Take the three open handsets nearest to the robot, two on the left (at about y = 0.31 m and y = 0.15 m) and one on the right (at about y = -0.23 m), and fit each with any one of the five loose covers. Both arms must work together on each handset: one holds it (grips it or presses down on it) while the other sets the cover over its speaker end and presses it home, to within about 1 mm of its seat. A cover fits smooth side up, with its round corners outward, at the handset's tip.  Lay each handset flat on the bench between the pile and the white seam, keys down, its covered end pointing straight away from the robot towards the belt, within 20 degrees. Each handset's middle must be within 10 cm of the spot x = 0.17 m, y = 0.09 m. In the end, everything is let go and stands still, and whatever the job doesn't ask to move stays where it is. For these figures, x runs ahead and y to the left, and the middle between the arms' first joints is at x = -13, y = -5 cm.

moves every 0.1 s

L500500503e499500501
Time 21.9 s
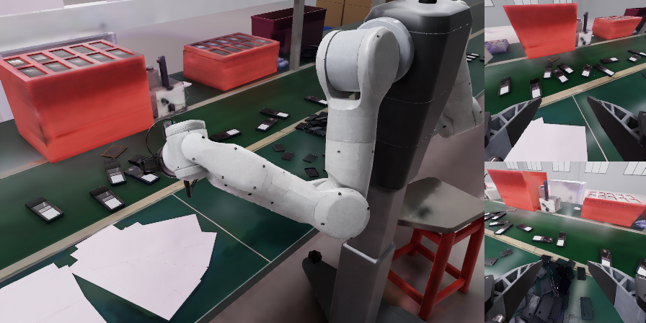C532 R595630600424556533538497593080e658620507 L455631455466558574591503540080e549623404

L501500510502502499500e498501503
L502501521504504499500e496502506
L503501532506506498500e494502509
L505500543507507498500e492503512
L508499552509509497500e490503515
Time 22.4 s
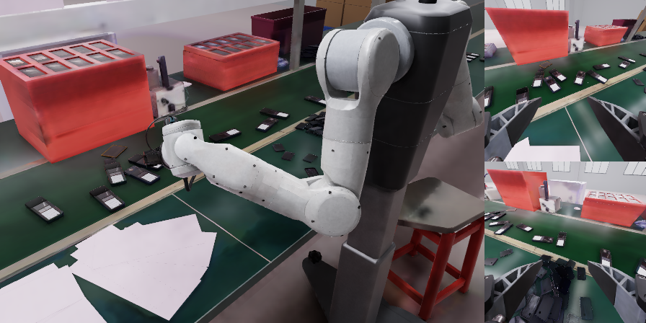C532 R595630600424556533538497593080e658620507 L456631469474552581595497532080e546624408

L512497561510511497500e488503518
L515496568510512496500e486503521
L521493575511513496500e484502523
L526490580511515496500e483501525
L533488582510516495500e481500527
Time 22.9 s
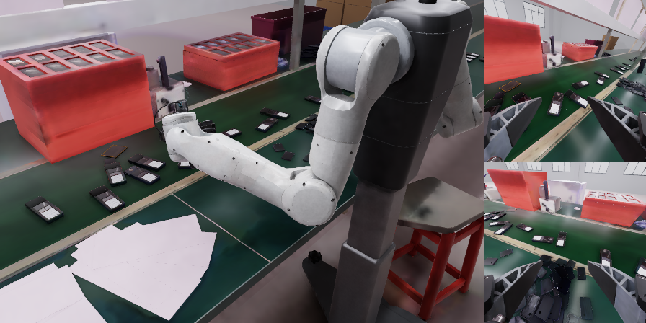C532 R595630600424556533538497593080e658620507 L466628505497537593599487509080e539625418

L538485583510517495500e480498528
L545484583509518496500e480496529
L551484580507518496500e480494530
L558485577505518496500e480492531
L562487572503518497500e480490532
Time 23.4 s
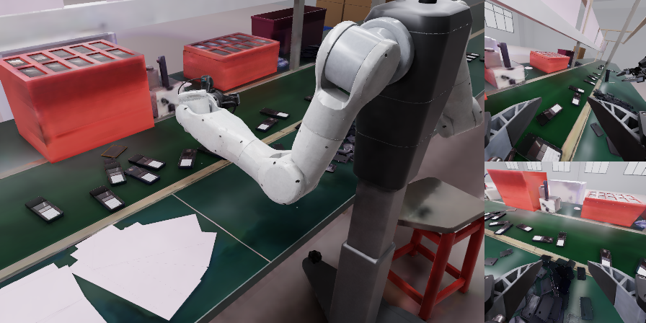C532 R595630600424556533538497593080e658620507 L491621545528524593595479477080e529623432

L565490566501519498500e480488532
L567495558500518500500e480486531
L566501551498516501500e480484530
L564508543495515502500e481482529
L559514535493514504500e482480529
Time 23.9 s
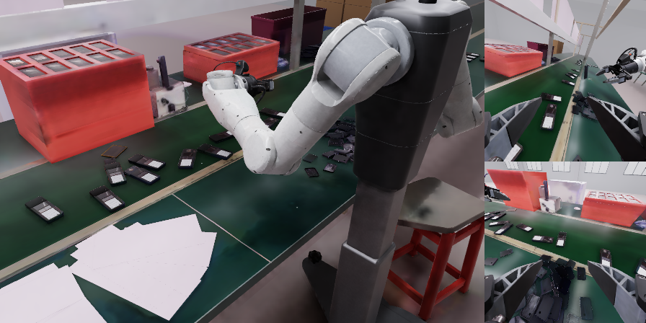C532 R595630600424556533538497593080e658620507 L520621569551525582586478454080e520616446

L552520528492513506500e483478528
L544526522491511508500e484477526
L534531516490509509500e485476524
L524535511490507510500e486476522
L512537507490504512500e488476520
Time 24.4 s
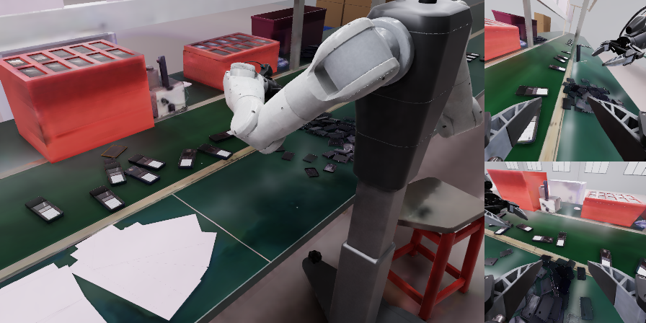C532 R595630600424556533538497593080e658620507 L540634580560544567579479443080e513605458

L501537504490503513500e489476518
L492536501490502513500e490477517
L483534500491500513500e491477515
L477530499492499513500e492479513
L473525499493498513500e493480511
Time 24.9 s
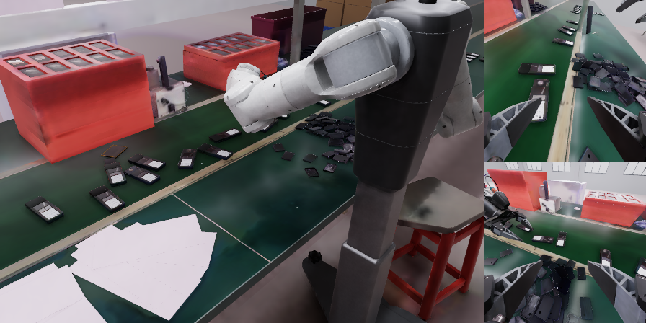C532 R595630600424556533538497593080e658620507 L534653580547567557583488445080e508593466

L471520499495498512500e494482509
L470517498496498511500e495484507
L471513498496498510500e496486506
L476509498497498508500e497489505
L483505499498498506500e498492504
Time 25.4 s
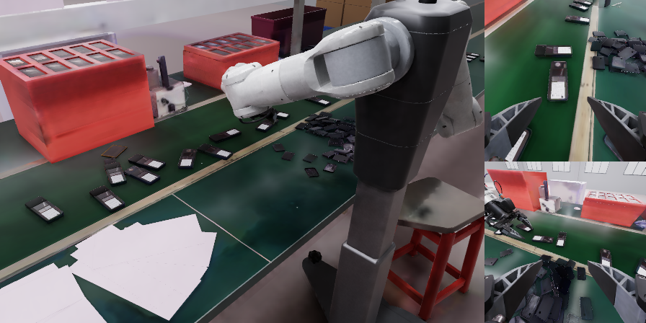C532 R595630600424556533538497593080e658620507 L522660579534578553586498448080e506587470

L489503499499499504500e499495502
L495501500e500498501
L498500500
hold
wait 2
R498501498500496500481 L500502503500499500480
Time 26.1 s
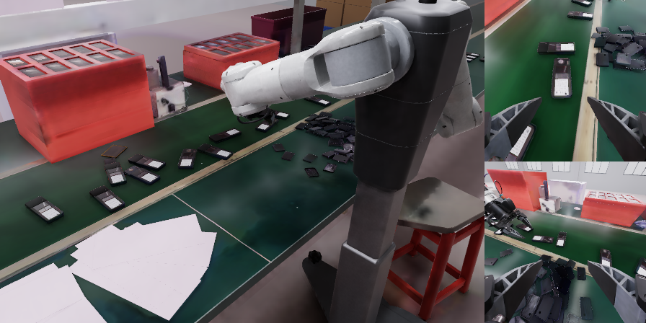C532 R595630599424556532537497593076e659620508 L520660579531579553586500449076e506586471

R497502496500491500481 L502505507500499500480
R494503491499480499489 L507510513500498500488
R491504488499472498500e530472538 L510514517500497500500
R489505486500461497500e530461556 L510516516
R491510482500453495500 L508515514499498500500
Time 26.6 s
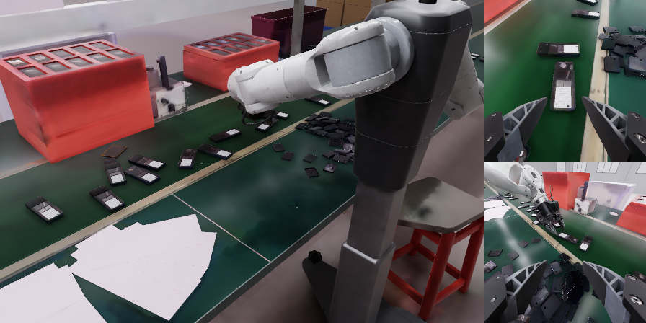C532 R590633590418557489486499599062e667609524 L523666586529578555588500452061e514587478

R490507485501450496500 L506515510
R488502487502450497500 L506514509
R495502492504454495500 L503511505
R492499495504465497500e469424564 L502508503
R501496502505466497500e457413560 L500505501
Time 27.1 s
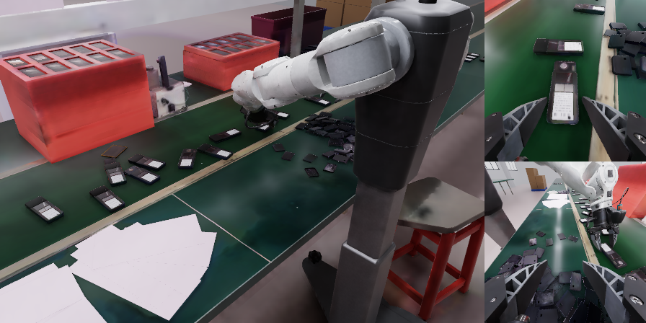C532 R581639578443557440428501570062e662585553 L525670590529579554588500453061e525587485

R505494506506465498500e438402559 L501502500
R509494508507462498500e415391556
R516493516508466498500e406387548
R522490527511470497500e403386541
R530486541514477495500e416392532
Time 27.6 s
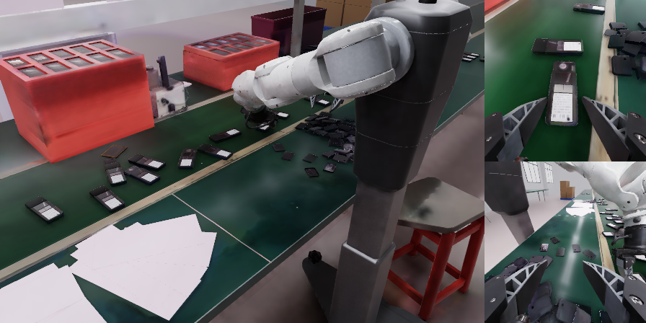C532 R573643563462548421410502544062e647574565 L525670590529579554588500453061e526587486

R536482554517484494500e431399524
R538478564519490494500e445408517
R537476569520495495500e460420511
R532474567519498496500e473434505
R522475556516500498500e485452502
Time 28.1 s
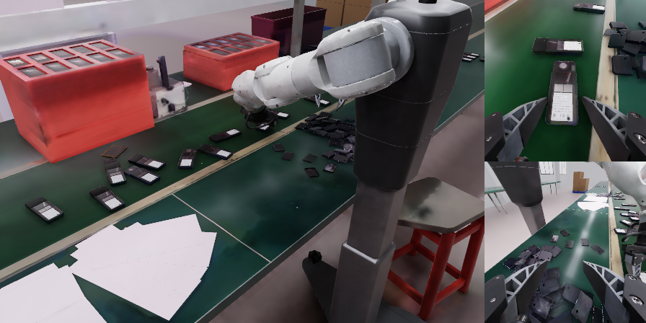C532 R581642572474557422406502533062e632557570 L525671590529579554588500453061e526587486

R509479537511500499500e494472499
R498488514504500501500
R497497501
Re504502500
Re506503500
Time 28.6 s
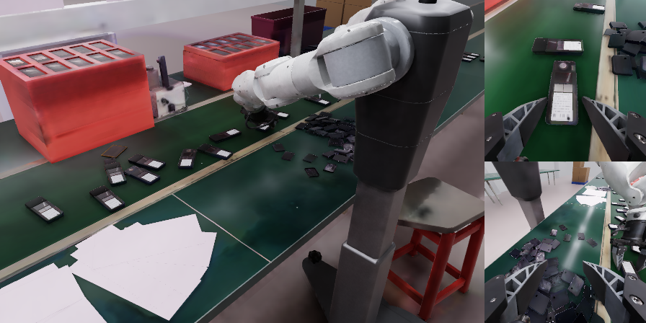C532 R582638578473561426406500534062e629550570 L525671590529579554588500453061e526587485

Re507503500
Re507504500
Re507504500
L500500500500500500460
L500500500500500500460
L500500500500500500460
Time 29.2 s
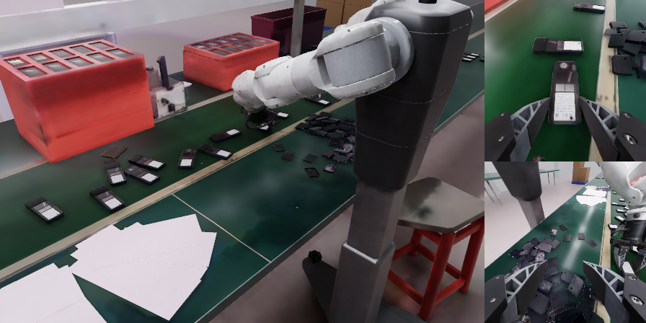C532 R582638578473561426406500534062e629550570 L525671590529579554588500453049e526587485

L500500500500500500460
L500500500500500500460
L500495500
L500490500
L500483499501499500490
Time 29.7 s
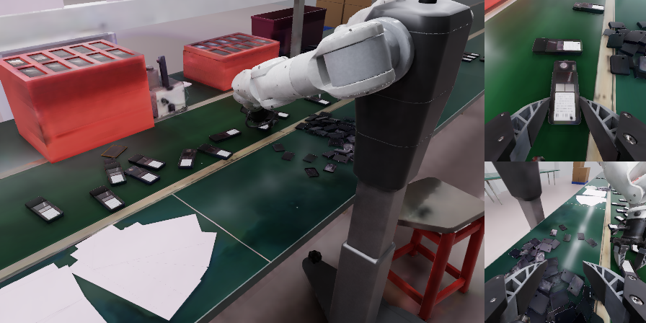C532 R582638578473561426406500534062e629550570 L525670589529580553588500453049e523587484

L501479497501498499490
R496502498502502499500e509498499 L502483486501494499490
R493504496504504498500e513494498 L502487477501489500490
R484507489508509497500 L506494461501484499490
R478510485512514495500 L509497453502481498490
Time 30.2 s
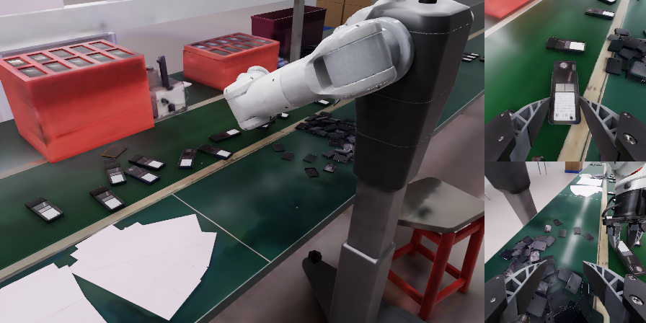C532 R578642576469570435410501544062e633546569 L523663577515579559596502473049e508595463

R467511478516518492500 L511500443501478498490
R459513475519521490500 L511500439501475498490
R455514470519522487500e497481495 L512500437501475497490e516537439
R455516468518523484500e477490500 L510502436501475497490e518528443
R455520465515524482500 L507501436500475499490
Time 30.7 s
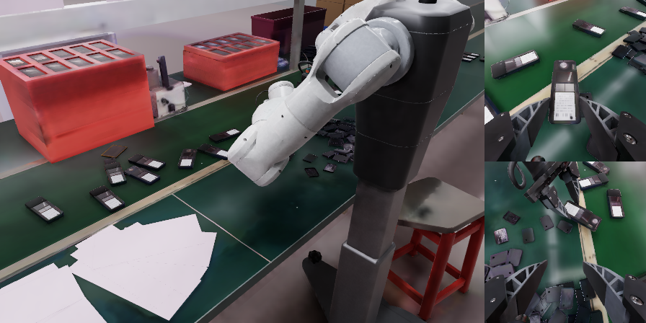C532 R556650567469593478439499579062e630536567 L525663546487579561598502518049e512613433

R459525460512522480500 L510502436500474498490
R465525464509519481500 L510502437500474497490
R470525465506517482500e437527496 L509503437500475498490e523508457
R475521476505514485500e448526492 L507503444500478498490e519503464
R479518477503510489500 L507503451500481499490
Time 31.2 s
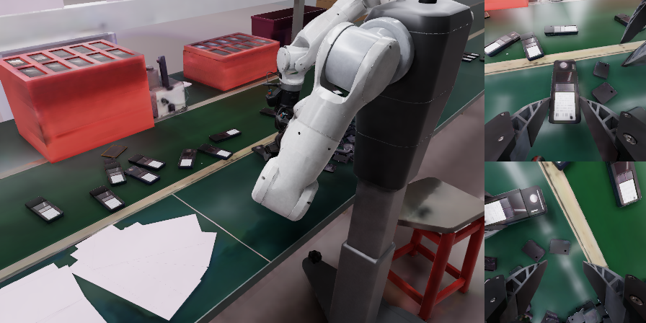C532 R540660554494600499471499596062e602542565 L527664517463578550581500559049e525619413

R488513486502507492500 L504506461500484499490
R491508489500504495500 L504510468499488499490
R497504496e482493490 L502515479499492500490
R499502498e485488490 L502518488499495500490e517502489
R499498502 L501517494e516503492
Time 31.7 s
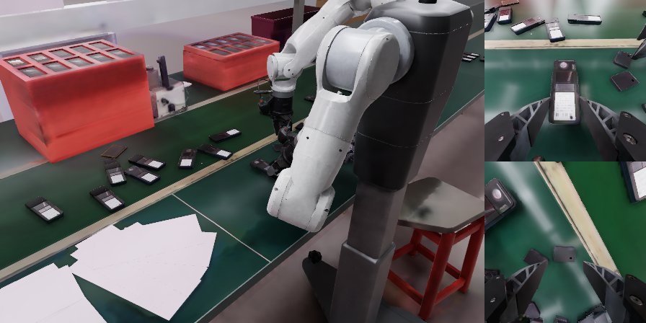C532 R538663550500600499477501597062e592543561 L528668506456578544571500571049e531620405

R497498500 L502513497
L500506499
Re496496497
Re496495497
hold
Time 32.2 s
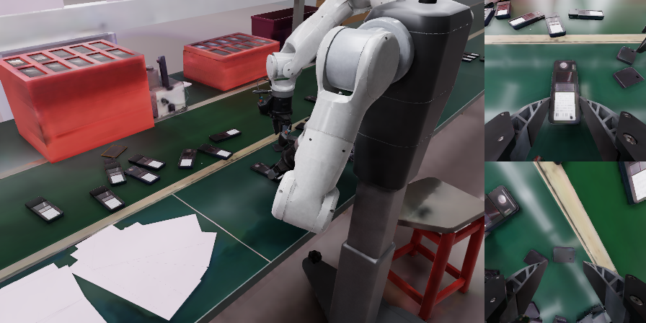C532 R537662550500600500476500597062e590542559 L528671505456579543570500571049e533620404

hold
hold
hold
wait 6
R499504499500501500500
R497509498501503500500
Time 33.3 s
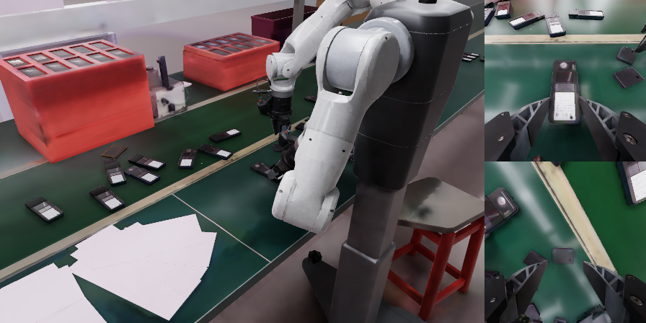C532 R536663551500600500477500597062e589542559 L528671505456579543570500571049e534620404

R496515497500505500500
R496519495499505500500
R498518497e488509494
R500515496e489506494
R500510499
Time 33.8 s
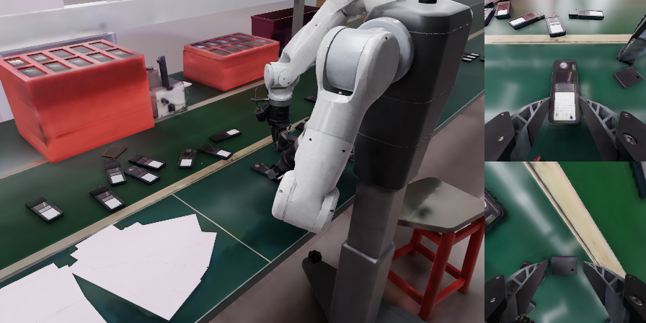C532 R535670550499600500483500599062e585547557 L528671505456579543570500571049e534620404

R500507499
R501504499
R501502499
hold
hold
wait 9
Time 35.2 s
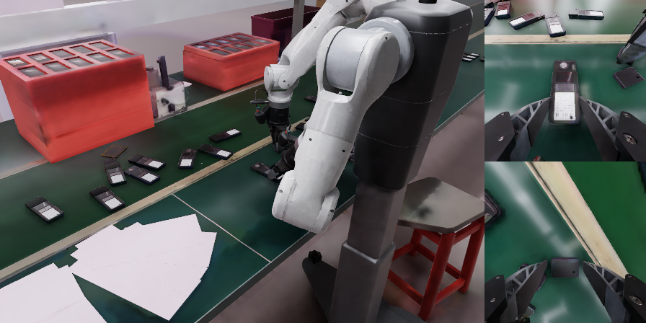C532 R535672549500600500483500598062e585548557 L528671505456579543570500571049e534620404

R500500500501500500460
R500500500501500500460
R500500498499500500460
R500500499499500500460
R500500501501500500460
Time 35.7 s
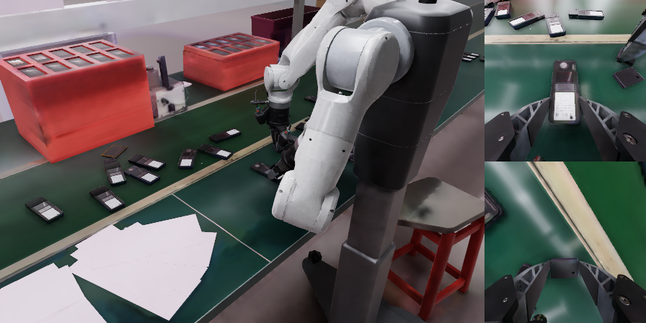C532 R535672549500600500482500598048e585548557 L528671505456579543570500571049e534620404

R499500502501500500460
R500495499
R500489499
R498484498500505500490
R496482497500509500490
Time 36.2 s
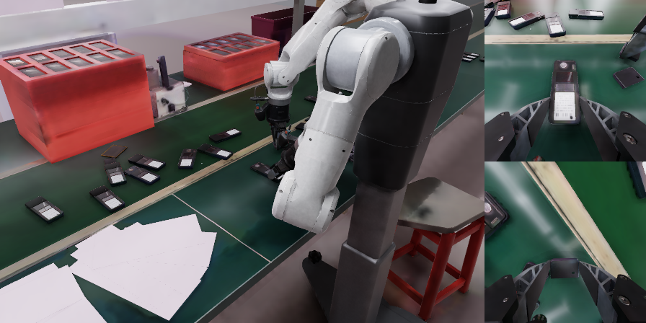C532 R534668548500600500487500599048e585546557 L528671505456579543570500571049e534620404

R494485494500514500490
R492489493500517500490
R490493489500522500490
R487496486501527500490
R486497485501528500490
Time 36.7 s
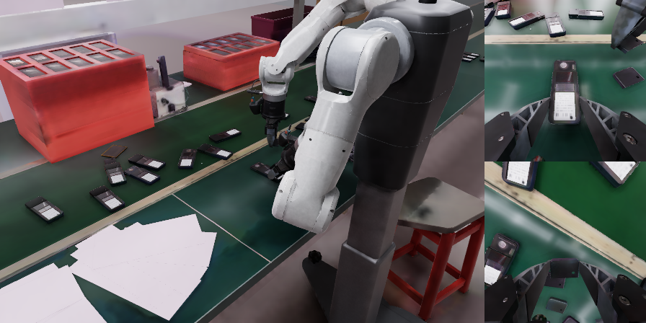C532 R530663543500600500528500596048e584544556 L528671505456579543570500571049e534620404

R487498484500527500490
R487499484500524500490
R488499483500521500490e499517503
R486500478500519500490e499524504
R486502472498520500490
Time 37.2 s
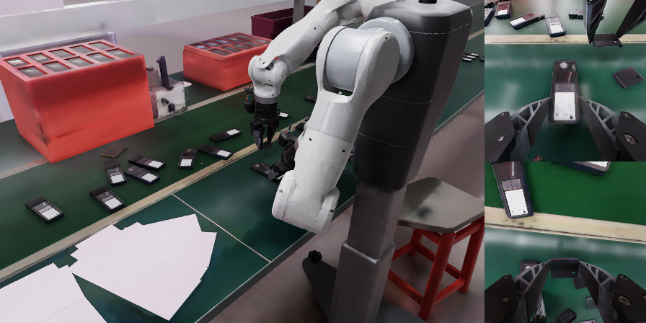C532 R523662536499600501561500579048e581549555 L528671505456579543570500571049e534620404

R484504467499512499490
R481504461499505499490
R485508464
R489510471e492528491
R495510484e499528497
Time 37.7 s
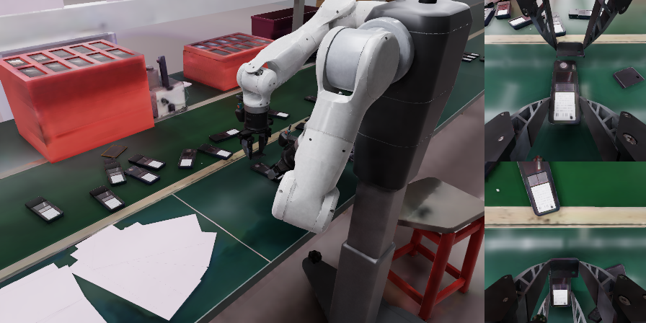C532 R514664520499600501570500571048e576562550 L528671505456579543570500571049e534620404

R499512490
R502509497
R500503500e502507501
Re502505501
hold
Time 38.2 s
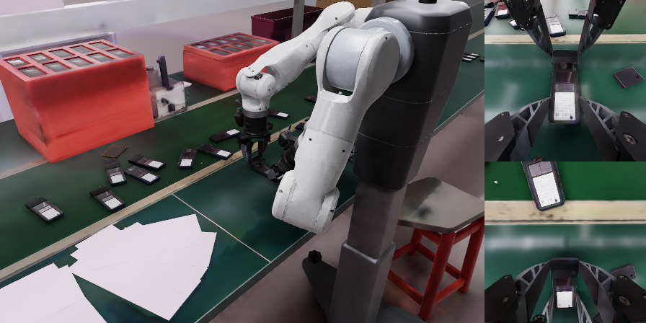C532 R514666518500600500570500571048e576567550 L528671505456579543570500571049e534620404

hold
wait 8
R501501498
R501503497
R502504496500501500490e506516502
R503504494e508521502
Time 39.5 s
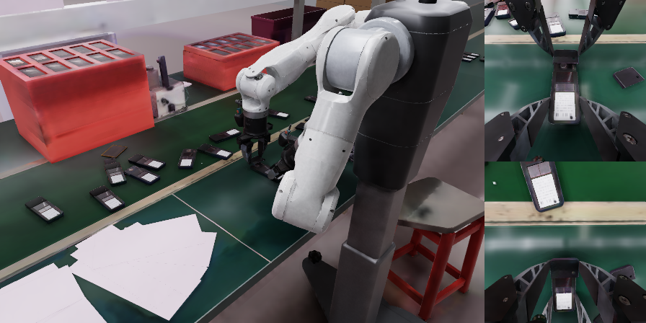C532 R514667519500600502571499571048e577570550 L528671505456579543570500571049e534620404

R504507493
R504508495
R503508493e505516499
R503509492e506518499
R505511491
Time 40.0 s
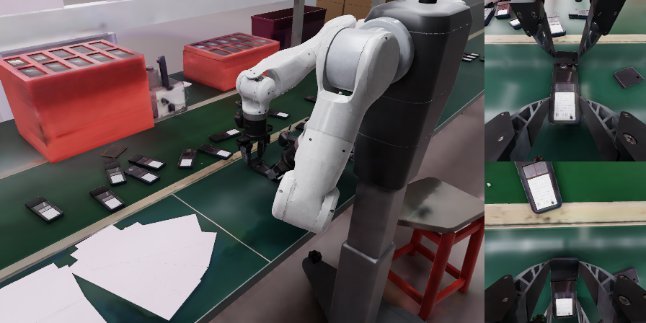C532 R514669520499600503572499570048e579576550 L528671505456579543570500571049e534620404

R505509491
R505508490
R504505489
R504504489
R504504489
R504504489
R504504489
R504504489
R504504489
R504504489
R504504489
R504504489
R504504489
R504504489
R504502491
R503500492
R503496494
R502492497
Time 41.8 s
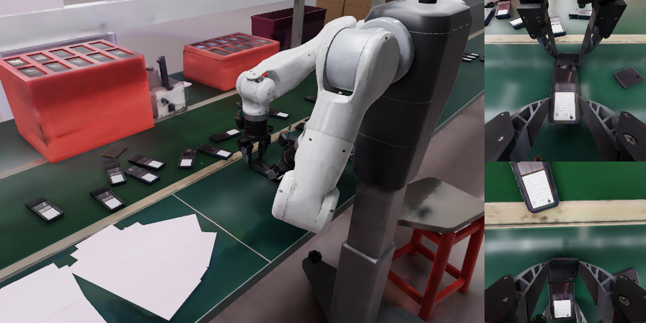C532 R514670520500600502572499570048e579577550 L528671505456579543570500571049e534620404

R501492497e505504503
R499493498e505505502
R501499498
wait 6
R500500499
R500500497
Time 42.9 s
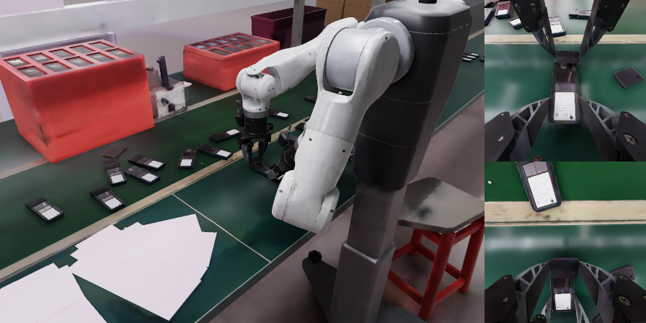C532 R515667520500600500571500571048e581578551 L528671505456579543570500571049e534620404

R501500495
R502501493500499500490
R502501493
R502501493
R502501493
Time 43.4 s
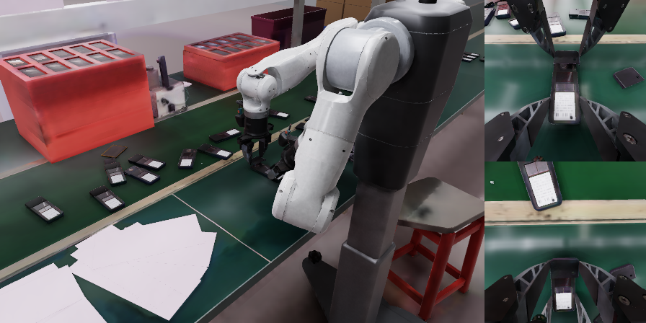C532 R515667519500600501571499570048e581578551 L528671505456579543570500571049e534620404

R502502494
R502502494
R502502494
R502502494
R502502494
R502502494
R502502494
R502502494
R502502494
R502502494
R502502494
R502502494
R502503493
R503505491
R503506491
R504508492
R504510491
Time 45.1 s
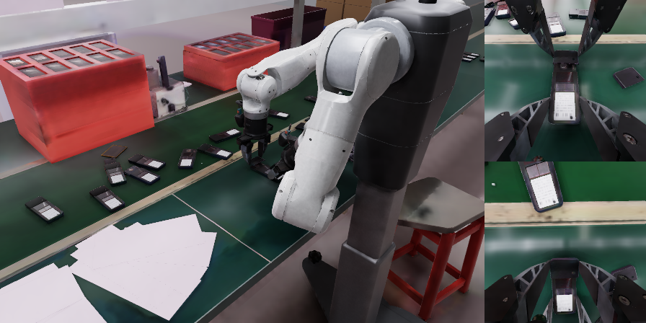C532 R514667519499600503571499570048e580578551 L528671505456579543570500571049e534620404

R505511491
R506511489497499499490
R506511488497498499490
R506510488497498499490
R508509489497499498490
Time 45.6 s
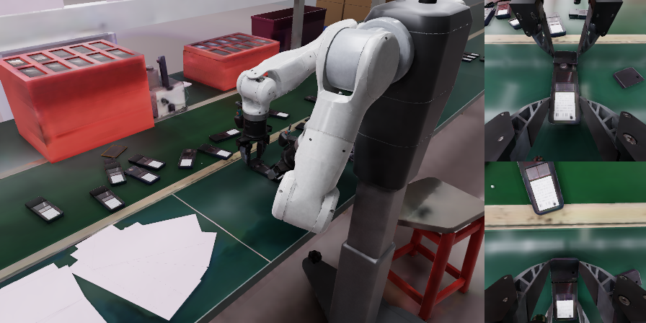C532 R513669520498600503571500570048e580579550 L528671505456579543570500571049e534620404

R509509488497499498490
R506505487497499498490
R506505487497499498490
R506505487497498498490
R506505487497498498490
R506505487497499498490
R506505487497499498490
R506505487497499499490
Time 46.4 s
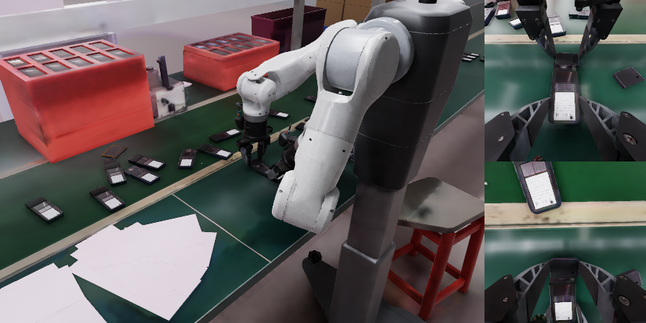C532 R514670520498600503571499570048e580579550 L528671505456579543570500571049e534620404

R506505487497498499490
R506505487497498498490
R506505487497498498490
R506505487497499498490
R506505487497499498490
R506505487497499499490
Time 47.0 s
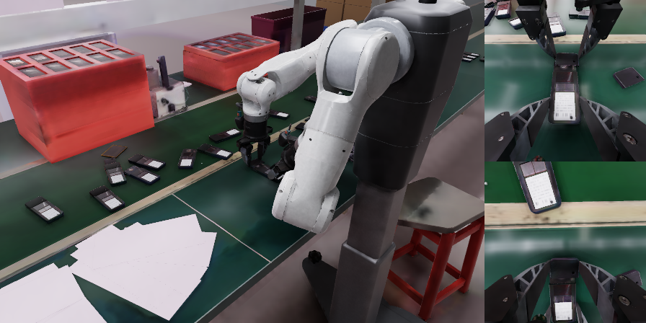C532 R514670520498600503571499570048e580579550 L528671505456579543570500571049e534620404

R505503488497498499490
R505500489497498498490
R503496491497498498490
R502493492497499499490
R500493492
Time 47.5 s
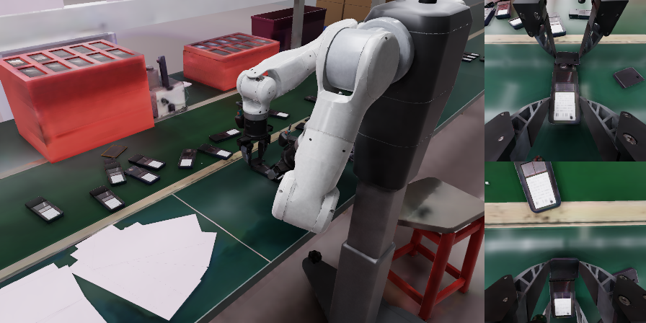C532 R514669520499600502571499570048e581578551 L528671505456579543570500571049e534620404

R500494494
R500496495
R499498494
R500500498
R500500498
R501500498
R501500498
R500501498
R500501498
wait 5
R502501497
R504502495
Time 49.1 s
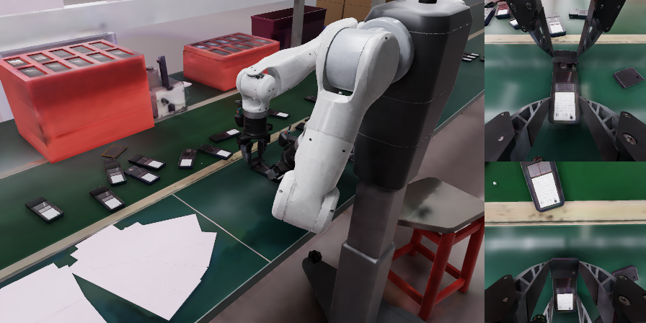C532 R514667519499600500571501571048e581578551 L528671505456579543570500571049e534620404

R505503493500499499490
R506504492
R505506492
R505508492
R505510492
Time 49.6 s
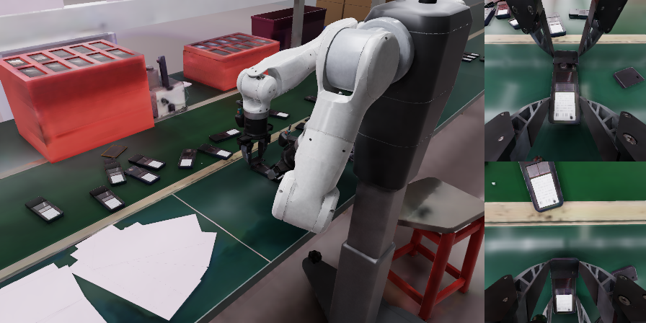C532 R514668519498600502571500571048e581578551 L528671505456579543570500571049e534620404

R505511491
R505512490
R506511489498498499490
R506510489498498499490
R508509489498498498490
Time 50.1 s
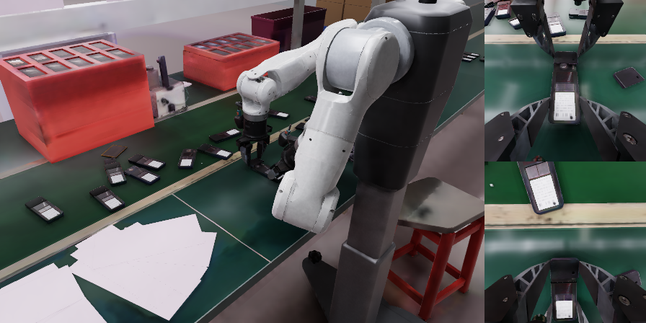C532 R513669520497600503571500571048e580579550 L528671505456579543570500571049e534620404

R508508489497499498490
R506505487497499498490
R506505487497499498490
R506505487497498498490
R506505487497498499490
R506505487497499499490
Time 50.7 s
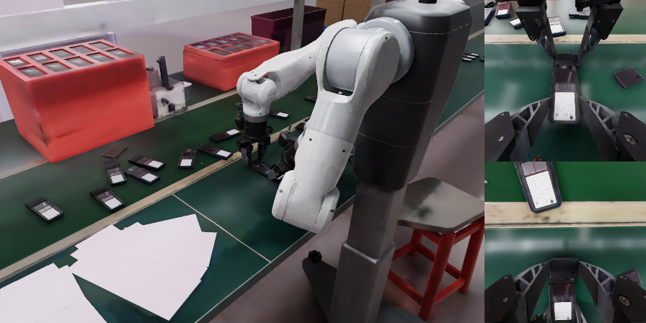C532 R514670520498600503571499571048e580579550 L528671505456579543570500571049e534620404

R506505487497499499490
R506505487497498498490
R506505487497498498490
R506505487497499499490
R506505487497499499490
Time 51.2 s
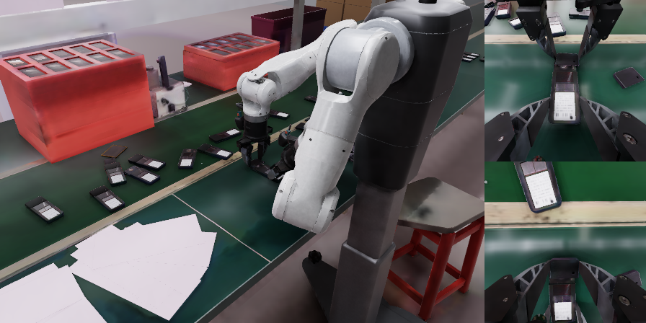C532 R514670520498600503571499571048e580579550 L528671505456579543570500571049e534620404

R506505487497499498490
R506505487497498498490
R506505487497498499490
R506505487497498499490
R506505487497498499490
R506505487498499498490
R506505487498499498490
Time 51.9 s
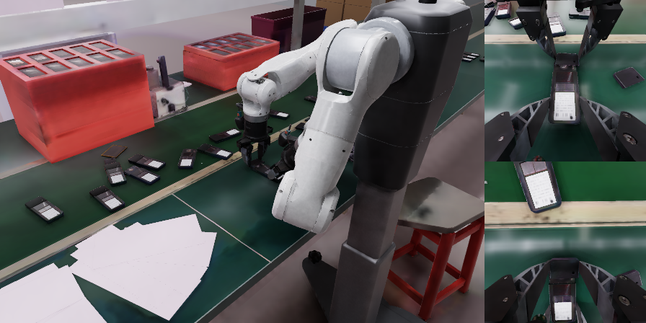C532 R514670520498600503571499570048e580579550 L528671505456579543570500571049e534620404

R506505487497498499490
R506505487497498499490
R506505488497498499490
R506505487497498498490
R506505487497498498490
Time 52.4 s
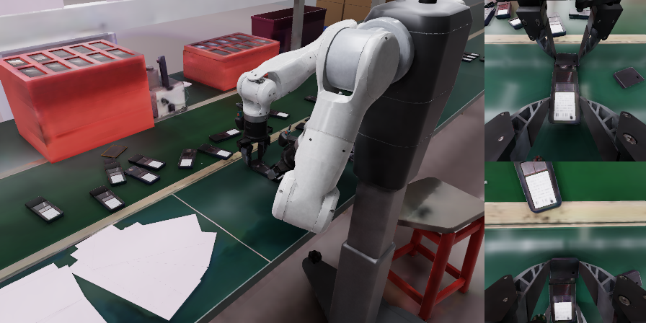C532 R514670520498600503571499571048e580579550 L528671505456579543570500571049e534620404

R505502489497498499490
R505500490497499499490
R504496493498499499490
R504493495498499498490
R503492496498498498490
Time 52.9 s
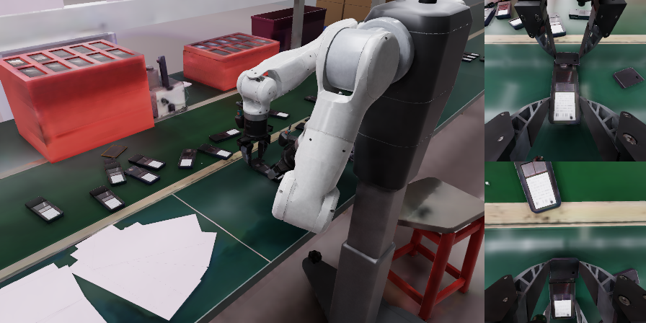C532 R514669520499600502571500571048e581578551 L529671505456579543570500572049e534620404

R502494497
R502496496 L499502500
R500498498
R499498498
R499498498
R499498497
R499498497
R499498498
R499499498
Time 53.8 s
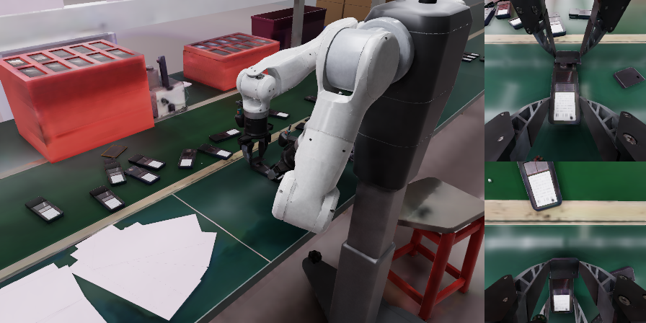C532 R515667519500600500570500572048e581578551 L528671505456579543570500571049e534620404

hold
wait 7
R501501498
R502501495
R502502492
R503503490
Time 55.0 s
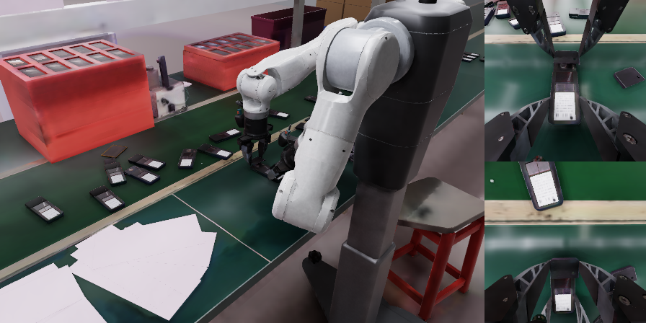C532 R514667519499600501570499571048e580578551 L528671505456579543570500571049e534620404

R503505491
R504506492
R504508492
R505510491
R505510490
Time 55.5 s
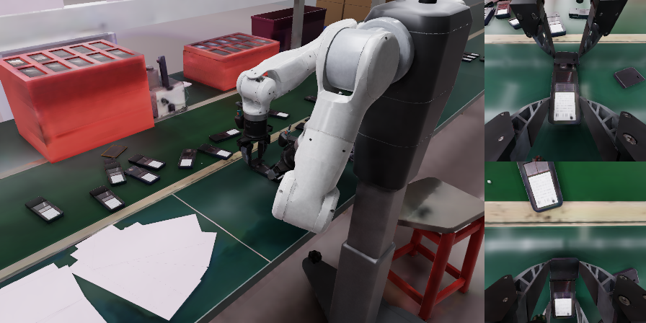C532 R514669520499600503570499571048e580579550 L528671505456579543570500571049e534620404

R505510489
R506510490
R507508489497499499490
R505505488497499499490
R505505488497499499490
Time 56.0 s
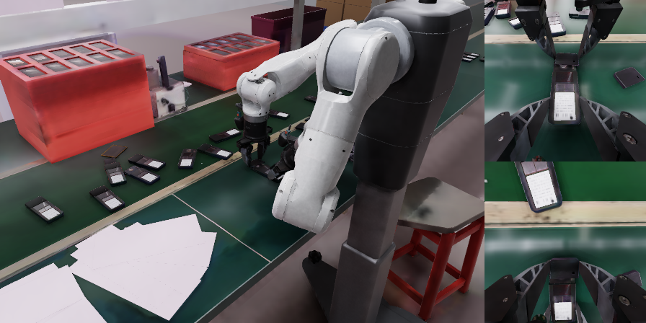C532 R514670520498600503571499571048e580579550 L528671505456579543570500571049e534620404

R505505488498499499490
R505504488498499499490
R506504488497499499490
R506504488497498499490
R505504488497498499490
R505504488498498499490
R506504488498499498490
R506504488497499498490
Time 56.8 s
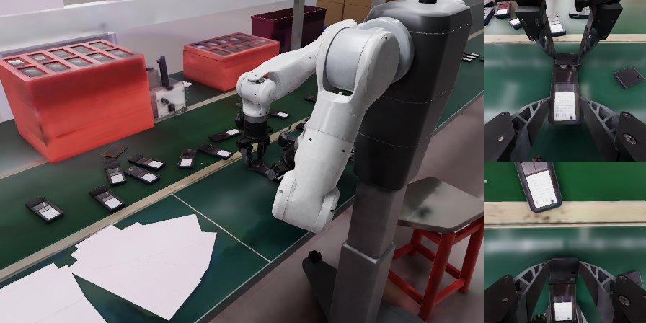C532 R514670520498600503571499571048e580579550 L528671505456579543570500571049e534620404

R505504488497498499490
R505505488497498499490
R506504488497499499490
R505502489497499499490
R504500490497499499490
R502496492497498499490
R501492494498498499490
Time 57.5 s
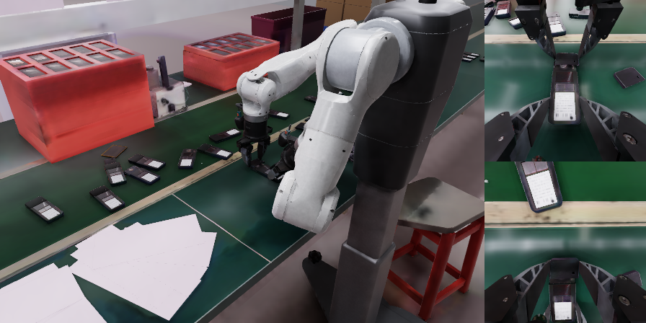C532 R514670520498600502570499571048e580579550 L528671505456579543570500571049e534620404

R500491495
R500492496
R499495495
R499496496
R499497496
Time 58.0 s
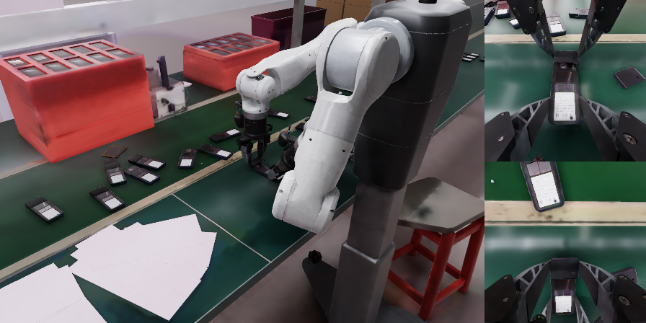C532 R514668519499600501570500572048e580578551 L528671505456579543570500571049e534620404

R500498498
R500499498
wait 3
R501501497
R503501495
R504502493
R506504492
R505506493
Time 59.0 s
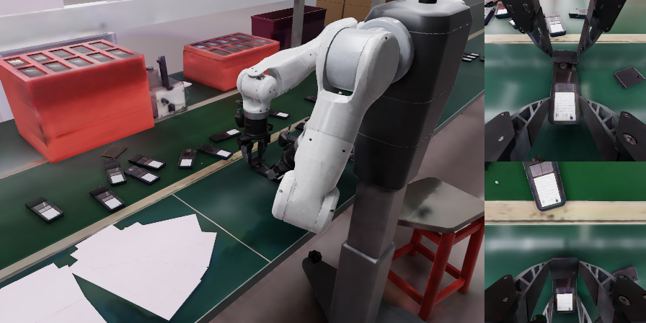C532 R515668517499600501570500572048e580578551 L528671505456579543570500571049e534620404

R505508494
R501507501
R500508499
R500507500
R500507499
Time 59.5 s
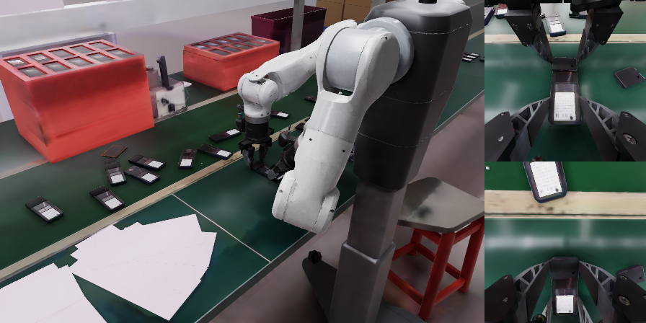C532 R515670517499600501569500572048e580579550 L528671505456579543570500571049e534620404

R500506499
R500504499
R500504499
R500504499
R500504499
R500504499
R500504499
R500504499
R500504499
R500504499
R500504499
R500504499
R500504499
R500504499499501500514
R500504499499501500514
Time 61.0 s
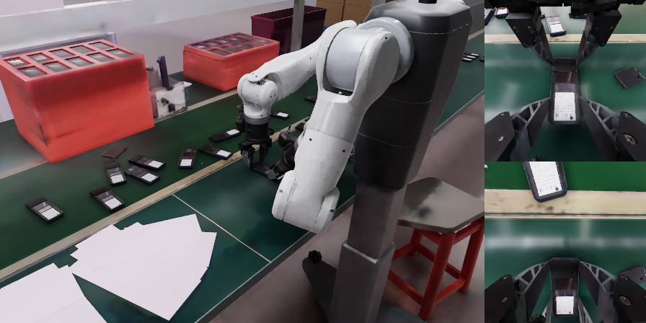C532 R515671517500600501569500572049e580579550 L528671505456579543570500571049e534620404

R500503499500501500512
R499500504
R499500504
R499500503
R499500503
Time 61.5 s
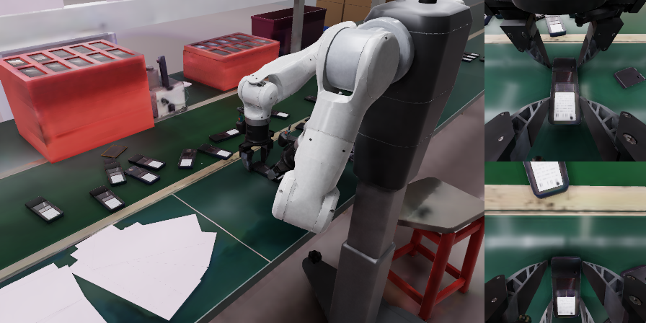C532 R516672516500600500570500572060e580580550 L528671505456579543570500571049e534620404

R500495502
R500491501
R499489500
R499489500
R500493499
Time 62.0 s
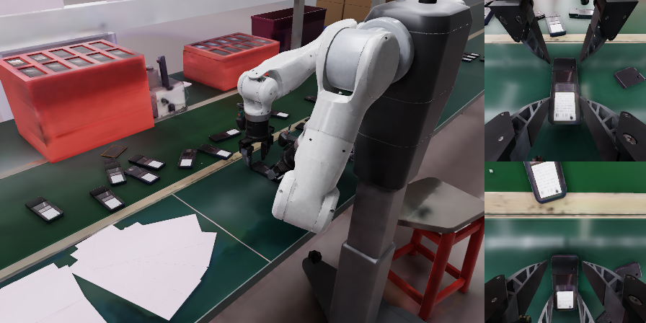C532 R515668516500600501570500572060e580578550 L528671505456579543570500571049e534620404

R500497499
hold
hold
L500501500500500500514
L500501500500500500513
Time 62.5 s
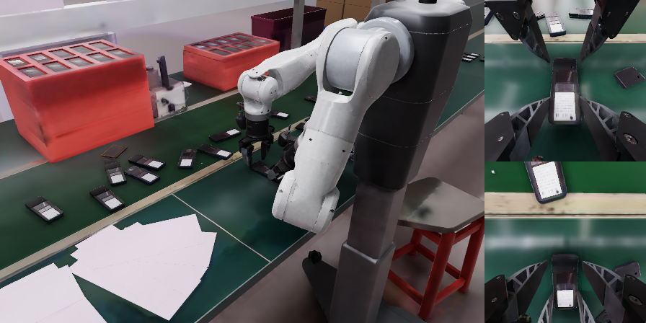C532 R516668516500600501570500572060e580578551 L528672505456579543570500571054e534620404

L500500500500500500511
hold
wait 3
R500494500
R500489500
R500485503500499500500
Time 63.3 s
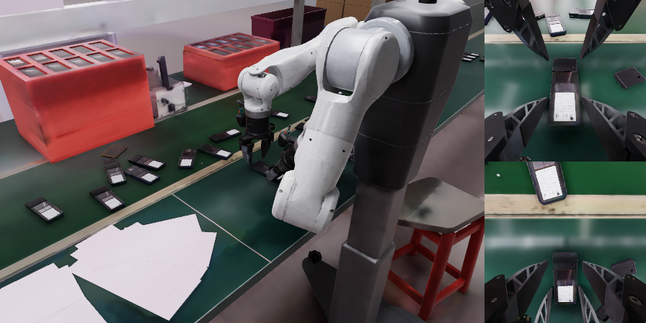C532 R516665516500600500570500572060e581577552 L528672505456579543570500572060e534620404

R502483505
R505485510500498500500 Le510502495
R509488514500496500500 Le512502495
R515493523500495500500
R519495529500494500500
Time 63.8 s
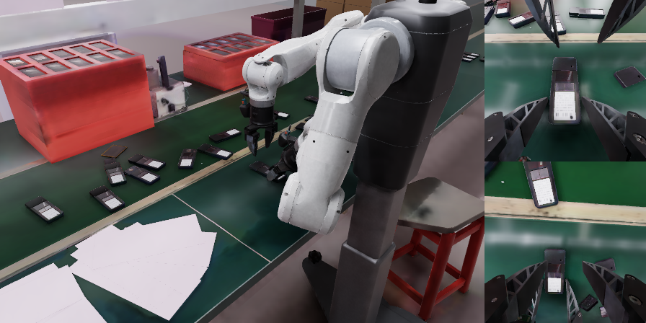C532 R520659522500600500564500576060e586573557 L529672505456579543570500572060e536621403

R523497536500494500500 L498496501
R524497538500493500500 L497492502e511502498
R521498532501494500500 L493486504500501500500e511502498
R517498524501496500500 L490483505501502499500
R515500515500495500500 L481485505501505500500
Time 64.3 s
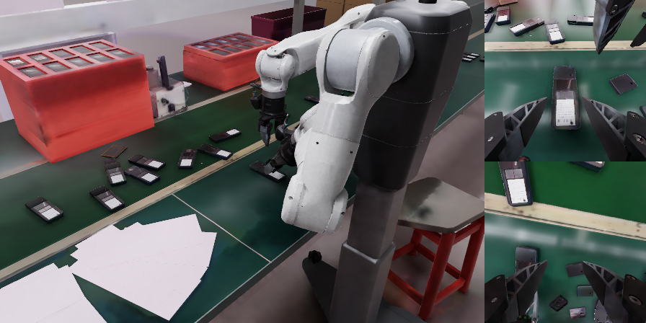C532 R530658536500600500555500583060e598570564 L526666507458579545572499569060e536620403

R516502512500495500500 L472488505500507501500
R519505506500493500500 L460492504500511501500e474486491
R521507503500492500500 L453493505501514501500e465479487
R523509498500491500500 L441494502500516502500
R525511494500490499500 L435494503499518502500
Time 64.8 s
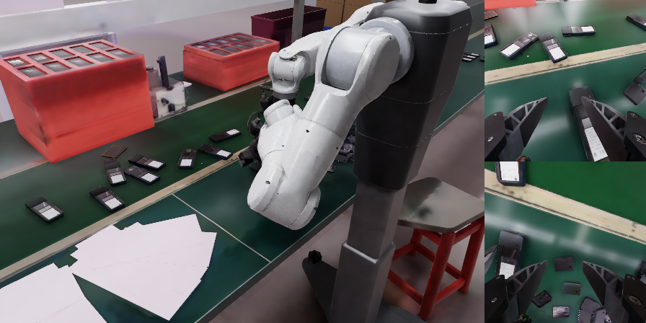C532 R539660538499600500543500590060e606569567 L507663510472579555588498548060e520610398

R521510493499492499500 L431494503499518503500
R515507495499495499500 L431495503500518503500
R508504498 L431495502499519502500e462459505
R503502499 L432496502499519502500e467465512
L436495502499516503500
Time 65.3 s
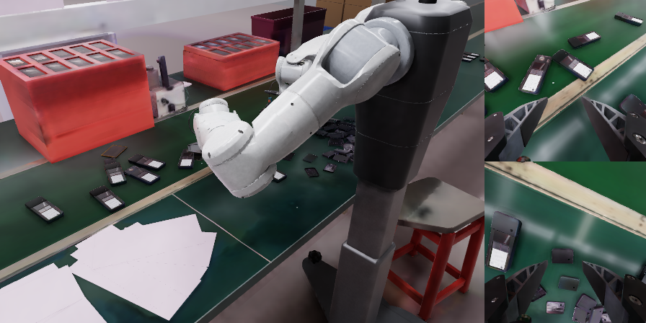C532 R544662536500600500538500593060e609570567 L476661512492578562599499514060e501592399

L445497501499514502500
L457498502499512501500
L466499502499509500500
L479500502499506500500
L485500501499503500500
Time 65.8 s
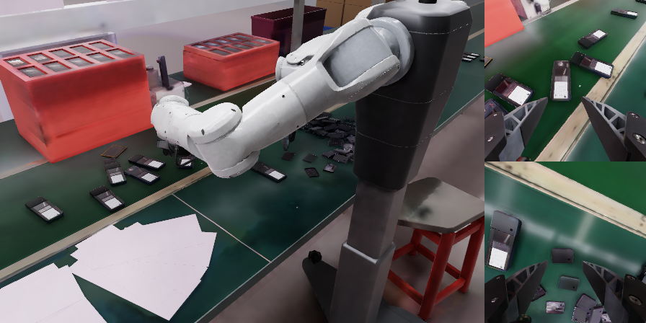C532 R544662536500600499538500593060e609570567 L458660513502579562600500496060e495587407

L495501501
L499502500
L502503499
L503503500
L502502500
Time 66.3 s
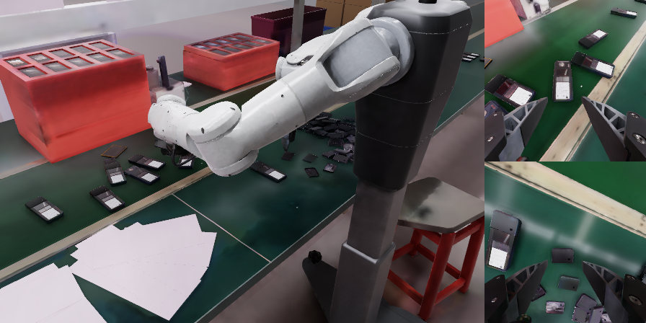C532 R544662536500600499537500593060e609571567 L458660513503579562600500495060e494588409

hold
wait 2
R499505499 L499504503
R498509498500501500500 L499508506
R498515496500502500500 L498515513
R497518495 L497521517
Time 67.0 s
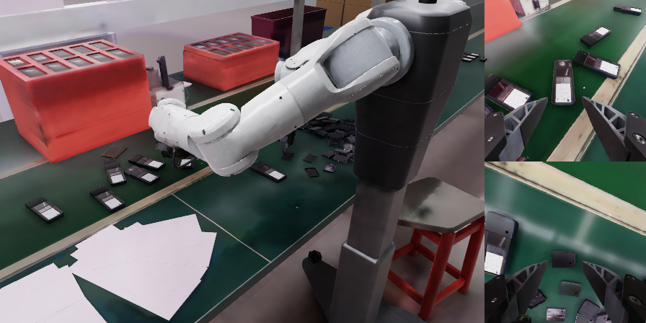C532 R543665536500600500539500592060e608572567 L457663516503579561600500495060e494589412

R499517496 L498520517
R499515497 L499517514
R500510499 L499511509
R500507499500501500500 L500507506
R499503499 L498503502
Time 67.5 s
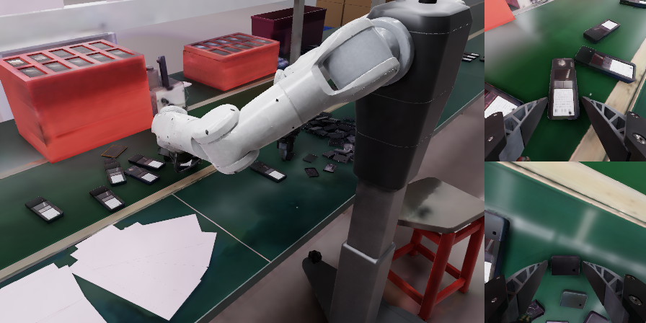C532 R543672535500600500539500592060e606576565 L457671522504579561600499495060e495593420

hold
hold
hold
hold
R500500500500500500460 L499500500500500501460
R500500500500500500460 L500500500500500501460
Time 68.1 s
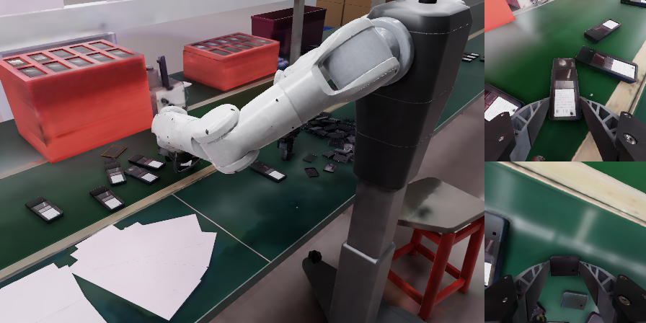C532 R543672534500600500539500592048e606576565 L457671522503579561600500495049e495594420

R500500500500500500460 L500500500500500500460
R500500500500500500460 L500500500500500500460
R500500500500500500460 L500500500500500500460
hold
L500494500
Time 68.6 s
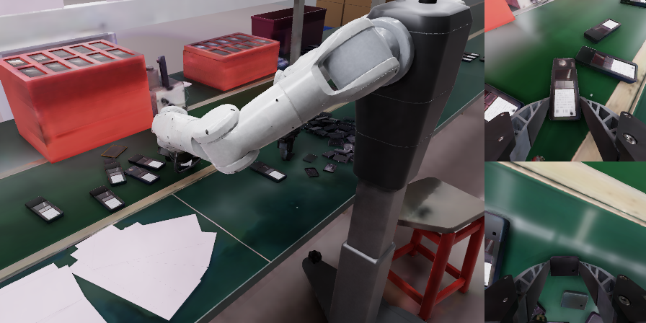C532 R543672534500600500539500592048e606576565 L457671522503579561600500495049e495593420

L500489500
L501483499501499500490
L504480499501498500490
L514485493500494500490
L523490489500491500490
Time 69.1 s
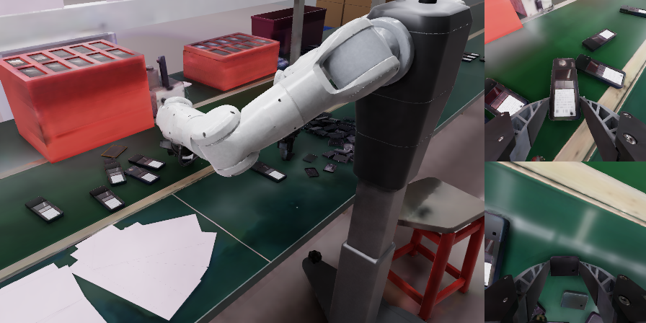C532 R543672534500600500539500592048e606576565 L460664520498579561600501502049e496592413

R500495500 L537497483500489500490
R500490500 L544500479501486500490
R497485499500501500490 L555503474500483499490
R493483498500502500490 L561504470500481498490
R487485495500504501490 L565503470500481498490
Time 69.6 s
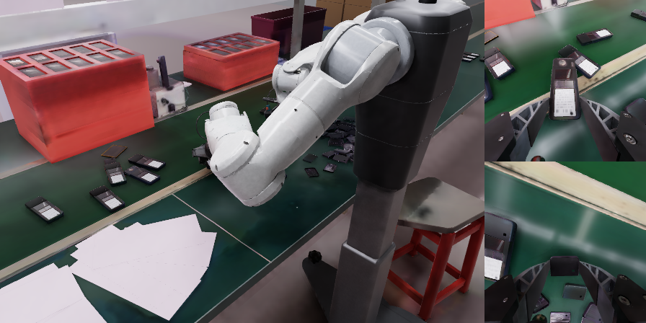C532 R542667534501600500542500591048e605574565 L482663508478578558594502533049e506597396

R483488491500505501490 L564503469500480498490e527510475
R478492489500507501490 L564503472501481498490e527513482
R474494487501508501490 L563504472500482498490
R469496483500510500490 L556504476500484497490
R464498478500511500490 L548504480500486498490
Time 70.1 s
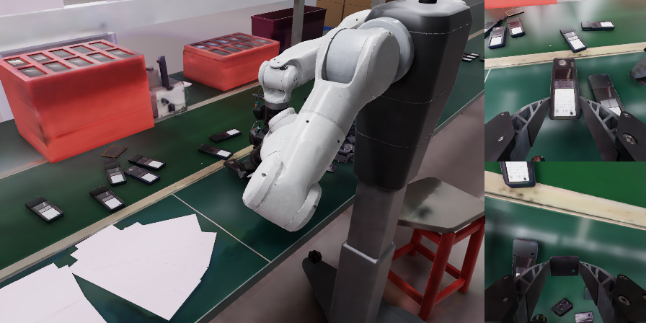C532 R529664528500600500556500583048e595574561 L509664495460578548578501563049e521604388

R463499476500511500490 L536506485500489499490
R466499474499510500490 L530510488500492498490
R470499475499508500490 L517514492500495499490
R474499475500506500490 L511518495
R478499474500504500490 L504516498
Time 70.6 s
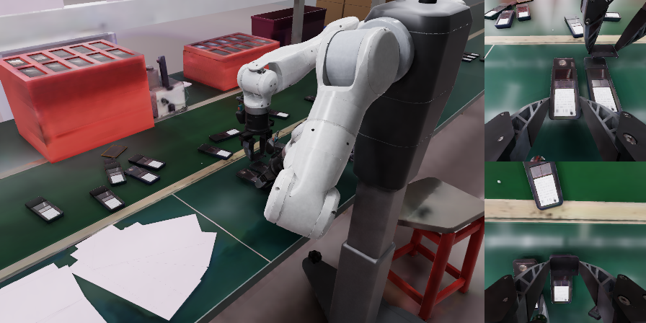C532 R515664518500600500569499572048e581577551 L518670490456578544571500571049e529609388

R480500473 L502512499
R482501472 L500505500
R484501470 L501502500
R487503472 L501502500
R489506475 L501502500
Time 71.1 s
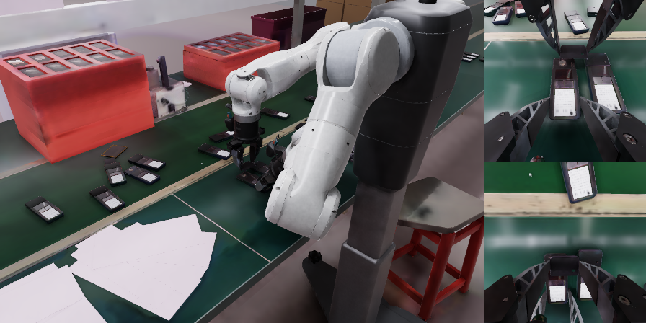C532 R507665505500600500570500572048e572579542 L519671490456578544571500571049e529609388

R493508485 L501502500
R497508492 L501502500
R499505498 L501502500
R500502499 L501502500
L501502500
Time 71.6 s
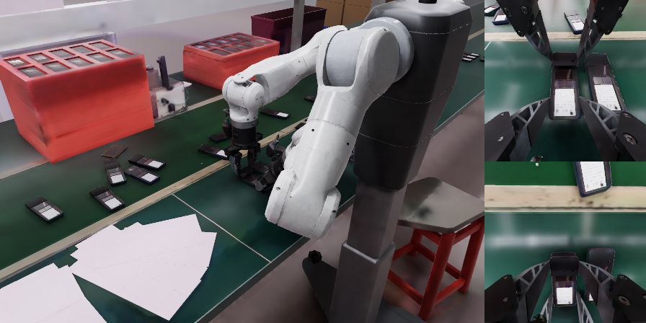C532 R505667502500600500570500572048e570581538 L519671490456578544570500571049e529609388

L501502500
L501502500
L501502500
L501502500
L501502500
L501502500
L501502500
L501502500
L501502500
L501502500
R499501500 L501502500
R498502500 L501502500
R498504500 L501502500
R499505499 L501502500
R500506499 L501502500
R500506500 L501502500
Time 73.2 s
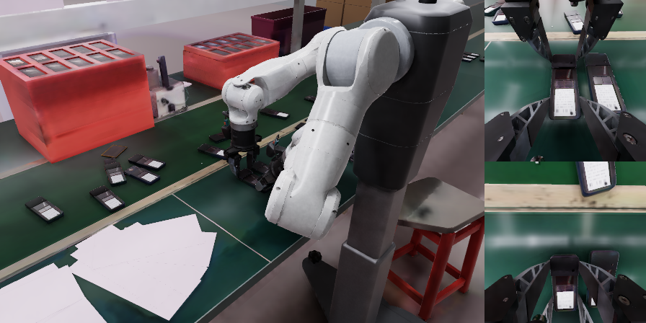C532 R505669502500600500570500572048e570581537 L519671490456578544570500571049e529609388

R500506500 L501502500
R500506499 L501502500
R500504499 L501502500
R500502500 L501502500
R500502500 L501502500
R500502500 L501502500
R500502500 L501502500
R500502499
R500502499
R500502500
R500502500
R500502500
R500502499
R500502499
R500502500
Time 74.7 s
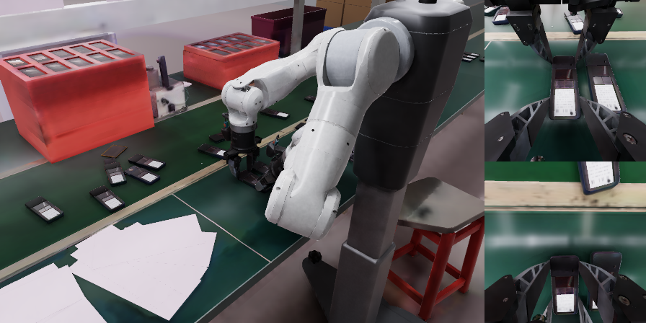C532 R505670502500600500569500572048e570582537 L519672490456578544570500571049e529609388

R500502500500499500514 L501502500500500499514
R500502500500500500514 L501502500500500499512
R500502499500500500512 L501502500500500500511
hold
hold
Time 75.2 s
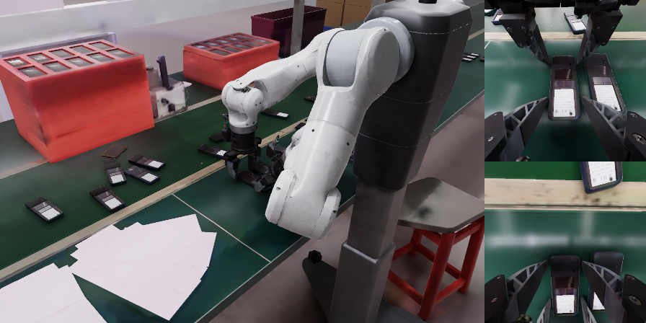C532 R505671502500600500569500572060e570582536 L519672491456578544570500571059e529609388

hold
hold
R500495500 L500496500
R500490500 L499491501
R501483503 L495484501
R502479506500499501500 L489478501
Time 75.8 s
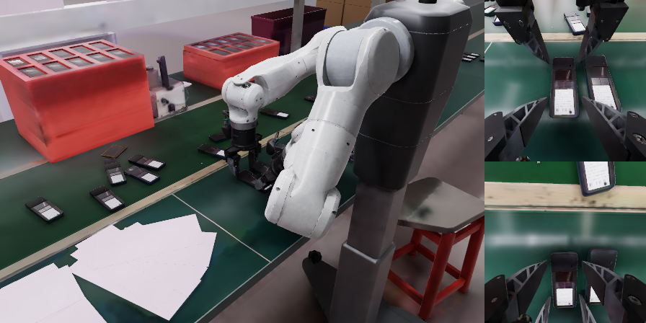C532 R505667502501600500569500573060e570580539 L518669490457579543571500571060e528608387

R506482515500497501500 L480480496501499501500
R510486521500495500500 L475485492
R514490528500494500500 L470490487500498501500
R515492529500494500500 L467492485
R519495527500495500500 L466492488
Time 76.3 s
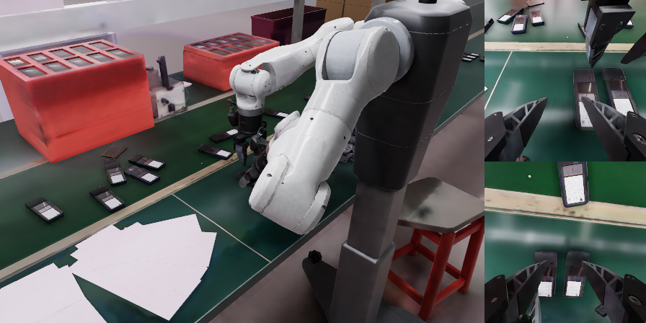C532 R511662512500600499561500579060e577576548 L506664485456580542569500572060e522600383

R521497524501496500500 L468493490501499502500
R528499521 L468494495501498501500
R533499520500498501500 L466496497
R541500520 L462494501501498502500
R545500520 L459493502500497502500
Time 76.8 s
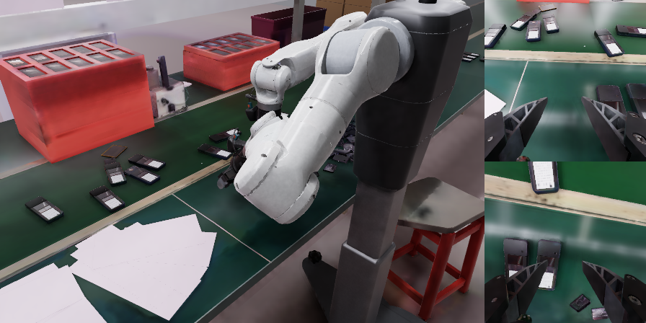C532 R525661520500600500557501582060e589575558 L492663482455579541567499574060e516592381

R553501520 L458494506
R559502520 L454493509501498502500
R558502520 L451493511501497502500
R553501519 L449493514501497501500
R543501515 L444493518501497501500
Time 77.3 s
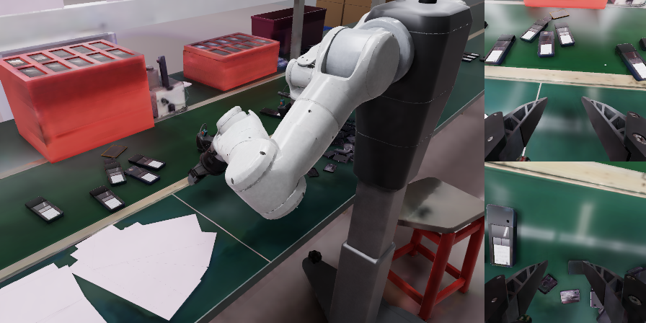C532 R553662529500600500557500582060e614572568 L468662486454580538564500577060e512595387

R536501512 L439492519501496502500
R524500508 L443492519502496502500
R515499505 L448492518501497501500
R506499502 L458494514
R503499501 L465493512501498502500
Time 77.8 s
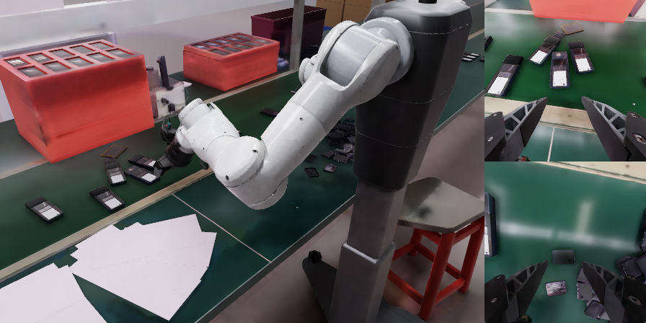C532 R562663532500600500558500581060e624570569 L444661493451579536560500580060e507600399

Re497493501 L477495508
Re496493501 L486496506
R498498501 L493496504
R498498499 L497497502
L499497502
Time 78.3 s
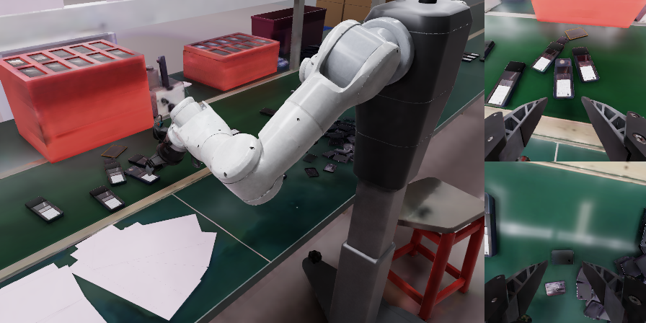C532 R562662532500600500558500582060e623569570 L439661495450579536559500581060e505600403

L499497502
L499497501
L499497501
L499498501
L499498501
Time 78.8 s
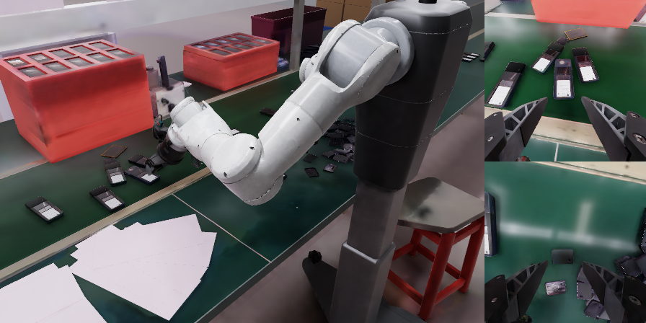C532 R562662532500600500558500582060e623569570 L439660495450579536559500581060e505600403

hold
hold
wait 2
R499505499 L497503502
R498509498 L494507503
R498515499 L488516507500499499500
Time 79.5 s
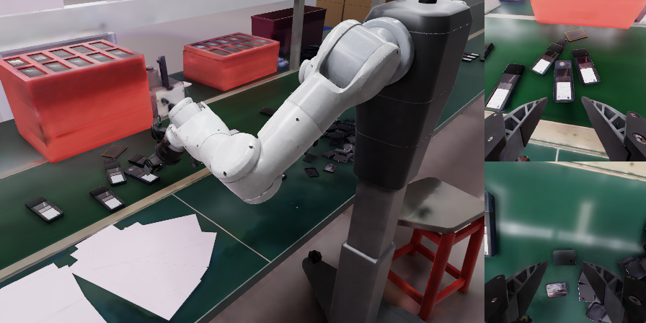C532 R561665531499600500558501582060e622570569 L437662496450579537559500580060e505601405

R498519498 L484522510
R499518499 L485521510
R500515499 L487518508
R500510501 L492513505
R501507501 L495509503
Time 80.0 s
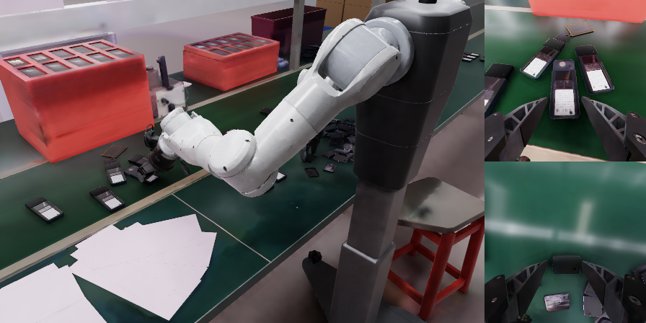C532 R561671531500600500557501582060e620573569 L431670500450579536559500581060e504603412

R500504501 L498504502
R501503501
hold
hold
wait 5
R500500500500500499460 L500500500500499500460
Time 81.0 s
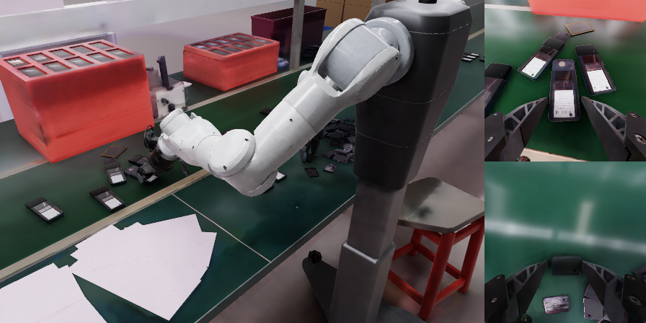C532 R561672531500600500558500582054e620573569 L430671500450579536559500581054e504603413

R500500500500500499460 L500500500500499500460
R499499500500499500460 L501500500500500500460
R499499500500499500460 L500500500500500500460
R500499500500500500460 L500500500500500500460
L500495500
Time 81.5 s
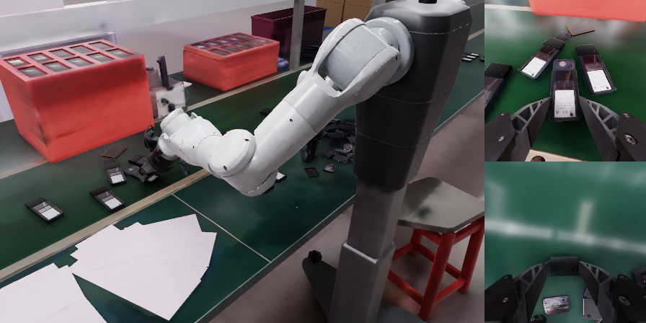C532 R561672531500600500557500582048e619573568 L430671500450579536558500581049e504603413

L500491500
L501484498
L503481497
L513485495
L522490492500501500490
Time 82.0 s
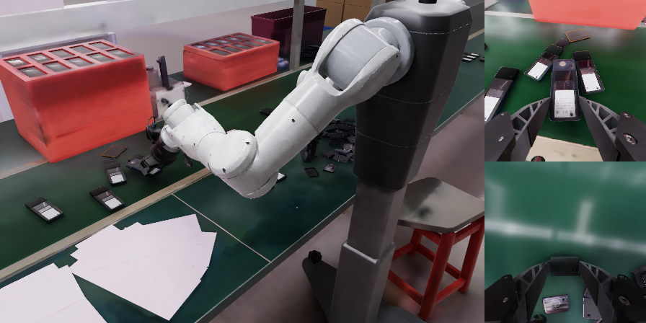C532 R561672531500600500557500582048e619573569 L434664499450579536559500581049e504602409

R500495500 L536496488500503500490
R499491500 L543498485500503501490
R494486498 L554502482500504500490e510489464
R491483496 L560503481499504500490e510486464
R482486492500501501490 L562503479498504500490
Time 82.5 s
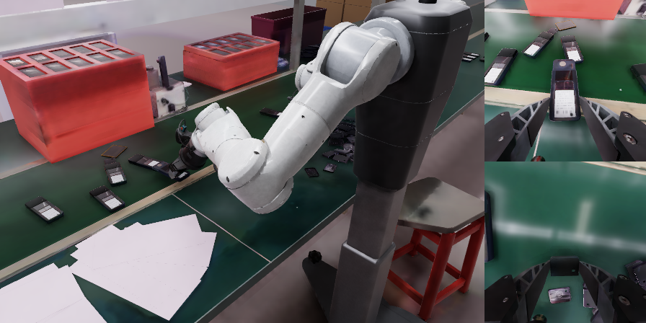C532 R559666530501600500558500581048e617572568 L458663492451578539562500578049e509598394

R476490490 L564503481499504499490
R467495486501502500490 L563503479500504499490
R459497482501503500490 L563503480500504499490
R449499475500503501490 L562503479499504500490
R445500472499503500490 L561503480499504500490
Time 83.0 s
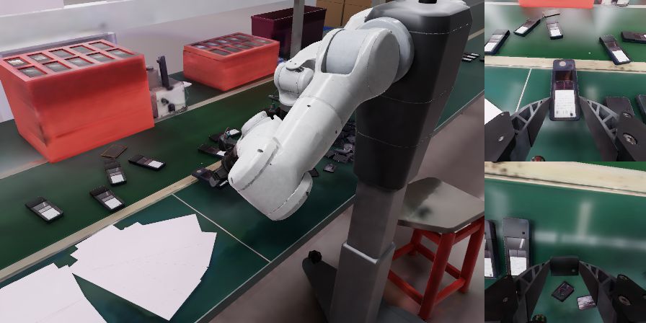C532 R543664524500600500563500578048e603573565 L485663484453578542566500575049e514592382

R442500470500503500490 L554503482499504499490
R441499469500503500490 L547503485499503499490
R446499469500502500490 L535506488
R451500471500502501490 L530511490499502499490
R459500471499502500490 L519515494
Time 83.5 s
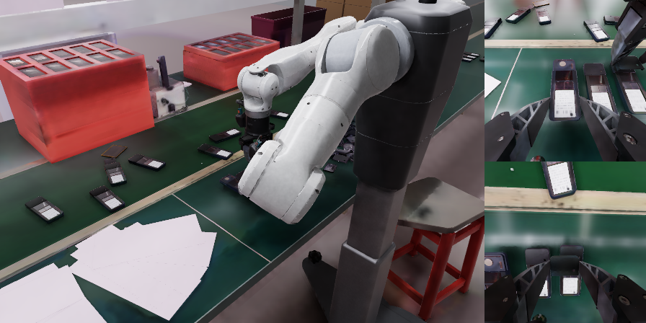C532 R514663510500600500568500573048e578577548 L507666477455578543570500572049e518591378

R463500471 L511517497
R468501471500501500490e475510465 L504515498
R473501469e479511465 L501511499
R479503466 L500505500
R482503465
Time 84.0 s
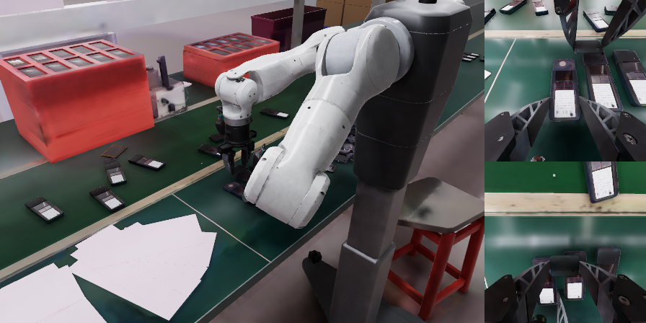C532 R501663499500600500570500572048e567580533 L509671476456579543570500571049e520593378

R485505468
R487507471
R492509482
R497509490
R500507497
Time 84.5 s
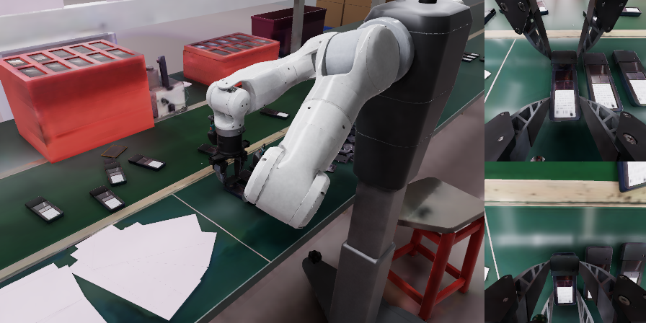C532 R495666488500600500569500572048e562581522 L509671476456579543570500571049e520593378

R500504499
hold
hold
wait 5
R500502500
R501503500
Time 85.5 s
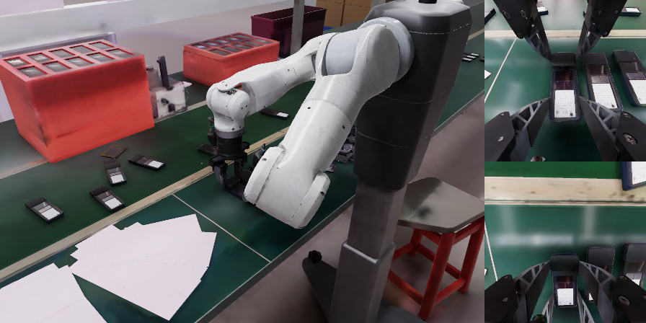C532 R495667488500600500569500572048e562582521 L509671476456579543570500571049e520593378

R501504500
R500505500
R500506500
R501506499
R501506500
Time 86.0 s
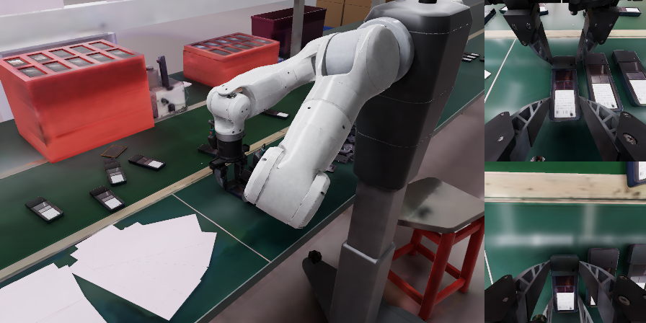C532 R495670488500600500569500572048e562583520 L509671476456579543570500571049e520593378

R501506500
R500503500
R500503500
R501502500
R501502500
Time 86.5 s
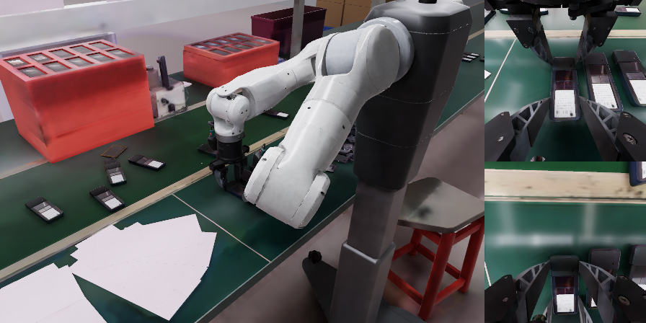C532 R495670488500600500569500572048e562583520 L509671476456579543570500571049e520593378

R500502500
R500502500
R501502500
R501502500
R500502500
R500502500
R501502500
R501502500
R500502500
R500502500500500500514 L500500500500500500514
R501502500500500500514 L500500500500500500513
R501502500500500500512 L500500500500500500511
hold
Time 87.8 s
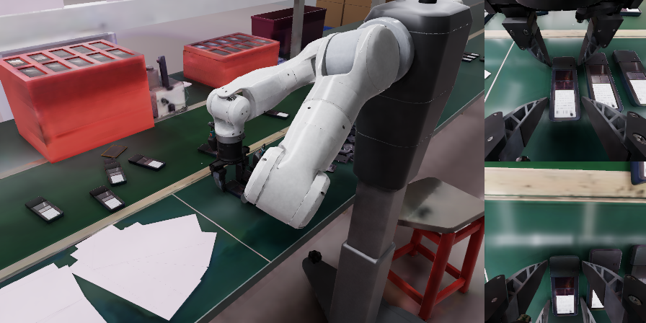C532 R496671488500600500569500572060e562583520 L509671476456579543570500571060e520593378

hold
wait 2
R500495500
R500489500
R499484500 L499496501
R499483502 L498491501
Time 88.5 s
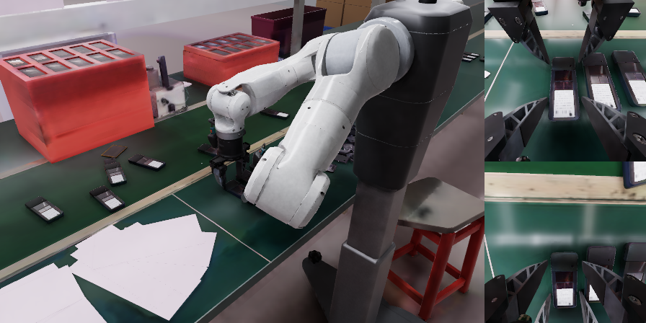C532 R496667488501600500569499573060e562582522 L509670477456579543570500571060e520593378

R501484505 L496486502
R502485508 L495483502
R504486511 L493482501
R504486513e507499517 L492482500
R506487516e509499520 L491483498
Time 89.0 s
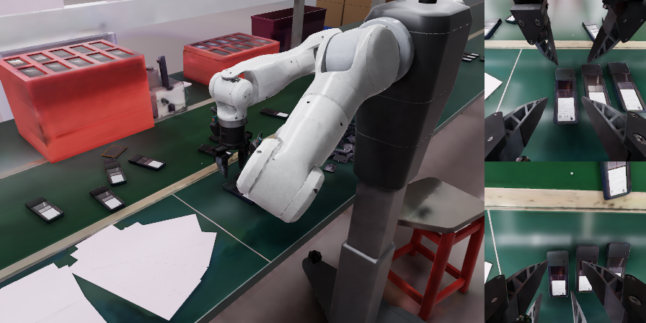C532 R497661491500600501569499573060e564580527 L507663477456579543570500572060e517589378

R508488518 L490483498
R510489522 L491486497
R509488524 L493490497
R508491520 L496495498
R505493515 L498498499
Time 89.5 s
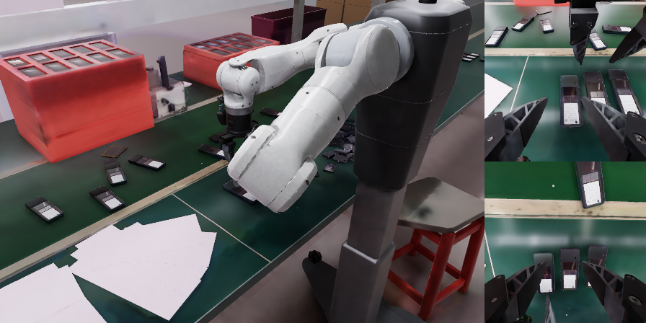C532 R502656501500600500569499573060e568578537 L504658477456579543570500572060e514584377

R503496507
R501498502
hold
hold
hold
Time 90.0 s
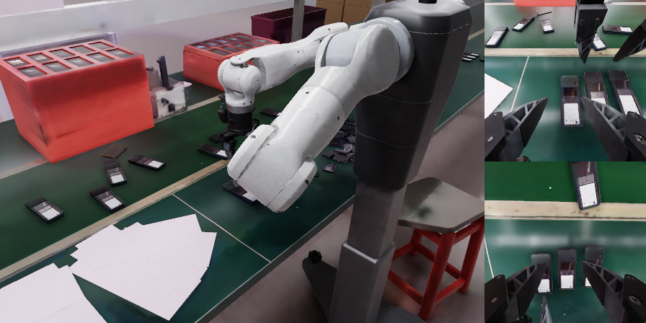C532 R503655502500600500569499573060e569578538 L503657477456579543570500572060e514583377

hold
hold
hold
hold
hold
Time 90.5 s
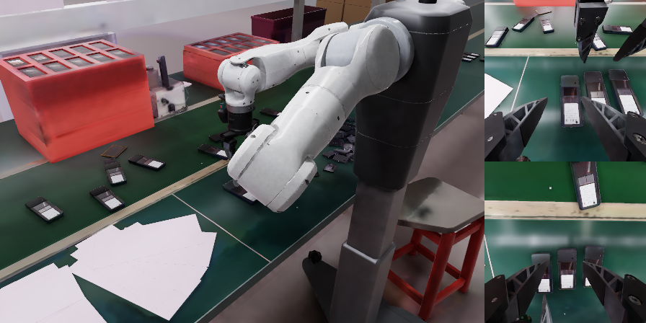C532 R503655502500600500569499573060e569578538 L503657476456579543570500571060e514583377

hold
hold
hold
hold
hold
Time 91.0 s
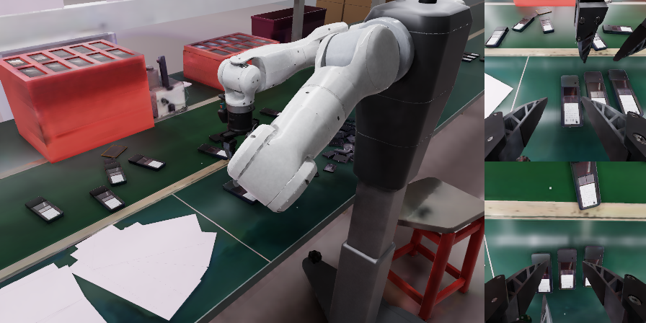C532 R503655502500600500569499573060e569578538 L503657476456579543570500571060e514583377

done
